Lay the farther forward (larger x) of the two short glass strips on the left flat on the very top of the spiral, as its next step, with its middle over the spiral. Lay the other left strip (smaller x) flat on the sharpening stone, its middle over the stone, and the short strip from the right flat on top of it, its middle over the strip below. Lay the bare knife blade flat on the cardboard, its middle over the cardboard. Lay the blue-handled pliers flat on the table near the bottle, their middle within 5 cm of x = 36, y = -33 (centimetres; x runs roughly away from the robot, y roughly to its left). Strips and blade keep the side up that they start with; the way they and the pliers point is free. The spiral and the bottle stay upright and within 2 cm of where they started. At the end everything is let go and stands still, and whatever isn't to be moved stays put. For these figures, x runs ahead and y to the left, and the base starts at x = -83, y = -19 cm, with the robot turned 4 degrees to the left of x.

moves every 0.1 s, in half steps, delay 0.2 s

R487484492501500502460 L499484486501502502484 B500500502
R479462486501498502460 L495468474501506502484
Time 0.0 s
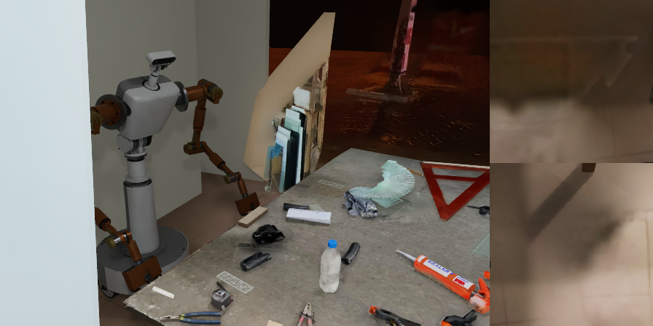C521 R401812636534591477438504421084e307726699 L517817819532591473439498421083e433722891 E500538

R453434471504498505480 L493440450504510505494
R431412459506498508495 L488418431508516507500e547510492
R422400453506498511500 L490404417508520507500e567514482
R420398453508496514500 L492400419509522508500
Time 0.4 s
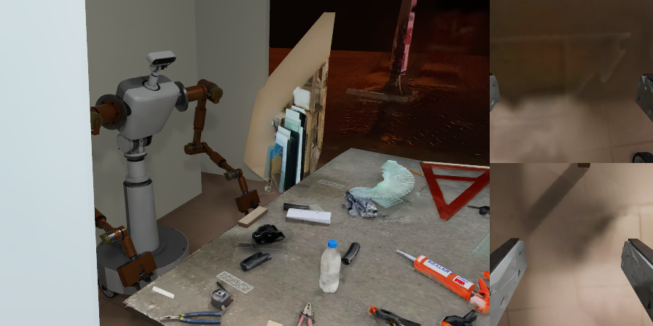C521 R394802632532593480439504421046e303725695 L516809813528593475436498423069e436723888 E500538

R418398451508496514500 L491398414510524510500
R418398451508496514500 L490398413513526510500
R418398454509496516500 L491398412512528509500
R418396451508496517500 L493396410513528508500
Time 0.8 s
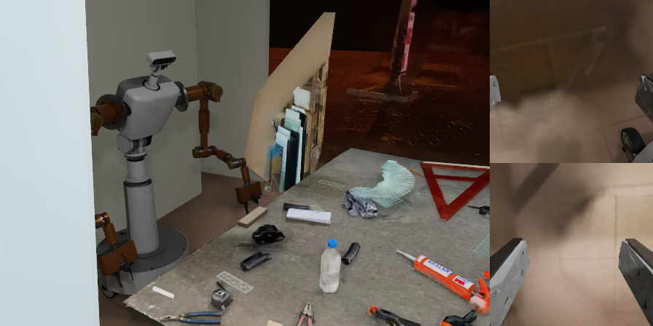C521 R376782622522597487440503420044e293721682 L514788796517596478425498434069e451727878 E500538

R420398450508496517500 L492396413513526508500
R418398451506496515500 L491396412513526508500
R422400453507496512500 L491398412514526505500
R425406456507496512500 L491396412514526505500e577462370
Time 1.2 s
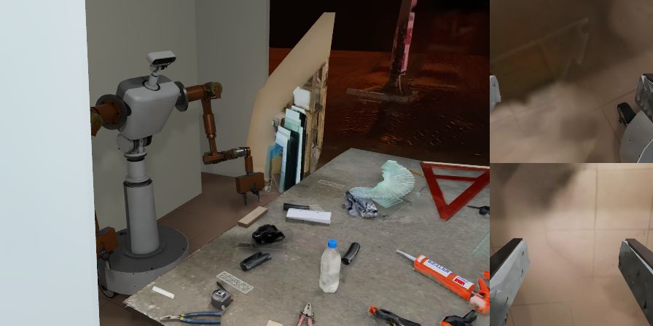C521 R358761612510599495441502419044e287714665 L512766778507599486413499450069e468727855 E500538

R437422462504496509500 L492400416511522504500e569454378
R450436470502498506500 L494406422510518503500
R466456481 L494426435508514501500
R479470488500498503500 L494438445506512501500
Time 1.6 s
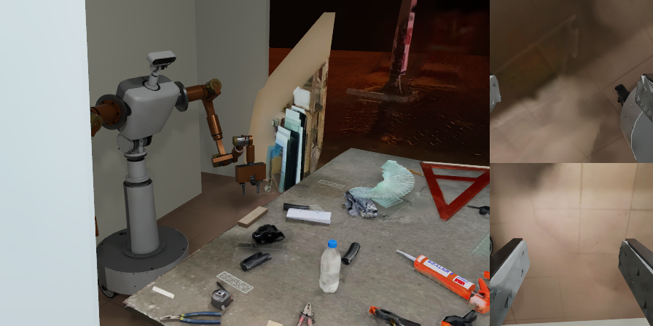C521 R342743603502600500442501418044e281706651 L510745761501600495406499465069e482720830 E500538

R492486496 L495458464503508500500
R502496499 L496474475e522478476
R504500502 L497490490e518488494
R504500502
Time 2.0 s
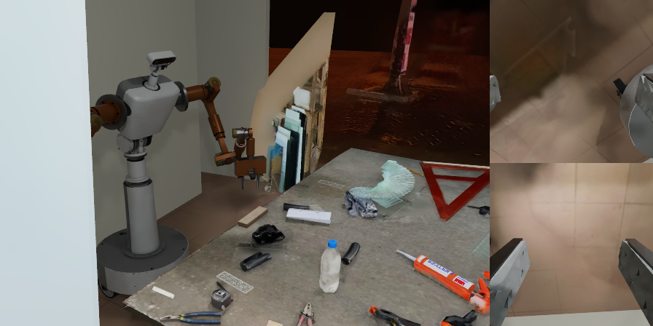C521 R338738601501600500442501419044e278702648 L508733751500600498404500472069e487712815 E500538

R504500502
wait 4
B505501500
B510502500
B514503501
B518504501
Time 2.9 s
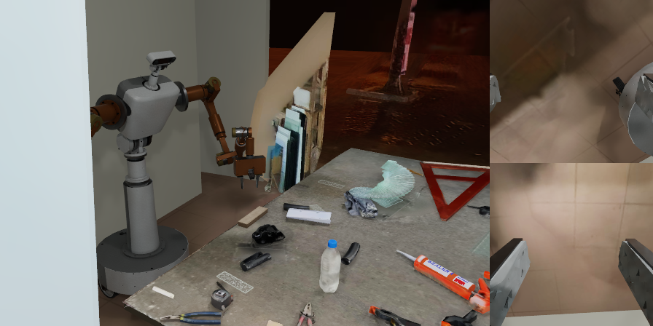C521 R338738601501600500442500418044e279702648 L508732750500600499404499473068e489711814 E500538

B519504501
B519504500
B519504500
B519504501
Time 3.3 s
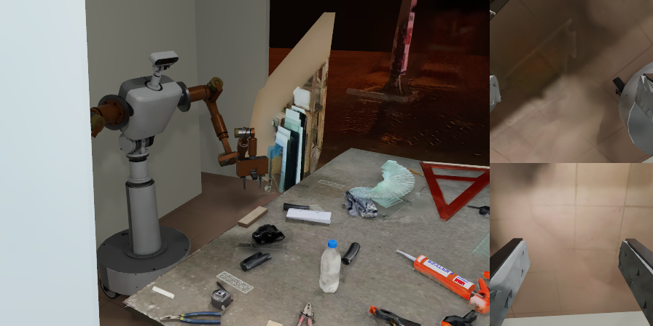C521 R342738599501600500442500418044e282702646 L512732748500600499404500473068e493711812 E500538

B519505501
B519505501
B518505501
B518504501
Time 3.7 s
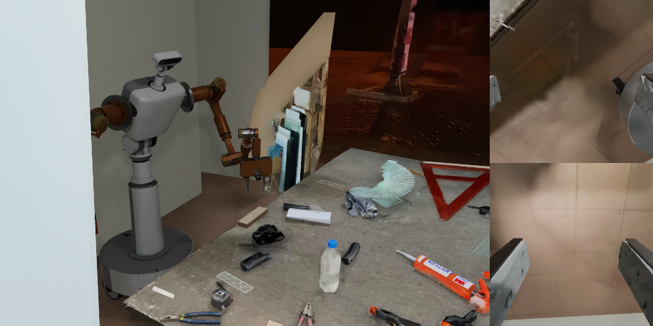C521 R346738597501600500442500418044e287702644 L516732746500600499404500473068e497711810 E500538

B518504501
B519504501
B519505501
B519505501
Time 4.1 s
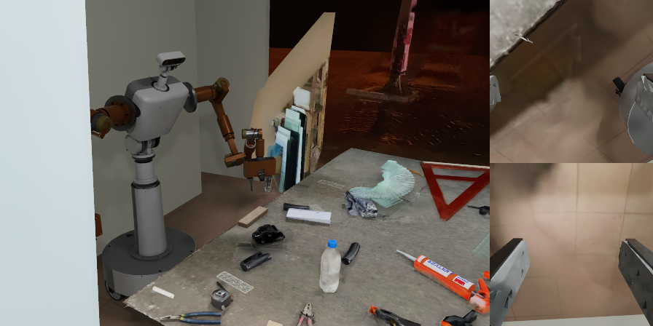C521 R351738595501600500442500418044e291702642 L521732744500600499404500473068e502711808 E500538

B519505501
B519504501
B519504501
B519504501
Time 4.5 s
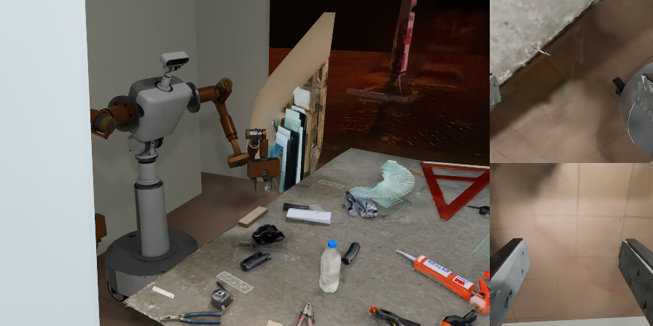C521 R356738593501600500443500418044e296702640 L525732742500600499404500473068e506711806 E500538

B518505501
B518505501
B518505501
B519504501
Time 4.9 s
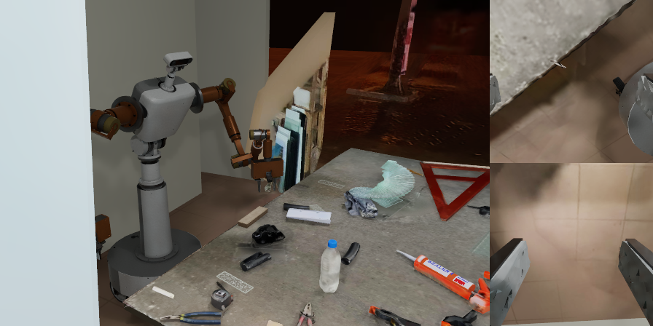C521 R360738591501600500443500418044e301702637 L530732740500600499404500472068e511711804 E500538

B519504501
B519504501
B519504501
B519505501
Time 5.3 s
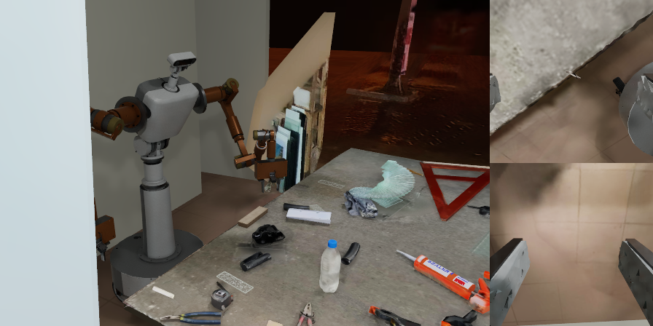C521 R365738588501600500443500418044e305702635 L534732738500600499404500472068e515711803 E500538

B519505501
B519505501
B518505501
B518504501
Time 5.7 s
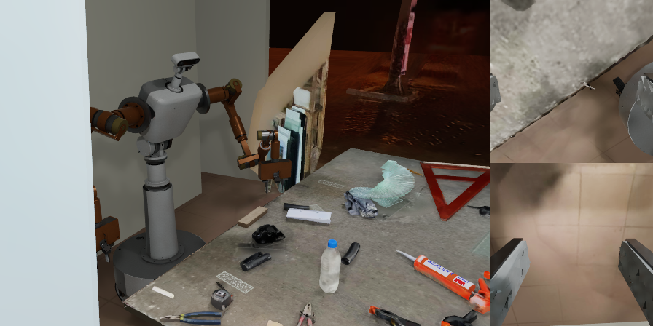C521 R370738586501600500443500418044e310702633 L539732737500600499404500472068e519711801 E500538

B518504501
B519504501
B519504501
B519505501
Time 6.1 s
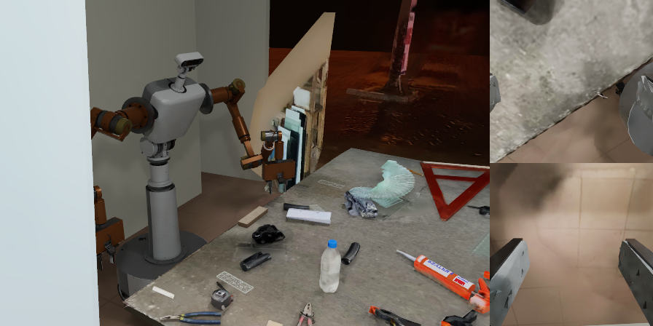C521 R375738584501600500443500418044e314702631 L543732735500600499404500472068e524711799 E500538

B519505501
B519505501
B519505501
B519504501
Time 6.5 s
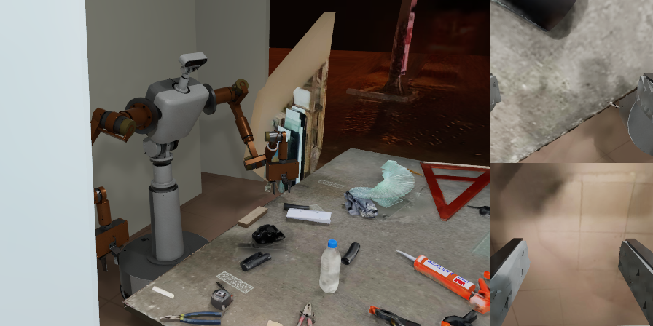C521 R379738582501600500443500418044e319702629 L548732733500600499404500472068e528711797 E500538

B519504501
B518504501
B518504501
B518505501
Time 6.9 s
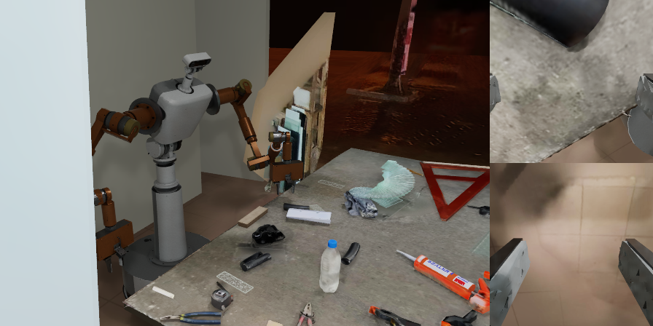C521 R384738580501600500443500418044e324702627 L553732731500600499404500472068e533711795 E500538

B519505501
B519505501
B519505501
B519504501
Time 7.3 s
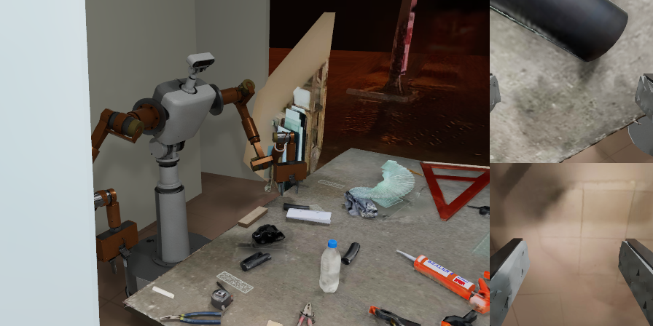C521 R389738578501600500443500418044e328702625 L557732729500600499404500472068e537711793 E500538

B519504501
B519504501
B519504501
B519505501
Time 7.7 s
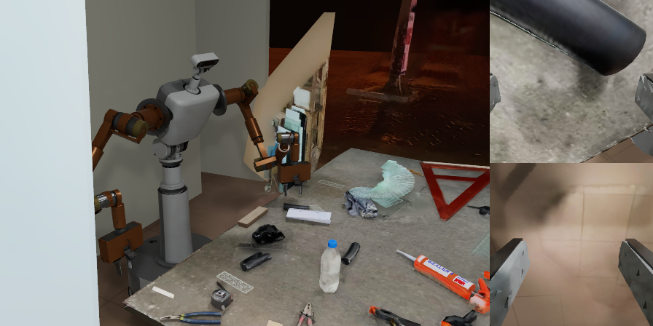C521 R394738576501600500444500417044e333702622 L562732728500600499404500472068e542711792 E500538

B518505501
B518505501
B518505501
B519504501
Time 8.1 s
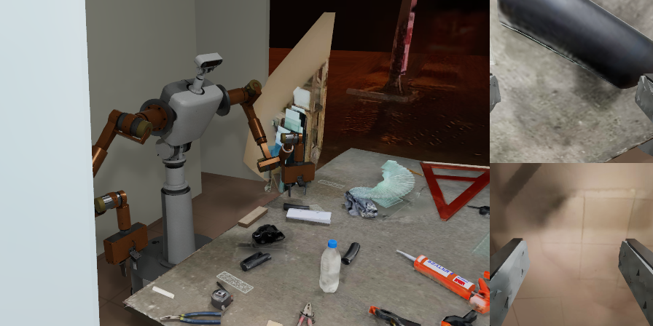C521 R398738574501600500444500417044e338702620 L566732726500600499404500471068e546711790 E500538

B519504501
B519504501
B519504501
B519505501
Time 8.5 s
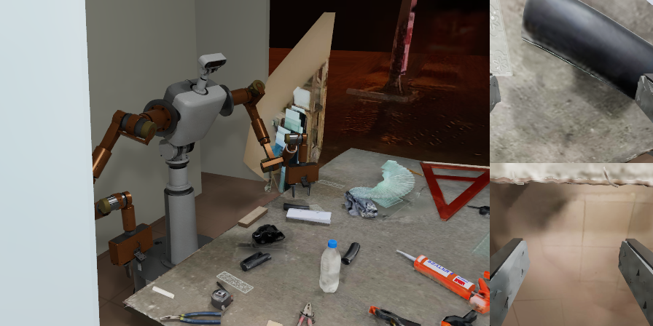C521 R403738572501600500444500417044e343702618 L571732724500600499404500471068e551711788 E500538

B519505501
B519505501
B519505501
B518504501
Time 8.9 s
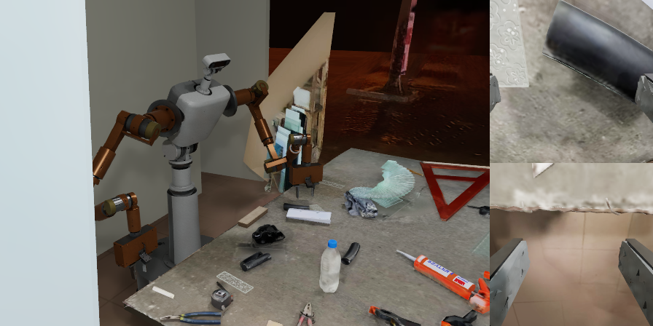C521 R408738570501600500444500417044e347702616 L575732722500600499404500471068e555711786 E500538

B518504501
B518504501
B518504501
B519505501
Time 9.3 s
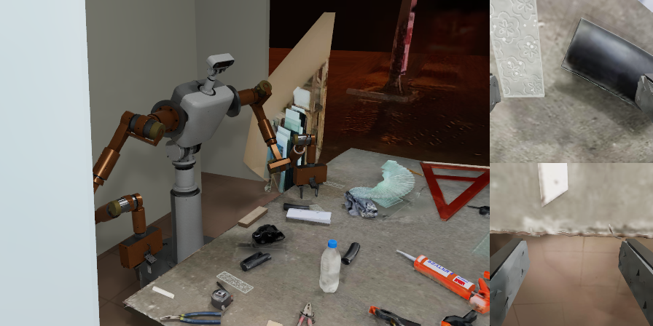C521 R413738568501600500444500417044e352702614 L580732720500600499404500471068e560711784 E500538

B519505501
B519505501
B519505501
B519504501
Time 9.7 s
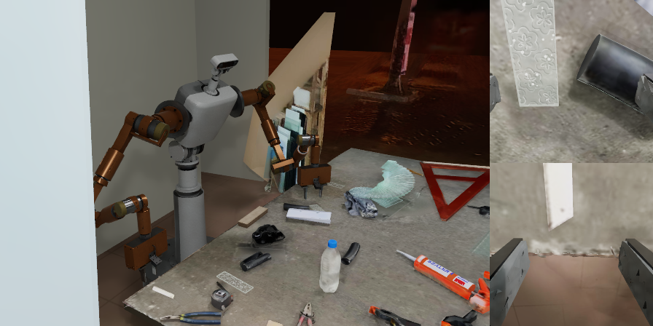C521 R417738566501600500444500417044e357702612 L584732719500600499404500471068e564711782 E500538

B519504501
B519504501
B514503501
B509503501
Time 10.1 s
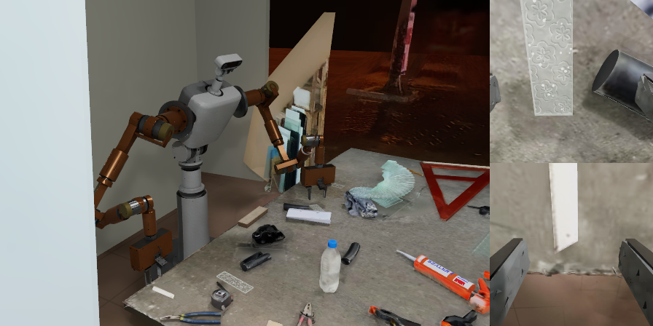C521 R422738564501600500444500417044e361702610 L589732717500600499404500471068e568711781 E500538

hold
hold
hold
hold
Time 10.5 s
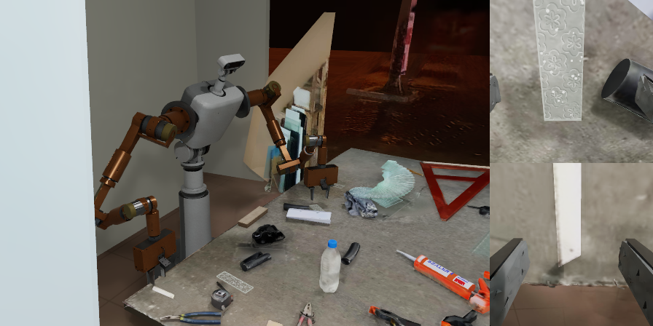C521 R425738563501600500444500417044e364702609 L591732716500600499404500471068e571711780 E500539

hold
E500595
E500595
E500553
E500511
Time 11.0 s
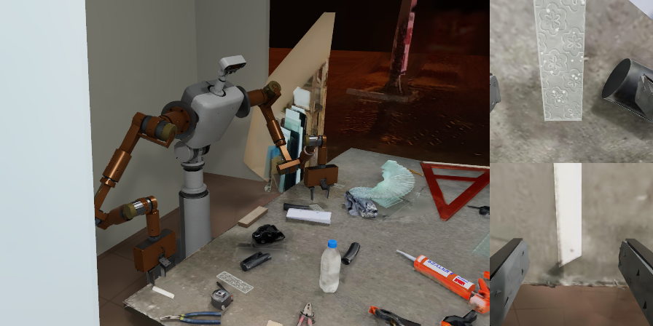C521 R425738563501600500444500417044e364702609 L592732716500600499404500471068e571711780 E500548

hold
hold
L507512493503502500494
L513524483503502500494
L518544477
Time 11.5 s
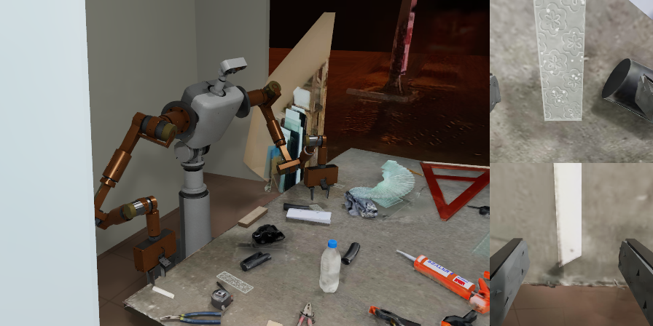C521 R425738563501600500444500417044e364702609 L592733716500600499404500471067e571711780 E500557

L520560476
L512558486
L505548494e508506519
L502534499e510504517
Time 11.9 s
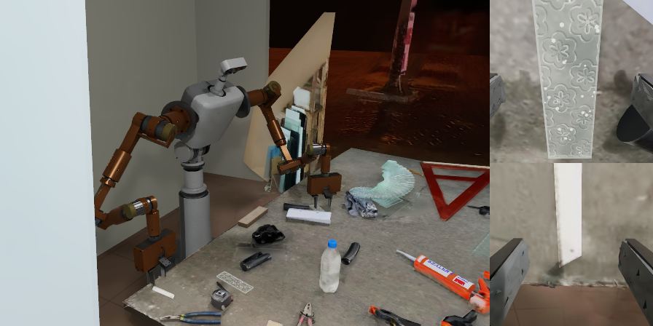C521 R425738563501600500444500417044e364702609 L595742712499600500404500471063e572711781 E500557

L502522503
L501510502
hold
hold
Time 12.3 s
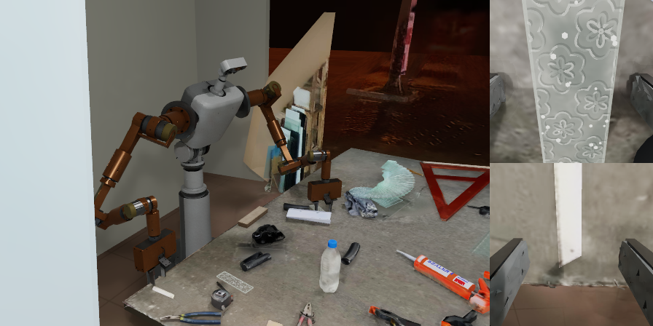C521 R425738563501600500444500417044e364702609 L596749711500600500404500471063e573712784 E500557

hold
L499502498
L500504500
L500504500
L499504498
L500506500
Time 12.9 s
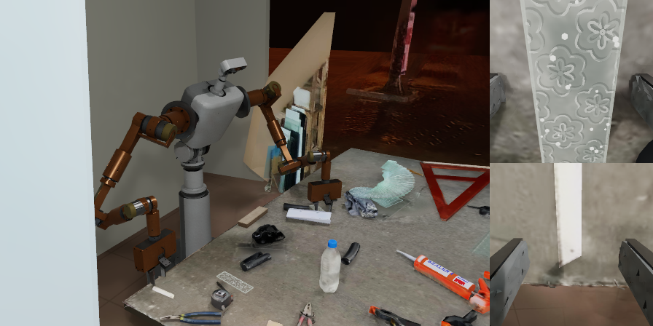C521 R425738563501600500444500417044e364702609 L596749711500600500404500471063e573712784 E500557

L500506500
hold
L500502500e512498506
L500504500e513498508
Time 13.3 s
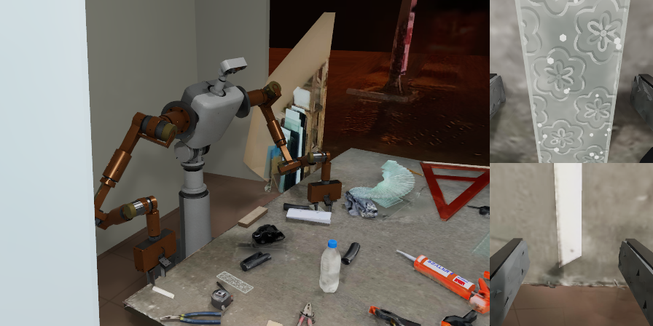C521 R425738563501600500444500417044e364702609 L596750711500600500404500471063e573712784 E500557

L500504500
L500500500
hold
hold
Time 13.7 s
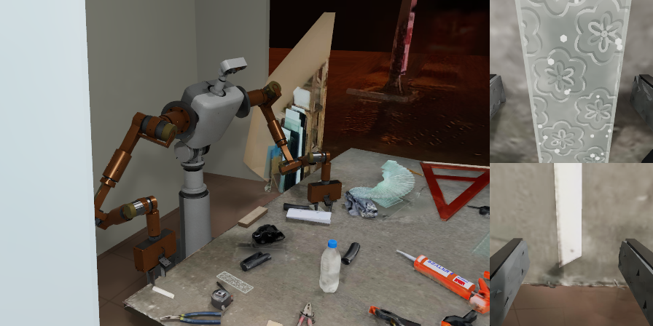C521 R425738563501600500444500417044e364702609 L596750711500600500404500471063e574712785 E500557

L497498500
L497496500
hold
L500500500500500500473
L500500500500500500473
L500500500500500500490
L500500500500500500494
L500500500500500500494
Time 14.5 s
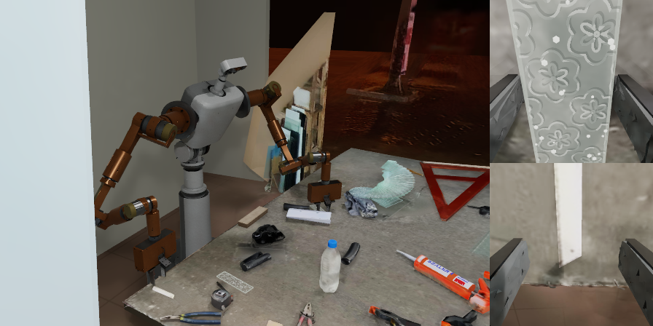C521 R425738563501600500444500417044e364702609 L596750711500600500404500471042e574712785 E500557

L500500500500500500494
L500500500500500500504
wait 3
L500478500
L500458500
L517422503500508500500
L533396508500514500500
L563392516499522498500
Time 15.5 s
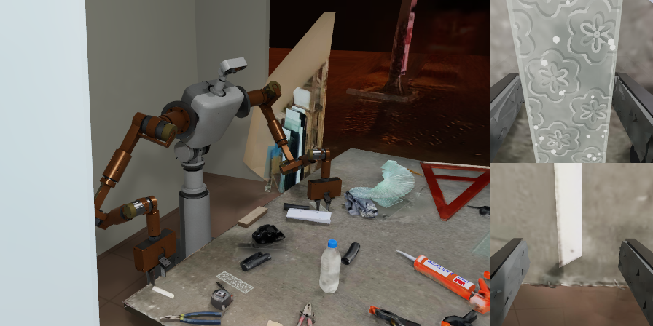C521 R425738563501600500444500417044e364702609 L596745712500600501404500473042e576710783 E500557

L582400522499528498500
L597406529499530498500
L603414530498532501500
L605416530500534500500
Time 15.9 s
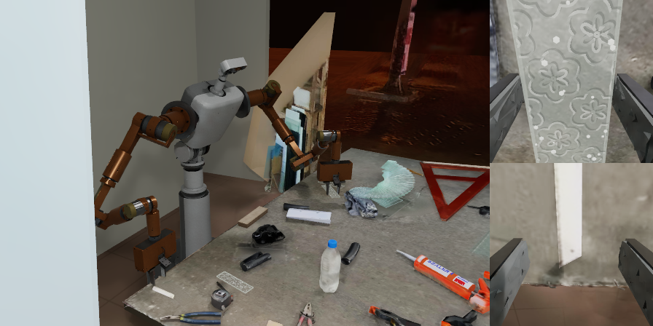C521 R425738563501600500444500417044e364702609 L609723716500600501400500490042e589700780 E500557

L606416532499536498500
L606418532499536498500
L605418533500534500500
L608422534500532500500
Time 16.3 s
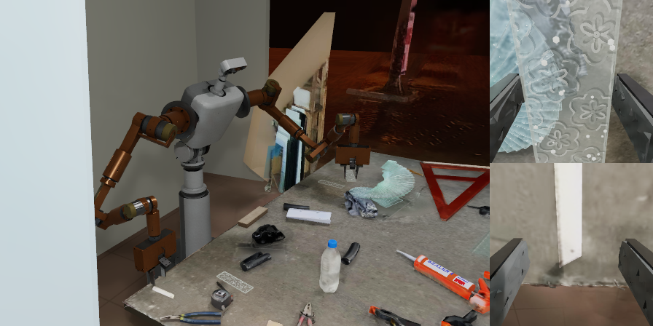C521 R425738563501600500444500417044e364702609 L631706722500600500402500518042e606686783 E500557

L612428533499532498500
L612444533497530500500
L610456534498524501500
L594476531500518500500
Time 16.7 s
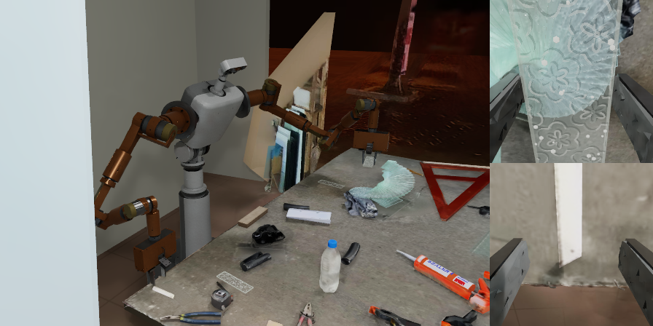C521 R425738563501600500444500417044e364702609 L653691730500600500409500543042e620670787 E500557

L577488526499512498500
L553496516500508500500
L534496510500506500500
L516498506
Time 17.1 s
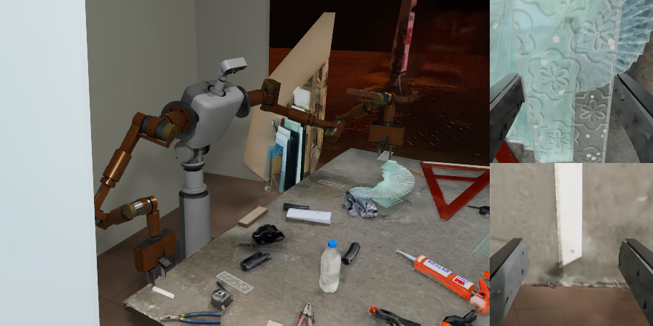C521 R425738563501600500444500417044e364702609 L671687736499600500416500554042e626659791 E500557

L504500502
hold
hold
L504514499
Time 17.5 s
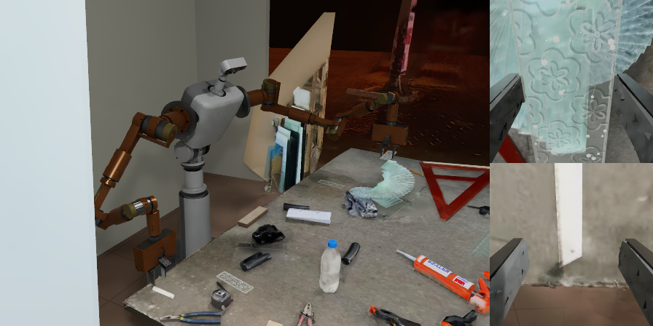C521 R425738563501600500444500417044e364702609 L674687736500600499417500556042e627657791 E500557

L507530500
L504542499
L503548500
L501538502
L500524500
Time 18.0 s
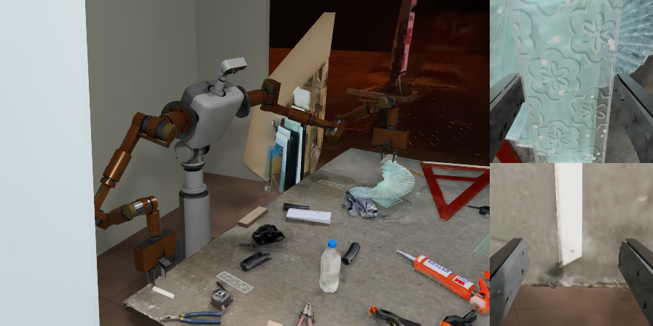C521 R425738563501600500444500417044e364702609 L676693736500600499417500555042e626659792 E500557

L500512500
hold
hold
hold
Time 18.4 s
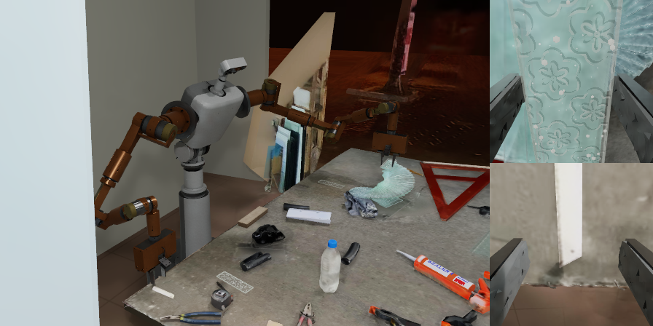C521 R425738563501600500444500417044e364702609 L676698737499600499417500555042e625661793 E500557

L500502500
L500504500
L500504500
L500504500
L500504500
L500506500
L500504500
L500504500
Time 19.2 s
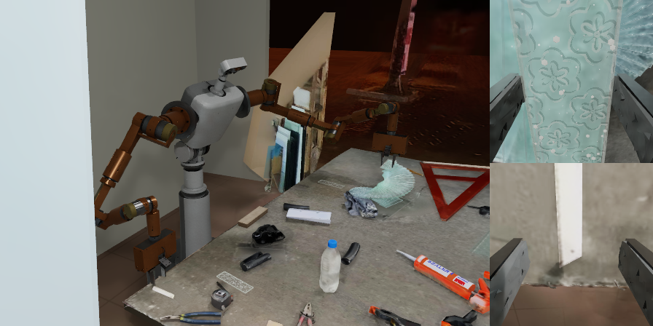C521 R425738563501600500444500417044e364702609 L676698737499600499417500555042e625662793 E500557

L500500500
L500500500
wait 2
L500500500500500500522
L500500500500500500522
L500498500500500500508
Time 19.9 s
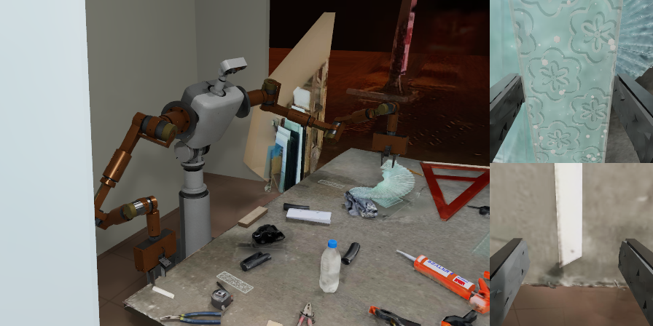C521 R425738563501600500444500417044e364702609 L676699737500600499417500555049e625662793 E500557

L500496500
L498480501
L498462501
L483454522500492500500
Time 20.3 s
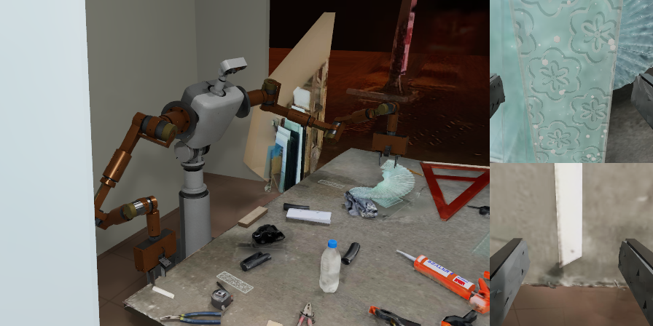C521 R425738563501600500444500417044e364702609 L676698737500600499417500555064e625662794 E500557

L467454543500484500500
L445484571500470500500
L430514592500458500500
L426546600501450502500
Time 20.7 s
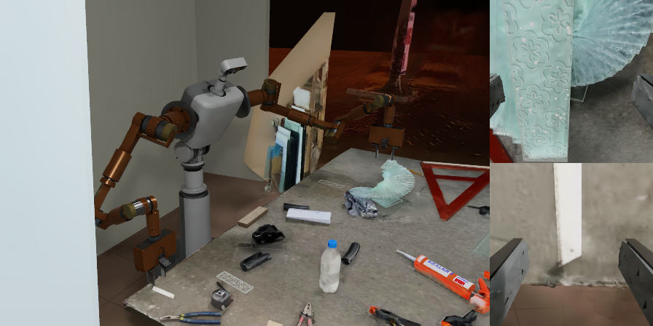C521 R425738563501600500444500417044e364702609 L670690742500600499412501548064e626664797 E500557

L430564594501444502500
L432576591501440502500
L433582585500438500500
L435586584501436502500
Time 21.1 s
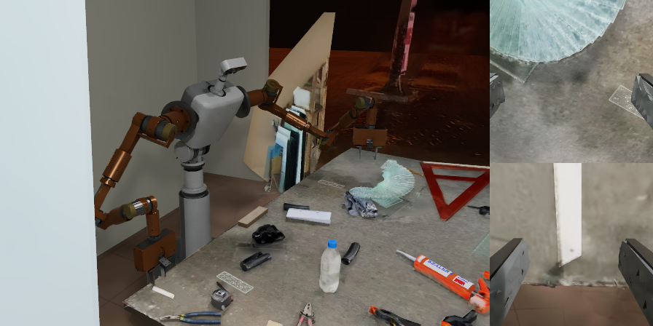C521 R425738563501600500444500417044e364702609 L656699761500600499400500510064e619682812 E500557

L435586584501436502500
L432584583501438502500
L432584583501440502500
L437580580501448502500
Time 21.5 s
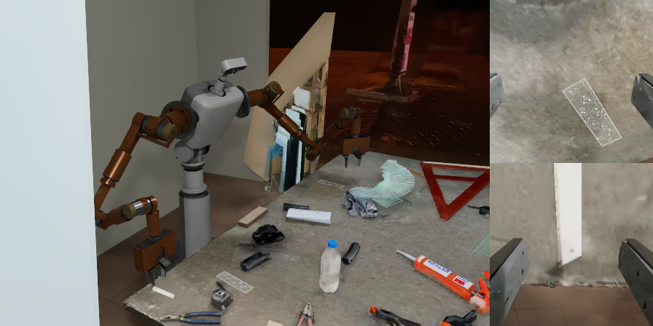C521 R425738563501600500444500417044e364702609 L643716779500600499407500462064e605701826 E500557

L440576575501454502500
L451562562501466502500
L457552550500476500500
L473534534500484500500
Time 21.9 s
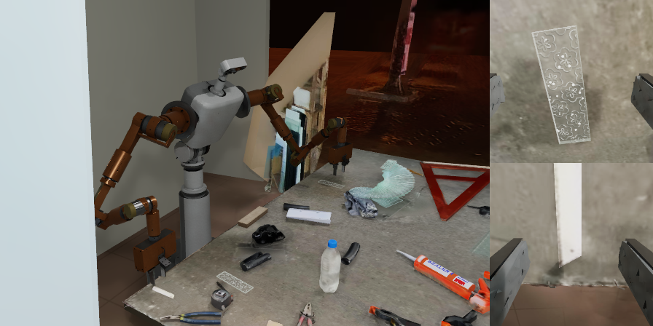C521 R425738563501600500444500417044e364702609 L630732795500600500427500431064e586714838 E500557

L480524524501490502500
L491510511e481508501
L495504503
hold
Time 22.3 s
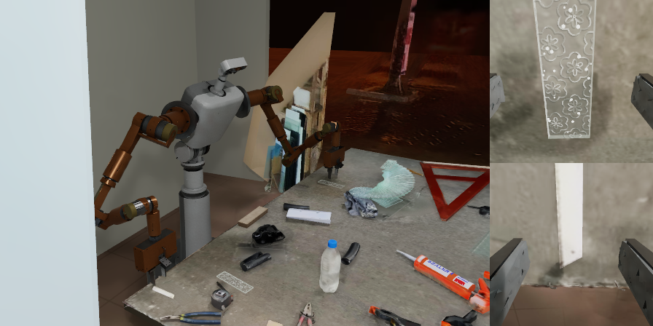C521 R425738563501600500445500417044e365702609 L625738801500600500435500424064e577718845 E500557

hold
hold
L499514506
L498530511
L497544512502498499500
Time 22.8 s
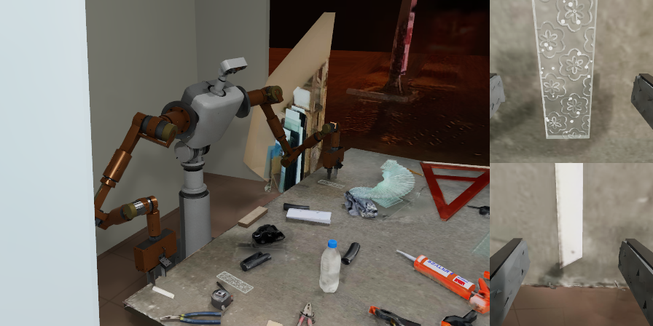C521 R425738563501600500445500417044e365702609 L625739802500600500436500424064e575719845 E500557

L496550508
L496538505
L498524504
L498512501
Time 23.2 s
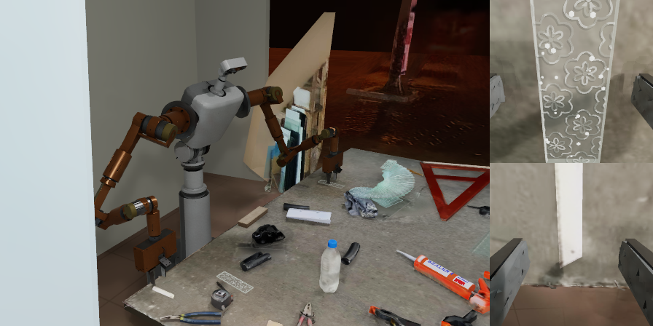C521 R425738563501600500444500417044e364702609 L624747803501600500437500423064e570720848 E500557

L500504500
hold
hold
hold
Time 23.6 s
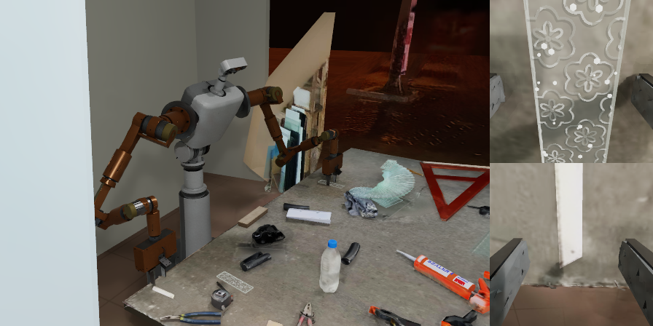C521 R425738563501600500444500417044e364702609 L624749804501600500437500423064e569720849 E500557

L500502500
L500504500
L500504500
L499506498
L500506500
L498504501
hold
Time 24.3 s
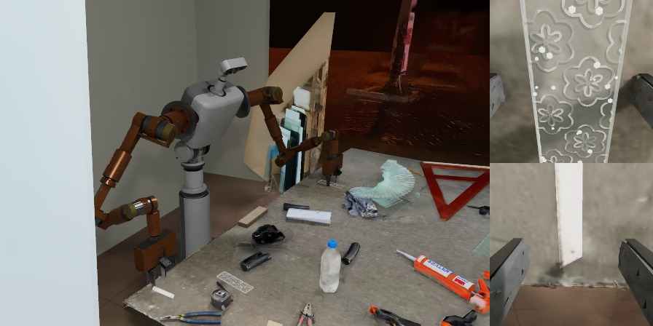C521 R425738563501600500444500417044e364702609 L624750803501600500437500423064e568720849 E500557

L500504500
L500500500
L500500500
L500500500
L500496500
hold
L500500500500500500472
L500502500500500500472
L500500500500500500489
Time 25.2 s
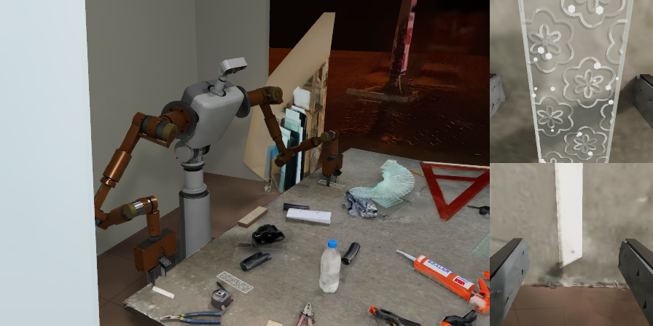C521 R425738563501600500444500417044e365702609 L624750803501600500436500423055e568720850 E500557

L500500500500500500494
L500500500500500500494
L500500500500500500494
L500500500500500500504
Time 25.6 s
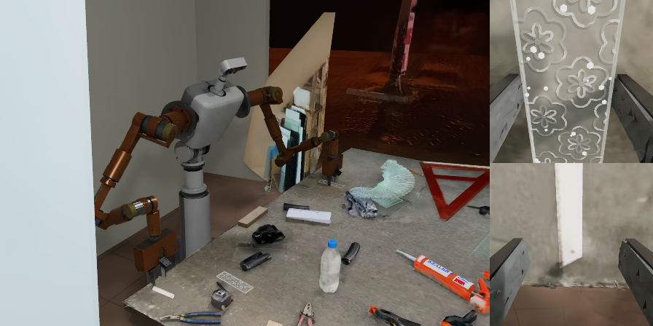C521 R425738563501600500444500417044e365702609 L624750803501600500436500423042e568720849 E500557

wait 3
L500478500
L500454500
L484434482500506500500
L467424467500512500500
L440442440499522498500
L415464418499528498500
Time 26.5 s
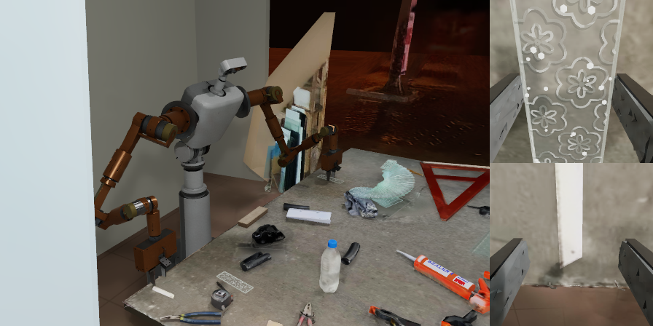C521 R425738563501600500445500417044e365702609 L622740802500600501434500425042e572720845 E500557

L402484408498532501500
L401496406498534501500
L399500407500536500500
L399500407500538500500
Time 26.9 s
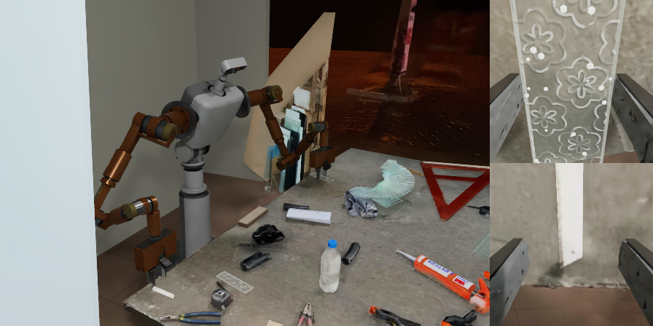C521 R426738563501600500445500417044e365702609 L604734785500600500420500440042e571722832 E500557

L401500406500540500500
L399500407500542500500
L399498407498542501500
L401498406498542501500
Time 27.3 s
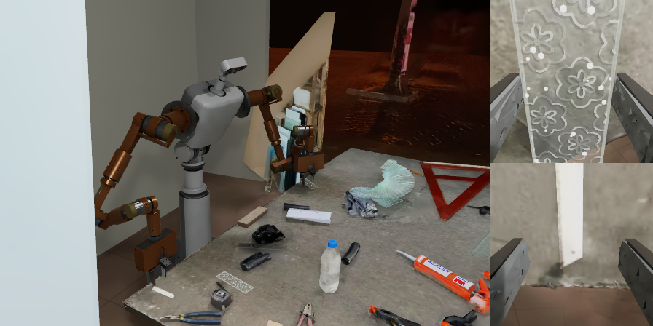C521 R426738563501600500445500417044e365702609 L583734765500600500406501465042e565724818 E500557

L401498406500542500500
L399498407500542500500
L398498405498542501500
L399498407498542501500
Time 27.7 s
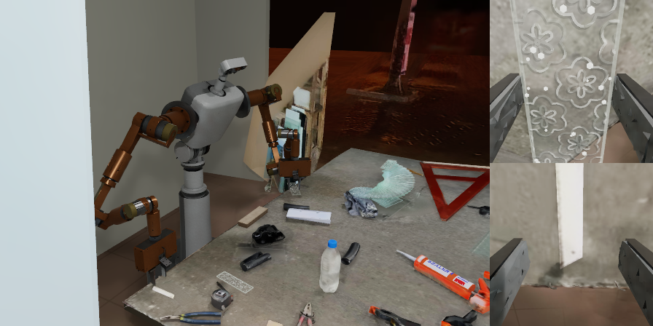C521 R426738563501600500445500417044e365702609 L562734746500600501400501496042e559723802 E500557

L399498407500540500500
L401498406500538500500
L400498404500536500500e492462417
L399498407500534500500e497456416
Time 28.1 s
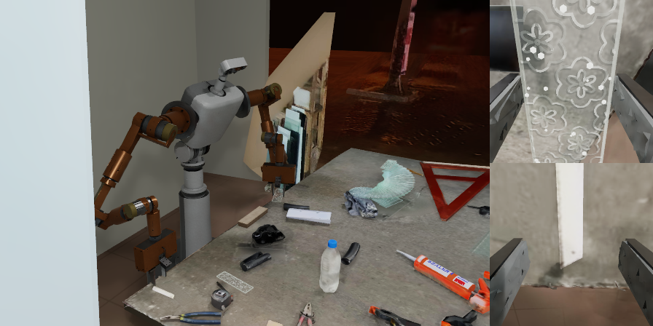C521 R426738563501600500445500417044e365702609 L540734726500600500403500526042e552719786 E500557

L407504411499530498500
L410510415497526500500
L430526437498518501500e498466450
L451540456500512500500e517474468
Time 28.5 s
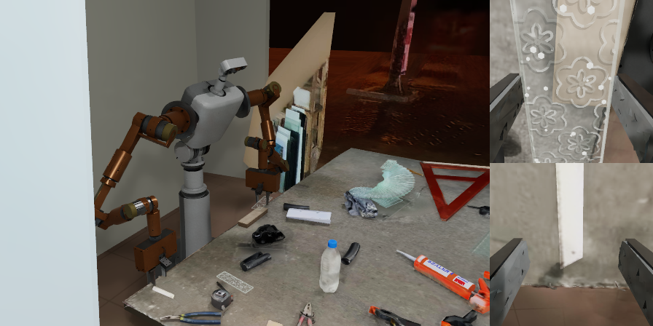C521 R426738563501600500445500417044e365702609 L520735707500600500412500548042e549711770 E500557

L481540477
L495534493
L500520500e518498502
L500506500e518494497
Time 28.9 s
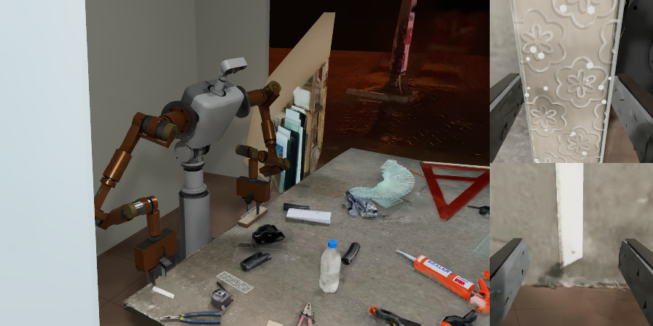C521 R426738563501600500445500417044e365702609 L511742699500600500416500554042e549706764 E500557

hold
hold
hold
hold
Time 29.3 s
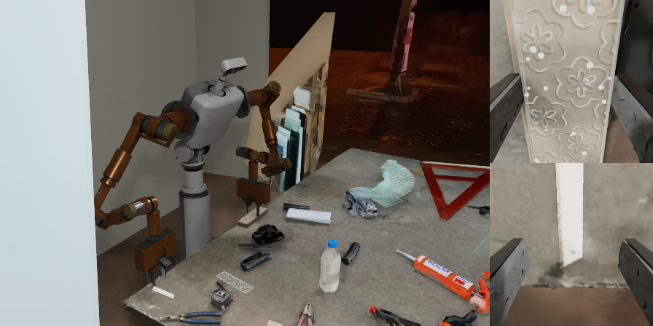C521 R426738563501600500445500417044e365702609 L511744699500600500416500555042e552706764 E500557

L500502500
L500504500
L500504500
L500504500e533484491
L500506500e541480488
L500500500
L500500500
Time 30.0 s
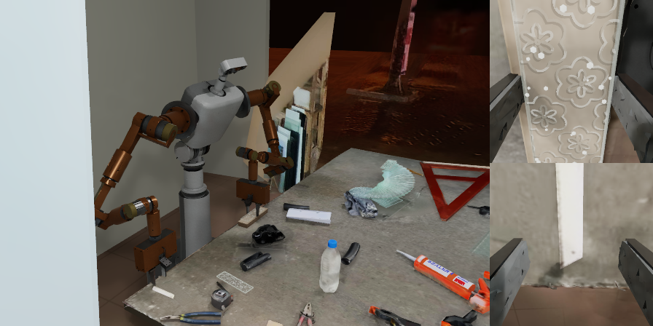C521 R426738563501600500445500417044e365702609 L511744699500600500416500555042e554705763 E500557

hold
hold
R508514494 L500500500500500500522
R515530490 L500500500500500500522
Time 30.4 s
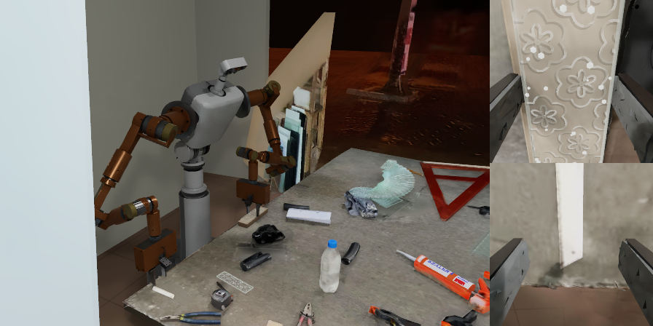C521 R426738563501600500445500417044e365702609 L511744699500600500416500555042e556704762 E500557

R516544491501498502500 L500498500500500500508
R513550494 Le526482489
R506538498 L500482500e532474480
R501526502 L506466498
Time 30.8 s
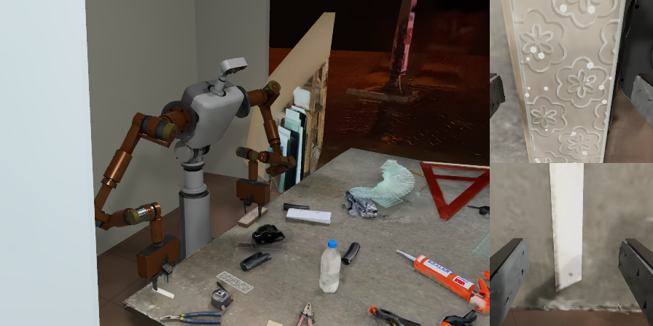C521 R428744561500600500446500416044e366703609 L511745699500600500416500555064e557703762 E500557

R500512500 L520456510500496500500
L541452523500492500500
L572464539500484500500e571492523
L599476552500478500500e587500546
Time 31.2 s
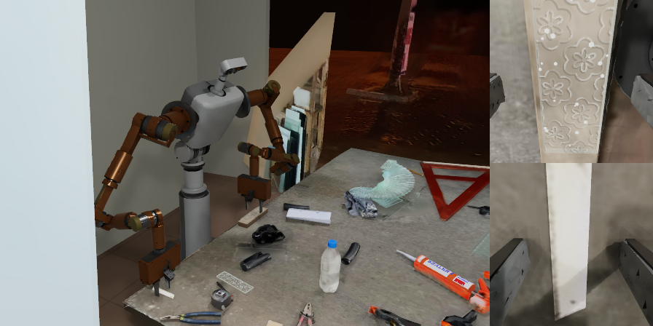C521 R428749561500600500446500416044e366704610 L514738700500600500415500553064e562700761 E500557

L612486558500472500500
L611494559501468502500
L610498561501468502500
L610498561500468500500
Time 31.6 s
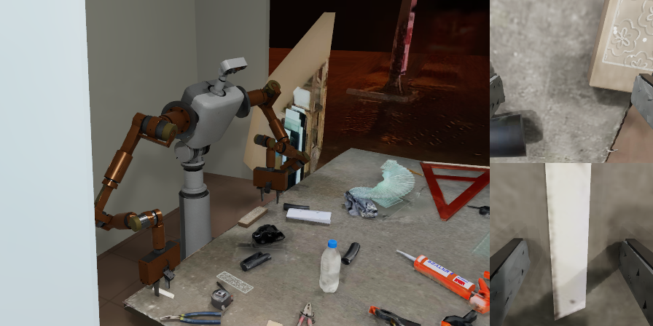C521 R428749561500600500446500416044e366704610 L534733710500600499407500537064e577701771 E500557

L602498557502472499500
L594498553502474499500
L576498541500482500500e526508557
L560498533501488502500e516508547
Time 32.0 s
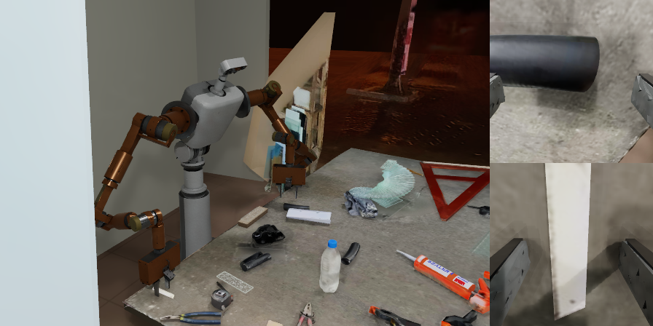C521 R428749561500600500446500416044e366704610 L557732722501600500401501516064e588704786 E500557

L536498523501492502500
L526498516500494500500
L510500507
hold
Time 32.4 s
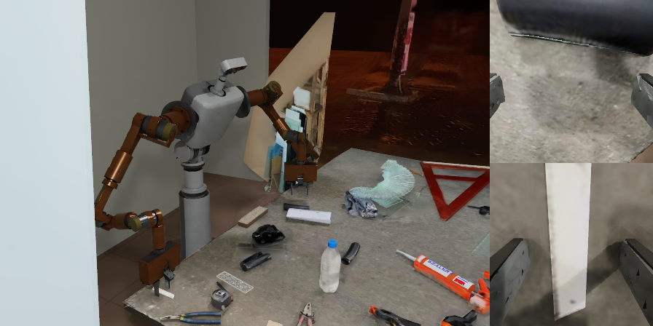C521 R428749561500600500446500416044e366704610 L569732729501600500400501506064e592705795 E500557

L496498498
L496498498
L497498500
hold
hold
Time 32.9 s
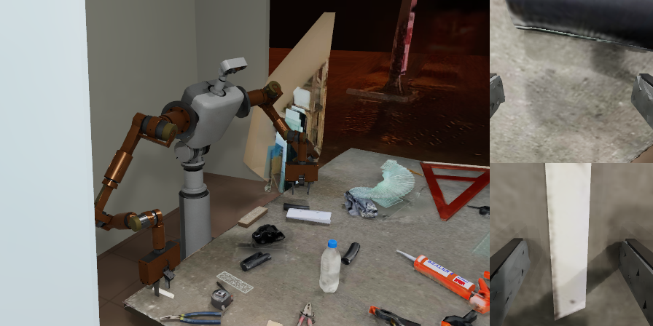C521 R428749561500600500446500416044e366704610 L570732730501600500400501506064e593705796 E500557

hold
R500502500
R500504500
R500504500
R500506500
R500506500
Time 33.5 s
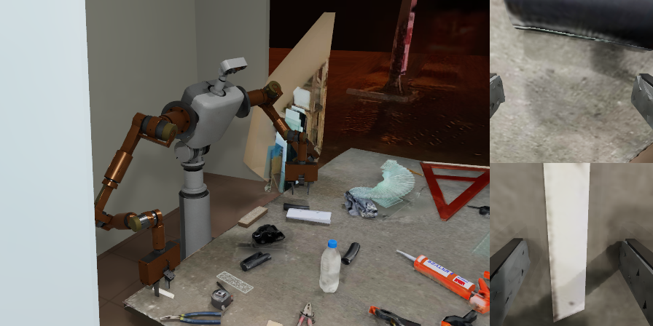C521 R428749561500600500446500416044e366704611 L570732730500600500400500506064e593705796 E500557

R498506501
hold
R500502500
R500504500
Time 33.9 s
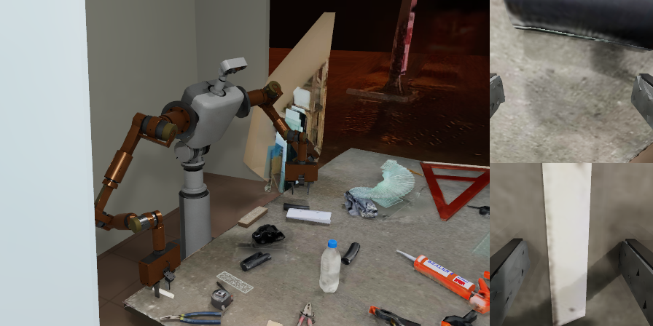C521 R428750561500600500446500416044e366705611 L570732730500600500400500506064e593705796 E500557

R500506500
R500500500
R500500500
R500500500
R500498500
R498496501
hold
R500500500500500500468
R500502500500500500468
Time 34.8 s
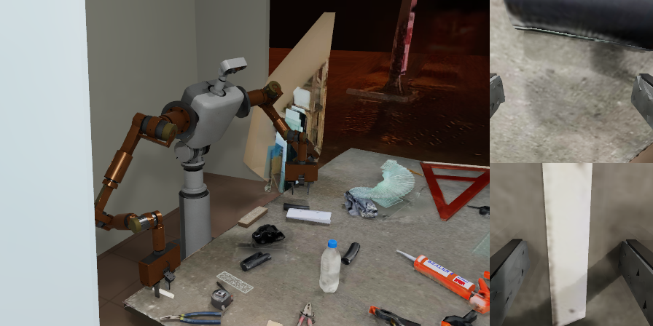C521 R428750561500600500446500416044e366705611 L570732730500600500400500506064e593705796 E500557

R500500500500500500487
R500500500500500500494
R500500500500500500494
R500500500500500500494
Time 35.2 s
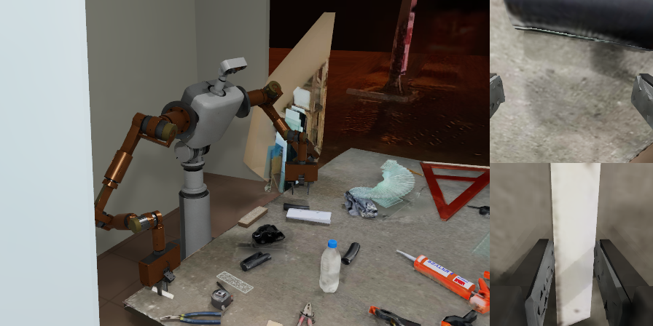C521 R428750561500600500446500416018e366705611 L570732730500600500400500506064e593705796 E500557

R500500500500500500504
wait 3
R500480500
R500460500
R513442488500512500500
R524430475500524500500
R558446444499544498500
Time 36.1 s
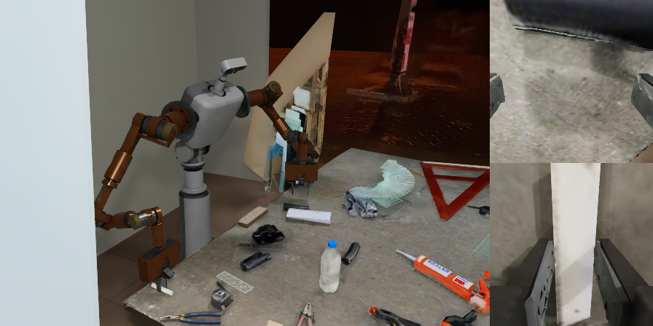C521 R428745562499600501444501417018e368704608 L570732730500600500400500506064e593705796 E500557

R582466422499560498500
R598486410499572498500
R601498408499582498500
R603504407499584498500
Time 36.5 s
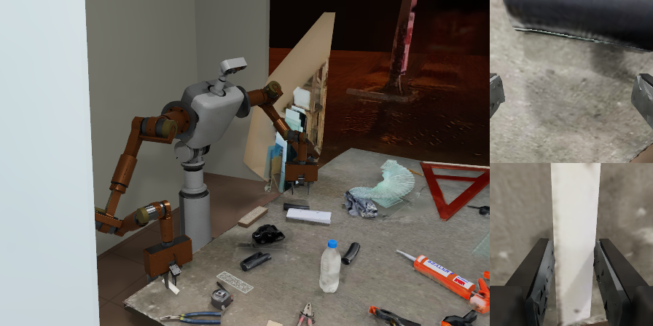C521 R440736549500600501417500444018e385704597 L570732730500600500400500506064e593705796 E500557

R603504407499584498500
R597504413500576500500
R594504418500568500500
R577502432499550498500
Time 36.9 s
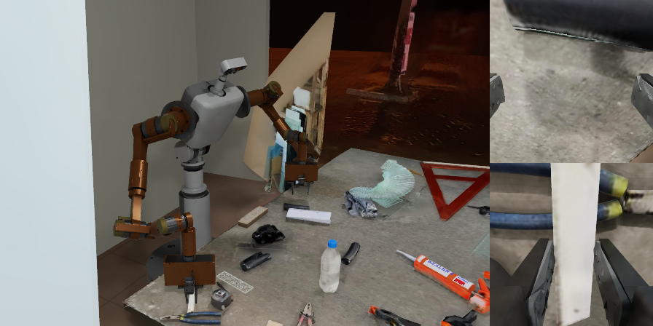C521 R460737529500600500400500504018e413703588 L570732730500600501400500506064e593705796 E500557

R562502446500534497500
R542502463502522499500
R529498475500514500500
R513498488500506500500e505488489
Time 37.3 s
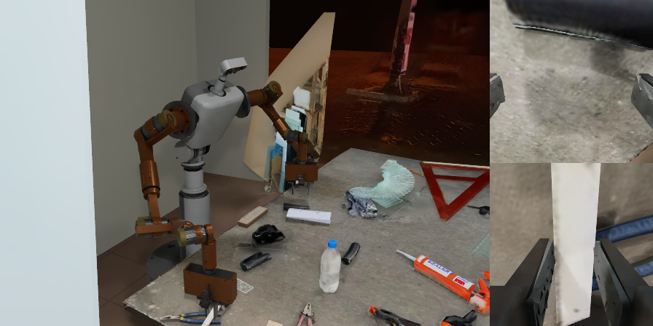C521 R475739517501600501407500537018e432696583 L570732730500600501400500506064e593705796 E500557

R505500497e493496493
hold
hold
hold
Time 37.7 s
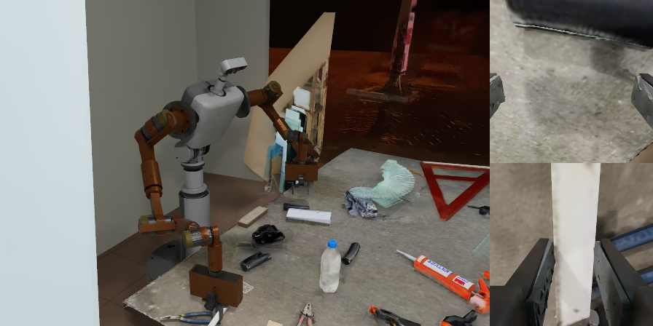C521 R478739514501600501409500540018e435693581 L570732730500600501400500506064e593705796 E500557

B505499505
B509498511
B514497515
B517497517
B518496519
B518496520
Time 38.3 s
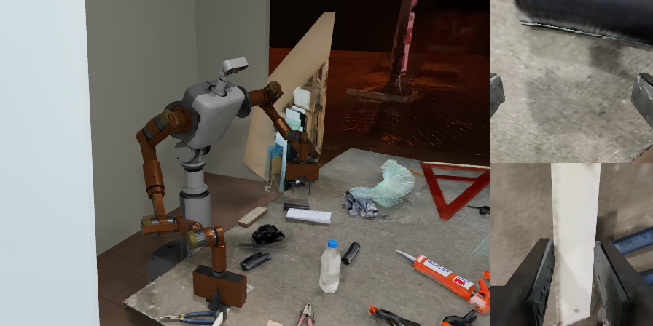C521 R482739514500600501408500539018e439693580 L572732731500600501400500504064e594705797 E500557

B517496520
B517496520
B517496520
B517496520
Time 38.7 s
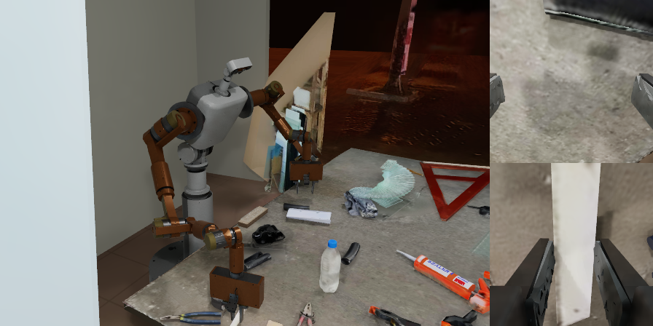C521 R495739512500600501407500536018e449693577 L577732732500600501400500501064e596705800 E500557

B517496520
B517496520
B517496520
B513497515
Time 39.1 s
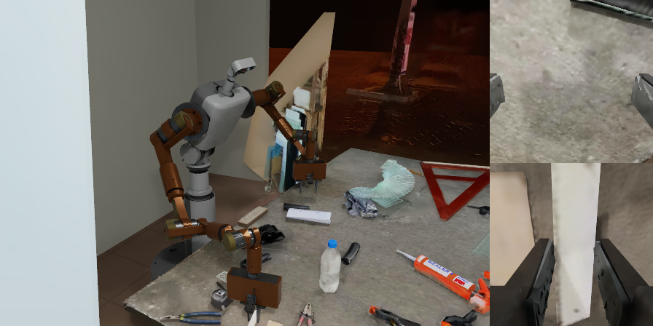C521 R508739512500600501405500532018e459693574 L581732735500600501400500497064e598705803 E500557

B509497510
B504498505
hold
hold
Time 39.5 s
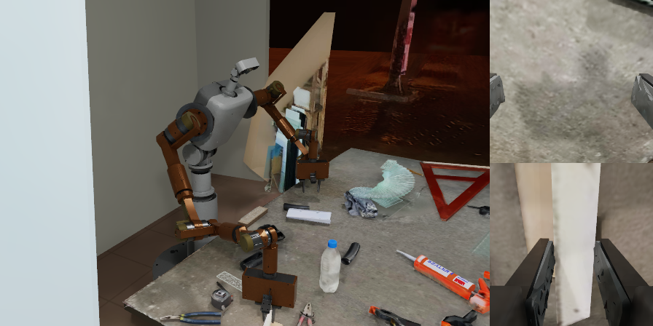C521 R518739511500600501404500530018e467693573 L584732737500600501400500494064e599705805 E500557

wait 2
R504514498
R507528496
R507540496498500501500
R505546497
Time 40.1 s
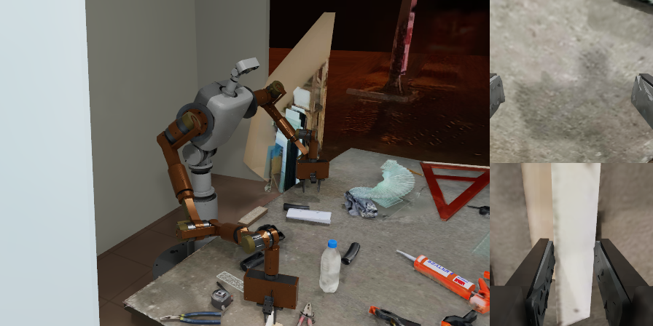C521 R519740511501600501404500530018e468693573 L584732737500600501400500494064e599705805 E500557

R502534499
R500522500
R500510500
Re491500496
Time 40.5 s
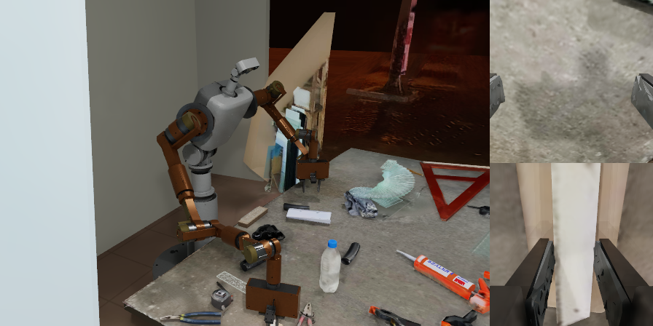C521 R520747510501600500404501529018e468694574 L584732737500600501400500494064e599705805 E500557

Re490500494
hold
hold
hold
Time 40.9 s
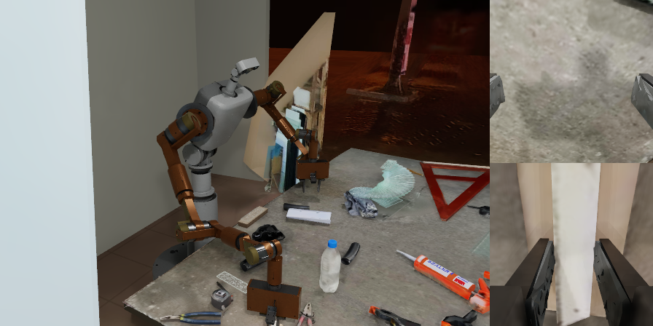C521 R521748511500600500404500529018e468695573 L584732737500600501400500494064e599705805 E500557

hold
R500502500
R500504500
R500506500
R500506500
R500504500
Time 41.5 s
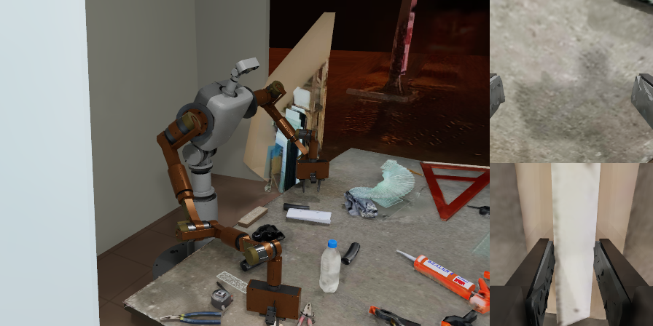C521 R521749510500600500404500529018e467695573 L584732737500600501400500494064e599705805 E500557

R500504500
hold
R500504500
R500500500
R500500500
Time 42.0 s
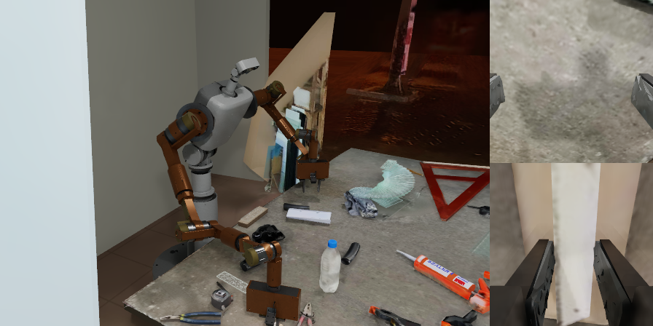C521 R521749510500600500404500529018e467695573 L584732737500600501400500494064e599705805 E500557

hold
hold
R500500500500500500516
R500500500500500500516
R500498500500500500505
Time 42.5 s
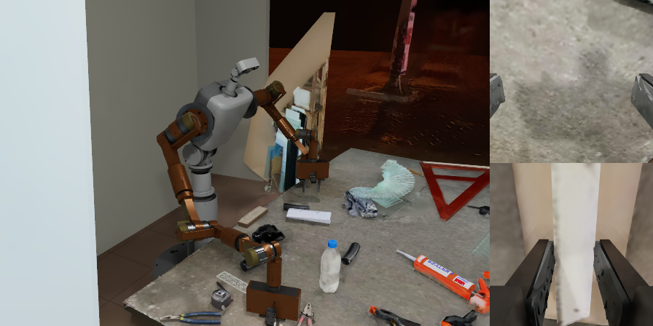C521 R521749510501600500404501530023e467695573 L584732737500600501400500494064e599705805 E500557

R500496500
R500480500
R500462500
R484444504500514500500
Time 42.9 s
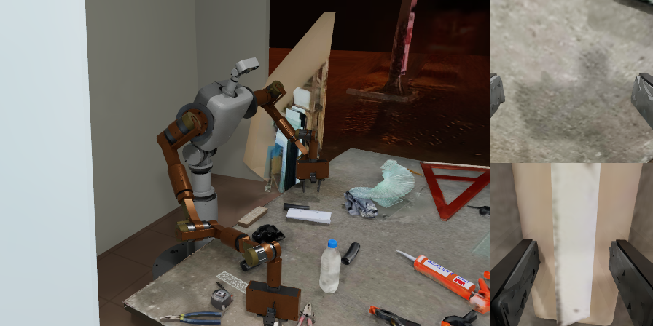C521 R521749510500600500404500530034e467694573 L584732737500600501400500494064e599705805 E500557

R468430508500526500500
R427444517500546500500e442518498
R392462527500564500500e418534508
R371484531500576500500
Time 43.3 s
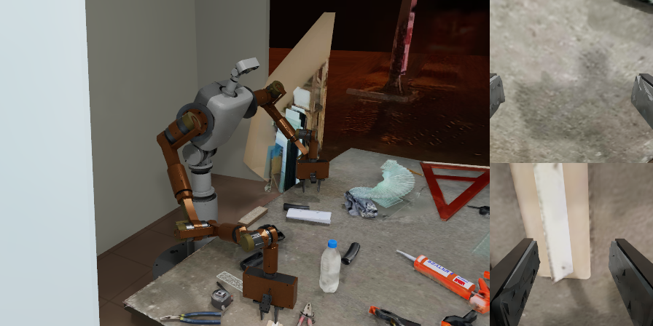C521 R516737512501600500410500543034e465695573 L584732737500600501400500493064e599705805 E500557

R369498534500584500500
R368504537501584502500
R370504536501582502500
R378514534500572500500
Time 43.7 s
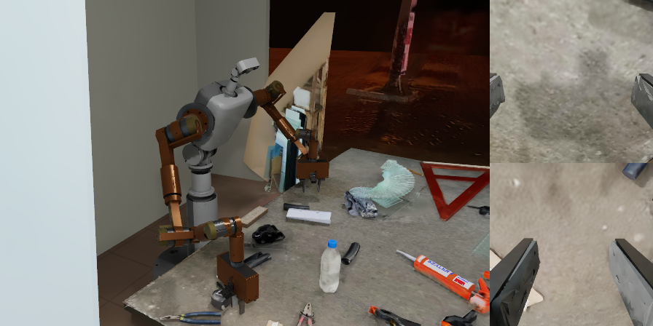C521 R490733518501600500449501586034e449703578 L584732737500600501400500493064e599705806 E500557

R386524532500564500500
R420540525501544502500
R451552515501526502500
R480544509500512500500
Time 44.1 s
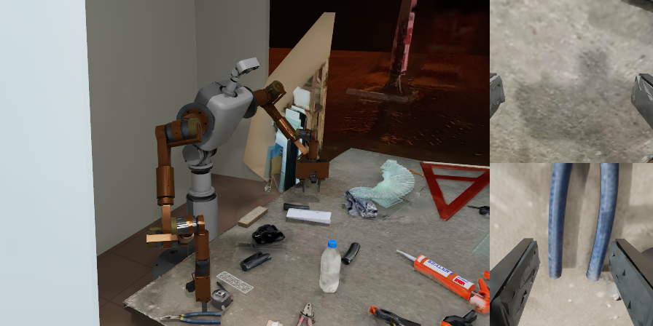C521 R466737525501600500498500600034e439711588 L584732737500600501400500493064e599705806 E500557

R495532503
R500516500
R501504502
hold
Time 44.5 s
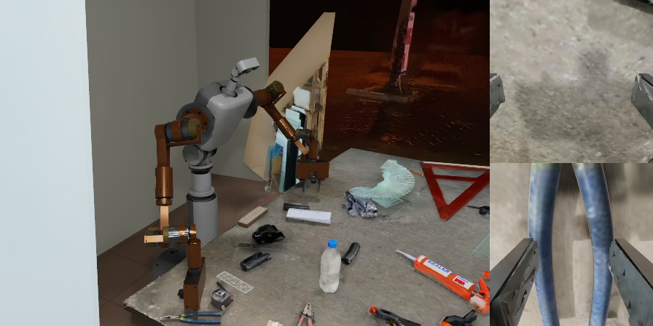C521 R461744526500600500506500600034e437715594 L584732737500600501400500494064e599705805 E500557

hold
R502500499502494499540
R504500498502490499540
R502500499500494500522
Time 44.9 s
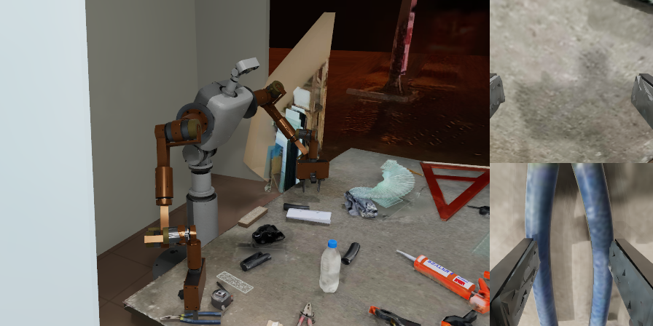C521 R461745526500600500505500600043e437715594 L584732737500600501400500494064e599705805 E500557

hold
hold
hold
R502510499
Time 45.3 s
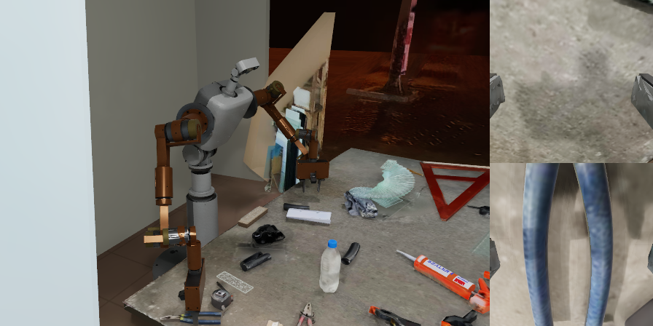C521 R462745526501600501502499600074e436715594 L584732737500600501400500494064e599705805 E500557

R502520499
R500520500
R500516500
R500508500
hold
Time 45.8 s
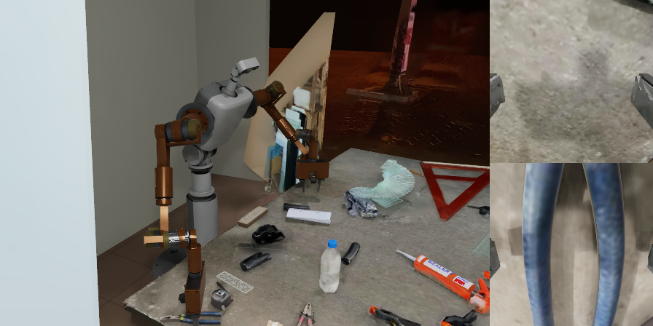C521 R462748526501600500502500600074e436715595 L584732737500600501400500494064e599705805 E500557

hold
hold
R500500500500498500465
R500500500499498498465
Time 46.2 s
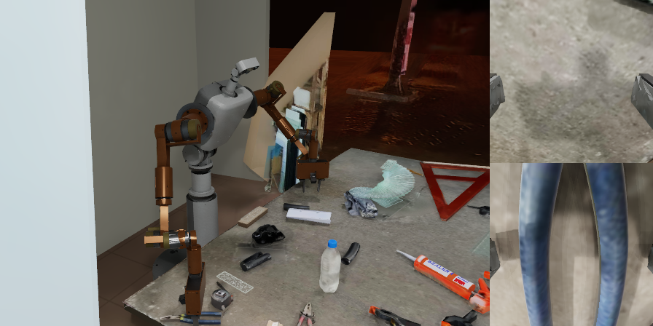C521 R462749526501600500502500600074e436716595 L584732737500600501400500494064e599705805 E500557

R500500500500500500484
R500500500500500500490
R500500500500500500490
R500500500500500500490
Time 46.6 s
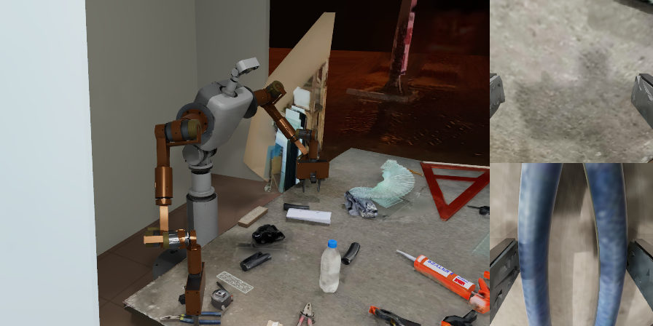C521 R462749526501600500501500600051e436715595 L584732737500600501400500494064e599705805 E500557

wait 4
R500478500
R500454500
R520436512
R540424524
R576442547
R603464564499502498490
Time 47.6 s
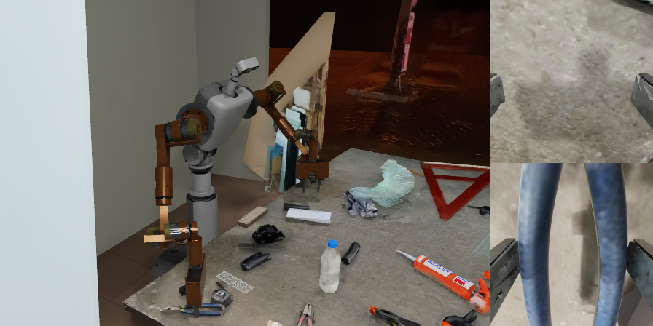C521 R463740528500600501502499600051e438714593 L584732737500600501400500494064e599705805 E500557

R618484574
R618494574
R619500576500502500490
R619498576
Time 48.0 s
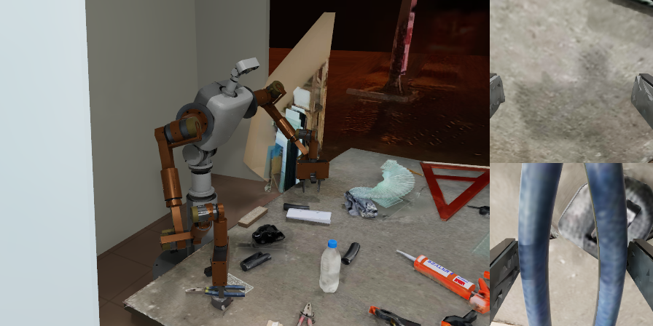C521 R484733541500600500503500600051e452715596 L584732736500600501400500494064e599705805 E500557

R620498578
R619498576500502500490
R619498576
R620498578
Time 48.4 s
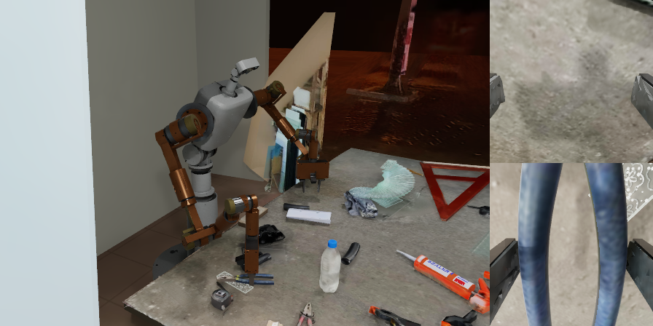C521 R509733557500600501505499600051e469715606 L584732736500600501400500494064e599705805 E500557

R620500578499500498490
R620502578500502500490
R610522572
R600538566
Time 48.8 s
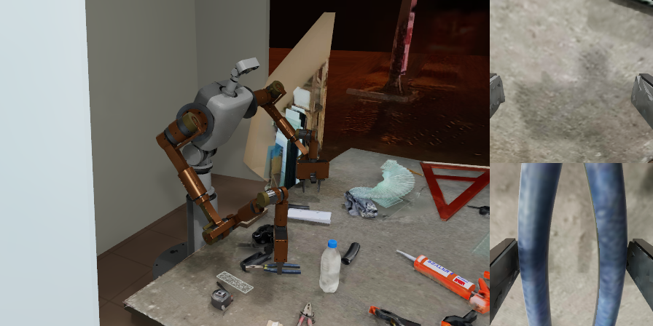C521 R533733573499600500506500600051e485713618 L584732737500600501400500494064e599705805 E500557

R561556544
R530568522
R509556509e477516503
R501540502e476514493
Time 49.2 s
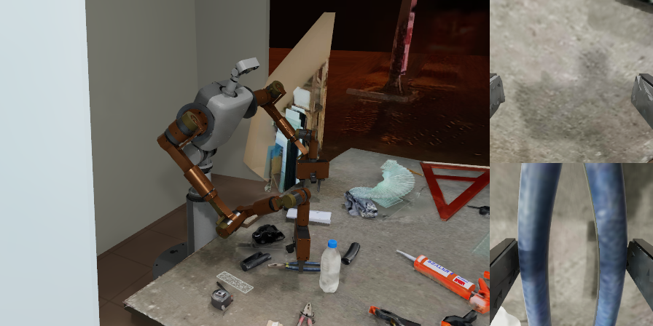C521 R552742586500600500505500600051e494711629 L584732737500600501400500493064e599705805 E500557

R499520498
R499506498
hold
hold
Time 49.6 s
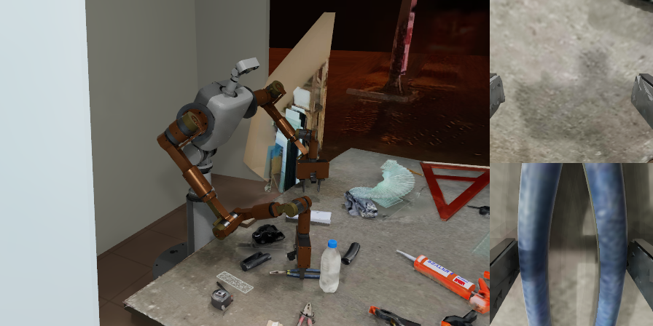C521 R553749586500600500506500600051e491713629 L584732737500600501400500493064e599705806 E500557

R500498500500500500521
R500498500500502500521
R500498500500502500508
R498498501
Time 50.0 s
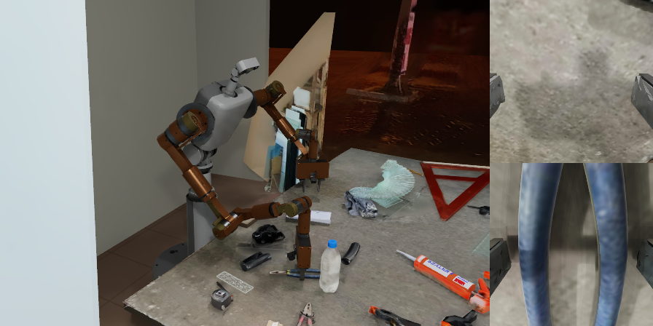C521 R553749586500600500506500600067e491713629 L584732737500600501400500493064e599705806 E500557

R500478500e498498483
R500460500e504494478
R479446495500476500500
R462436493499454498500
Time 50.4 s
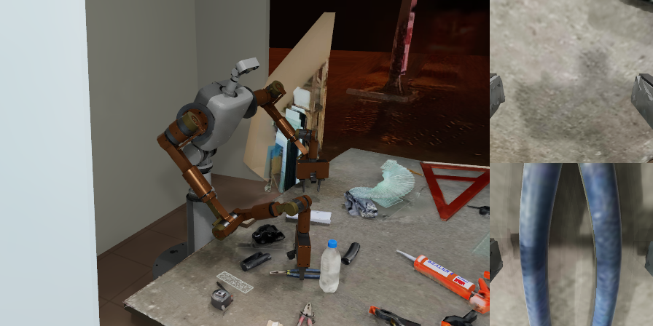C521 R552747586499600501506500600071e490713627 L584732737500600501400500493064e599705806 E500557

R438452486499434498500
R422470483500418500500
R417490481501414502500
R423496483500414500500
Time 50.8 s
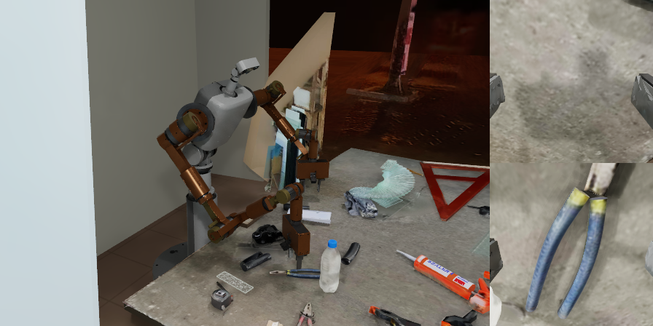C521 R543735584501600500466500594071e485713617 L584732737500600501400500493064e599705806 E500557

R425500484498414501500
R426502485498414501500
R426504485500414500500
R426504485500414500500
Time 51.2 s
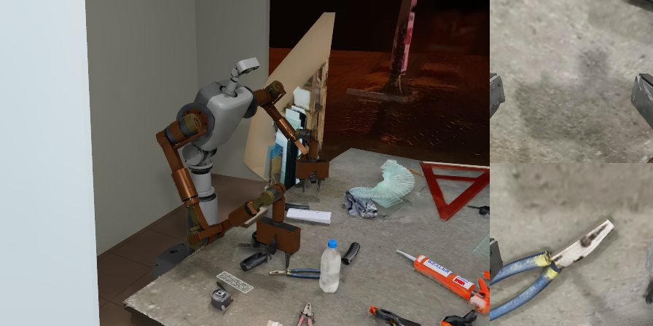C521 R528734581501600501415501553071e468716604 L584732737500600501400500493064e599705806 E500557

R425502484498412501500
R423502484498412501500
R423504484501418502500
R421504484501422502500
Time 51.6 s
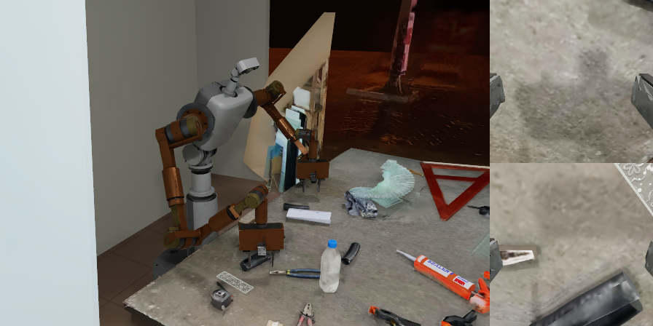C521 R513735578501600501401501488071e448714592 L584732737500600501400500493064e599705806 E500557

R428502484498436501500e410474471
R436502487498450501500e420476482
R453502493500466500500
R465502494500480500500
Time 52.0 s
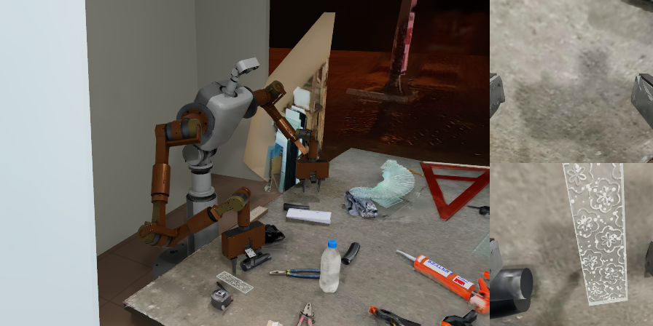C521 R498735575500600501421501438071e428708583 L584732737500600501400500493064e599705806 E500557

R483502498500490500500
R493500499
hold
hold
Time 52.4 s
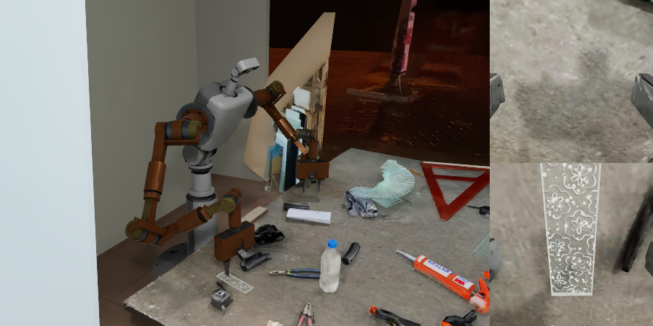C521 R492736574500600501430501428071e420706582 L584732737500600501400500493064e599705806 E500557

hold
R502520499500500500489
R505540497500500500489
R503554496
R502560499
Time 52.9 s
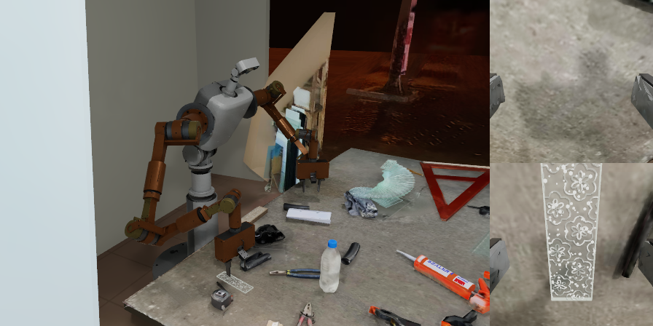C521 R493738573501600500431501428063e419706582 L584732737500600501400500493064e599705806 E500557

R498544501
R498528501
R498514501
R498504501
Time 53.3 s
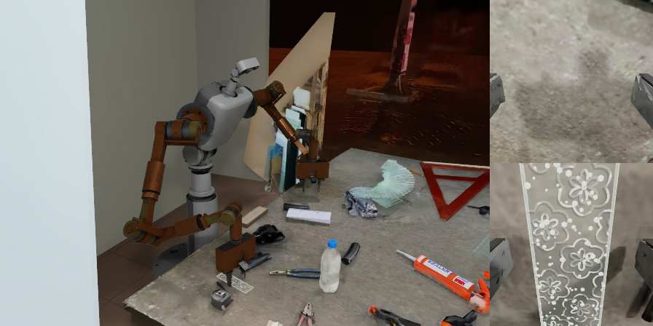C521 R493748573501600500431501428061e416707585 L584732737500600501400500493064e599705806 E500557

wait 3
R500502500
R500504500
R500504500
R500506500
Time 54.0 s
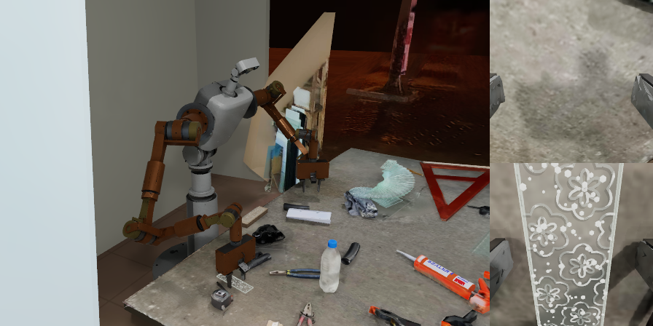C521 R493749573501600500430501428061e415708586 L584732737500600501400500493064e599705806 E500557

R500506500
R500506500
hold
hold
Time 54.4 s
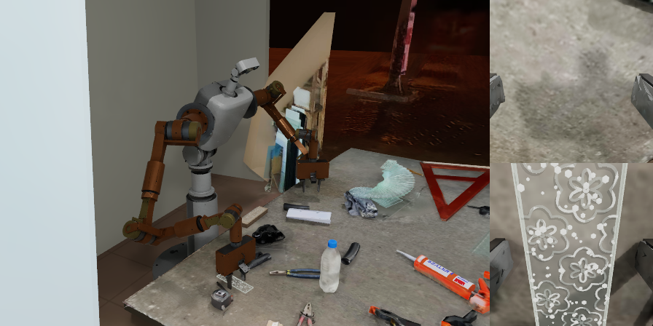C521 R493750573501600500430501428061e415708586 L584732737500600501400500493064e599705806 E500557

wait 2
R500498500
R500496500
hold
R500498500500500500475
R500500500500500500475
R500500500500500500491
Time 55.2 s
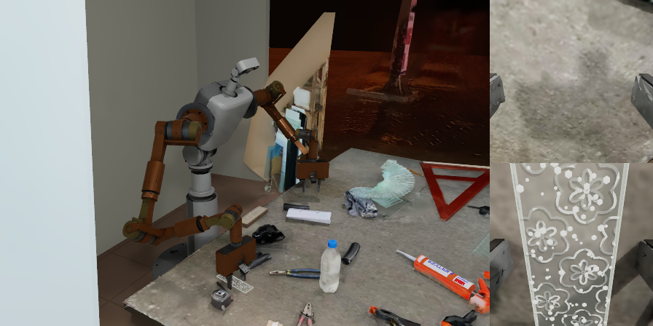C521 R493750573501600500430501428053e415708586 L584732737500600501400500493064e599705806 E500557

R500500500500500500494
R500500500500500500494
R500500500500500500494
R500500500500500500504
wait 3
R500480500
R498458501
R503440519500492500500
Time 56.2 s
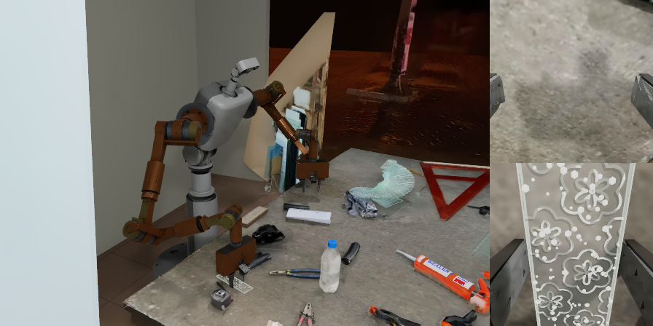C521 R492750573500600501431500428042e416708586 L584732737500600501400500493064e599705806 E500557

R512426535500484500500
R523440572500472500500
R531460604499464498500
R534482621499458498500
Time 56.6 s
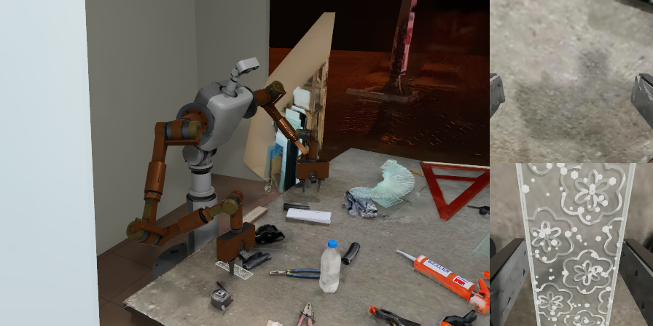C521 R493737579499600501437500422042e421707583 L584732737500600501400500493064e599705805 E500557

R535494624500454500500
R536498626502448499500
R538498625501446497500
R535498627499446498500
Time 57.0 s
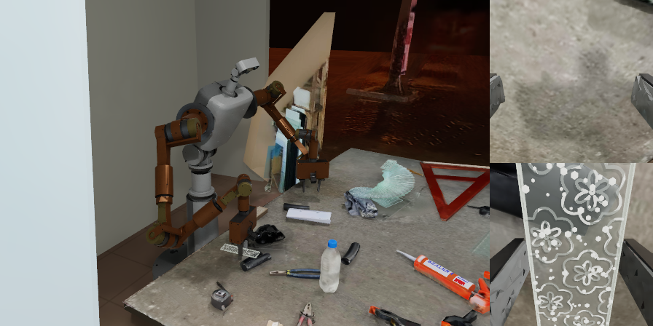C521 R500734604499600500464500407042e436712587 L584732737500600501400500494064e599705805 E500557

R533498628500444500500
R529498628502444499500
R524498628502444499500
R518498629500444500500
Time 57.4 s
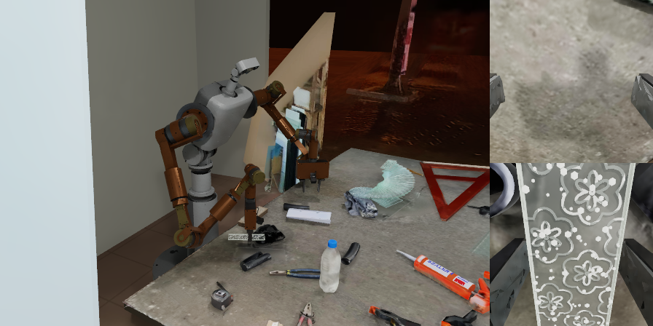C521 R507734631499600500505501400042e454717597 L584732737500600501400500494064e599705805 E500557

R514498631499444498500
R510498631501446497500
R507498630502446499500e559510604
R505498631500450500500e550508614
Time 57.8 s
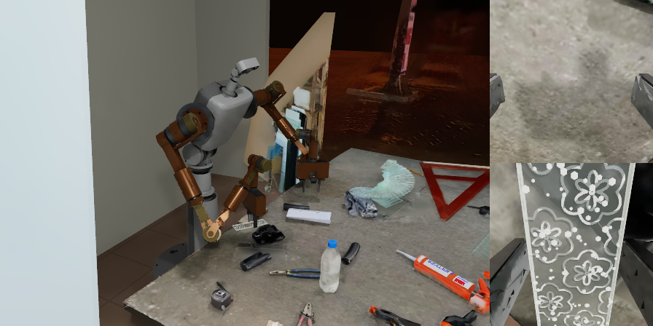C521 R510734659500600500545500411042e471719612 L584732737500600501400500494064e599705805 E500557

R505498634500456500500
R504504625500460500500
R505510618502466499500
R505524588502476499500e491508575
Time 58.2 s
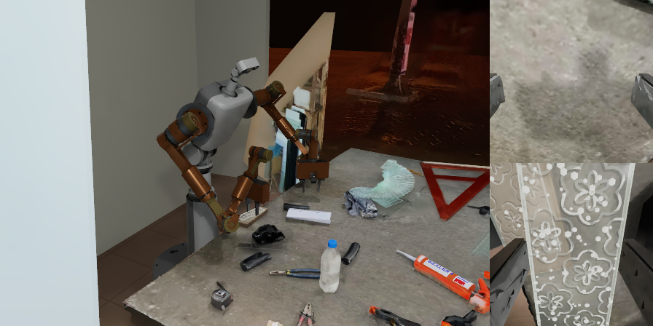C521 R510734686499600500573500432042e482720632 L584732737500600501400500494064e599705805 E500557

R503536560500486500500e466518559
R497538531
R498532508
R500516500
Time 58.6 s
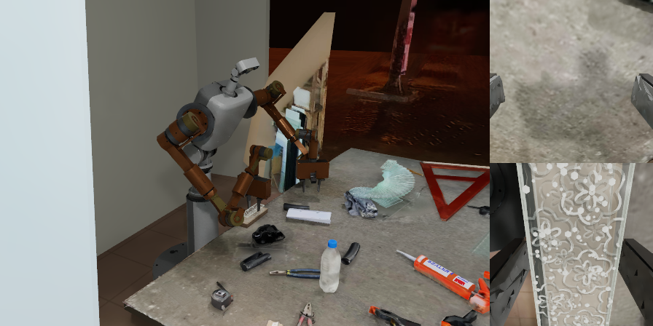C521 R512739702500600500583500444042e482721645 L584732737500600501400500493064e599705806 E500557

R499504498e486506508
Re488504511
hold
hold
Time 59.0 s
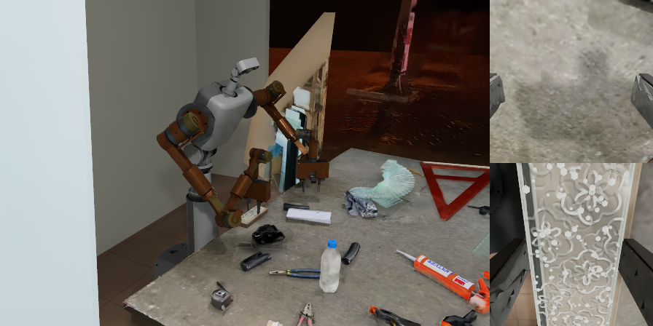C521 R512742702500600500583500444042e480722645 L584732737500600501400500493064e599705806 E500557

hold
R500502500
R500504500
R500506500
R500506500e477508517
R500506500e473510521
R500500500500500500490
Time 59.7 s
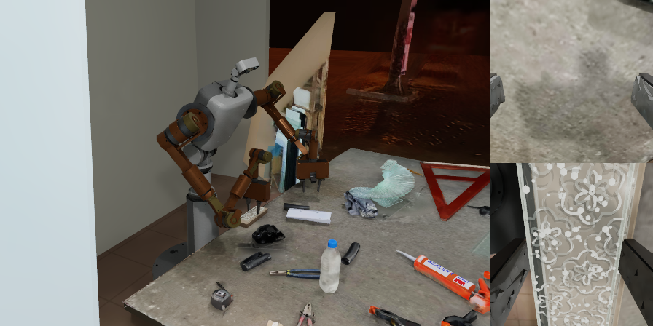C521 R512743703500600500583500445042e478722646 L584732737500600501400500493064e599705806 E500557

R500500500
R500502500500500500504
hold
R500500500500500500522
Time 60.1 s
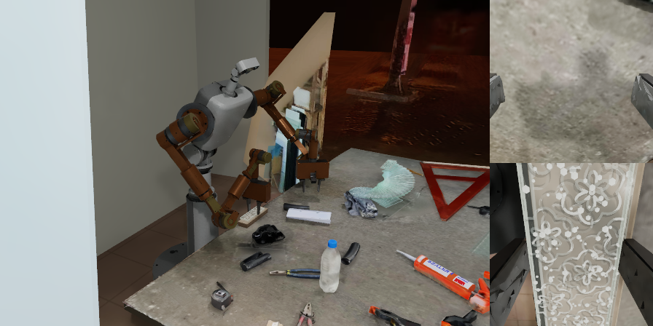C521 R512743703500600500583500445042e476723648 L584732737500600501400500493064e599705806 E500557

R500500500500500500522
R500498500500500500507
Re488504516
R500484500e490502524
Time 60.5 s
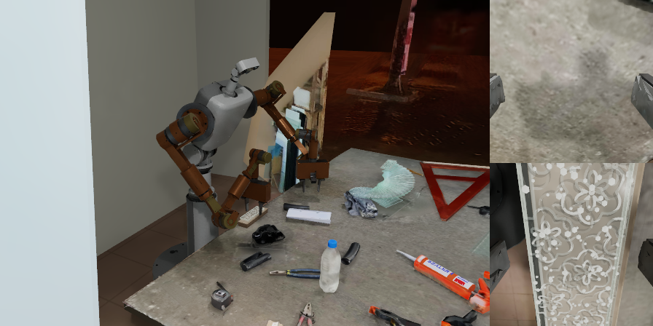C521 R512743703500600500583500445064e475723648 L584732737500600501400500493064e599705806 E500557

R498472501
R499456503
R501444502
R501456502
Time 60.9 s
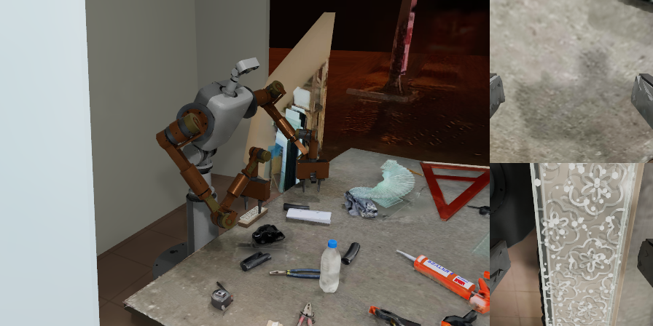C521 R511740702499600500583500445063e475723652 L584732737500600501400500493064e599705806 E500557

R501472502
R500488500
R500496500e494500510
Re493502508
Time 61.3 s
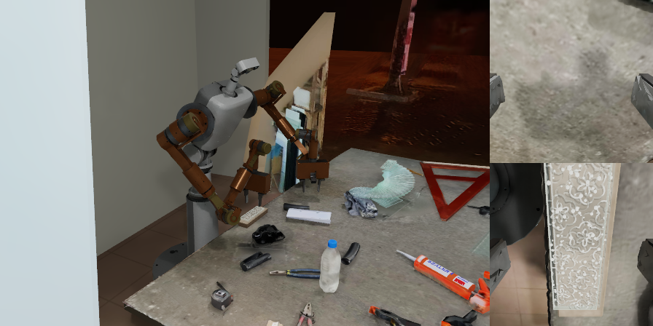C521 R511732703500600500583500445063e479721655 L584732737500600501400500493064e599705806 E500557

hold
hold
hold
hold
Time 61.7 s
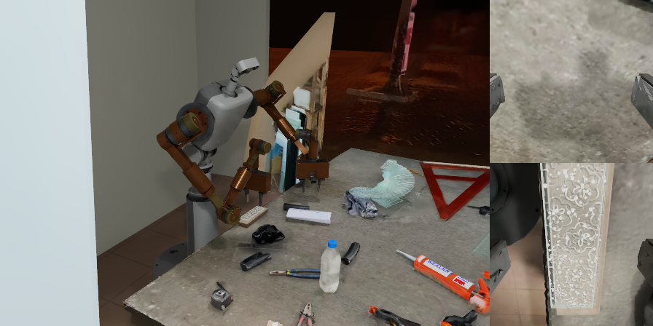C521 R512731702500600500583500445063e479721656 L584732737500600501400500493064e599705806 E500557

hold
hold
hold
hold
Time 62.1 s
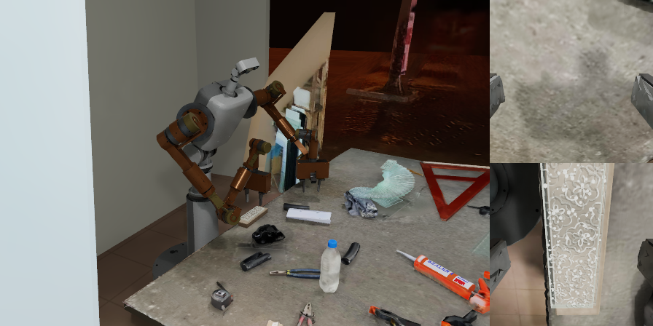C521 R512731702500600500583500445063e479721656 L584732737500600501400500493064e599705806 E500557

hold
hold
hold
hold
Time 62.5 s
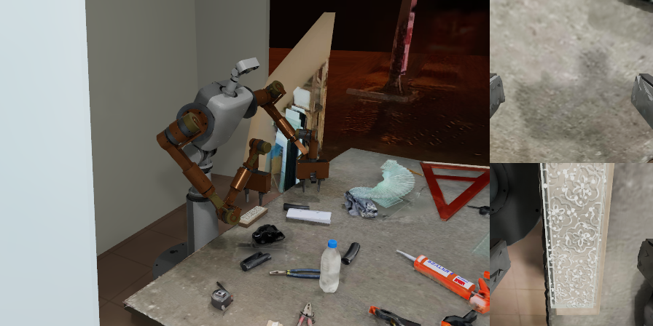C521 R512731702500600500583500445063e479721656 L584732737500600501400500493064e599705806 E500557

hold
hold
hold
hold
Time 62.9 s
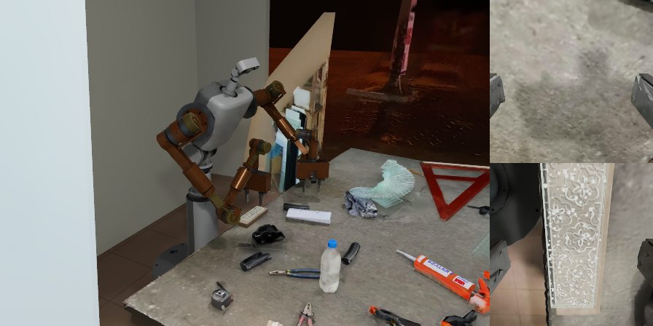C521 R512731702500600500583500445063e479721656 L584732737500600501400500493064e599705806 E500557

done
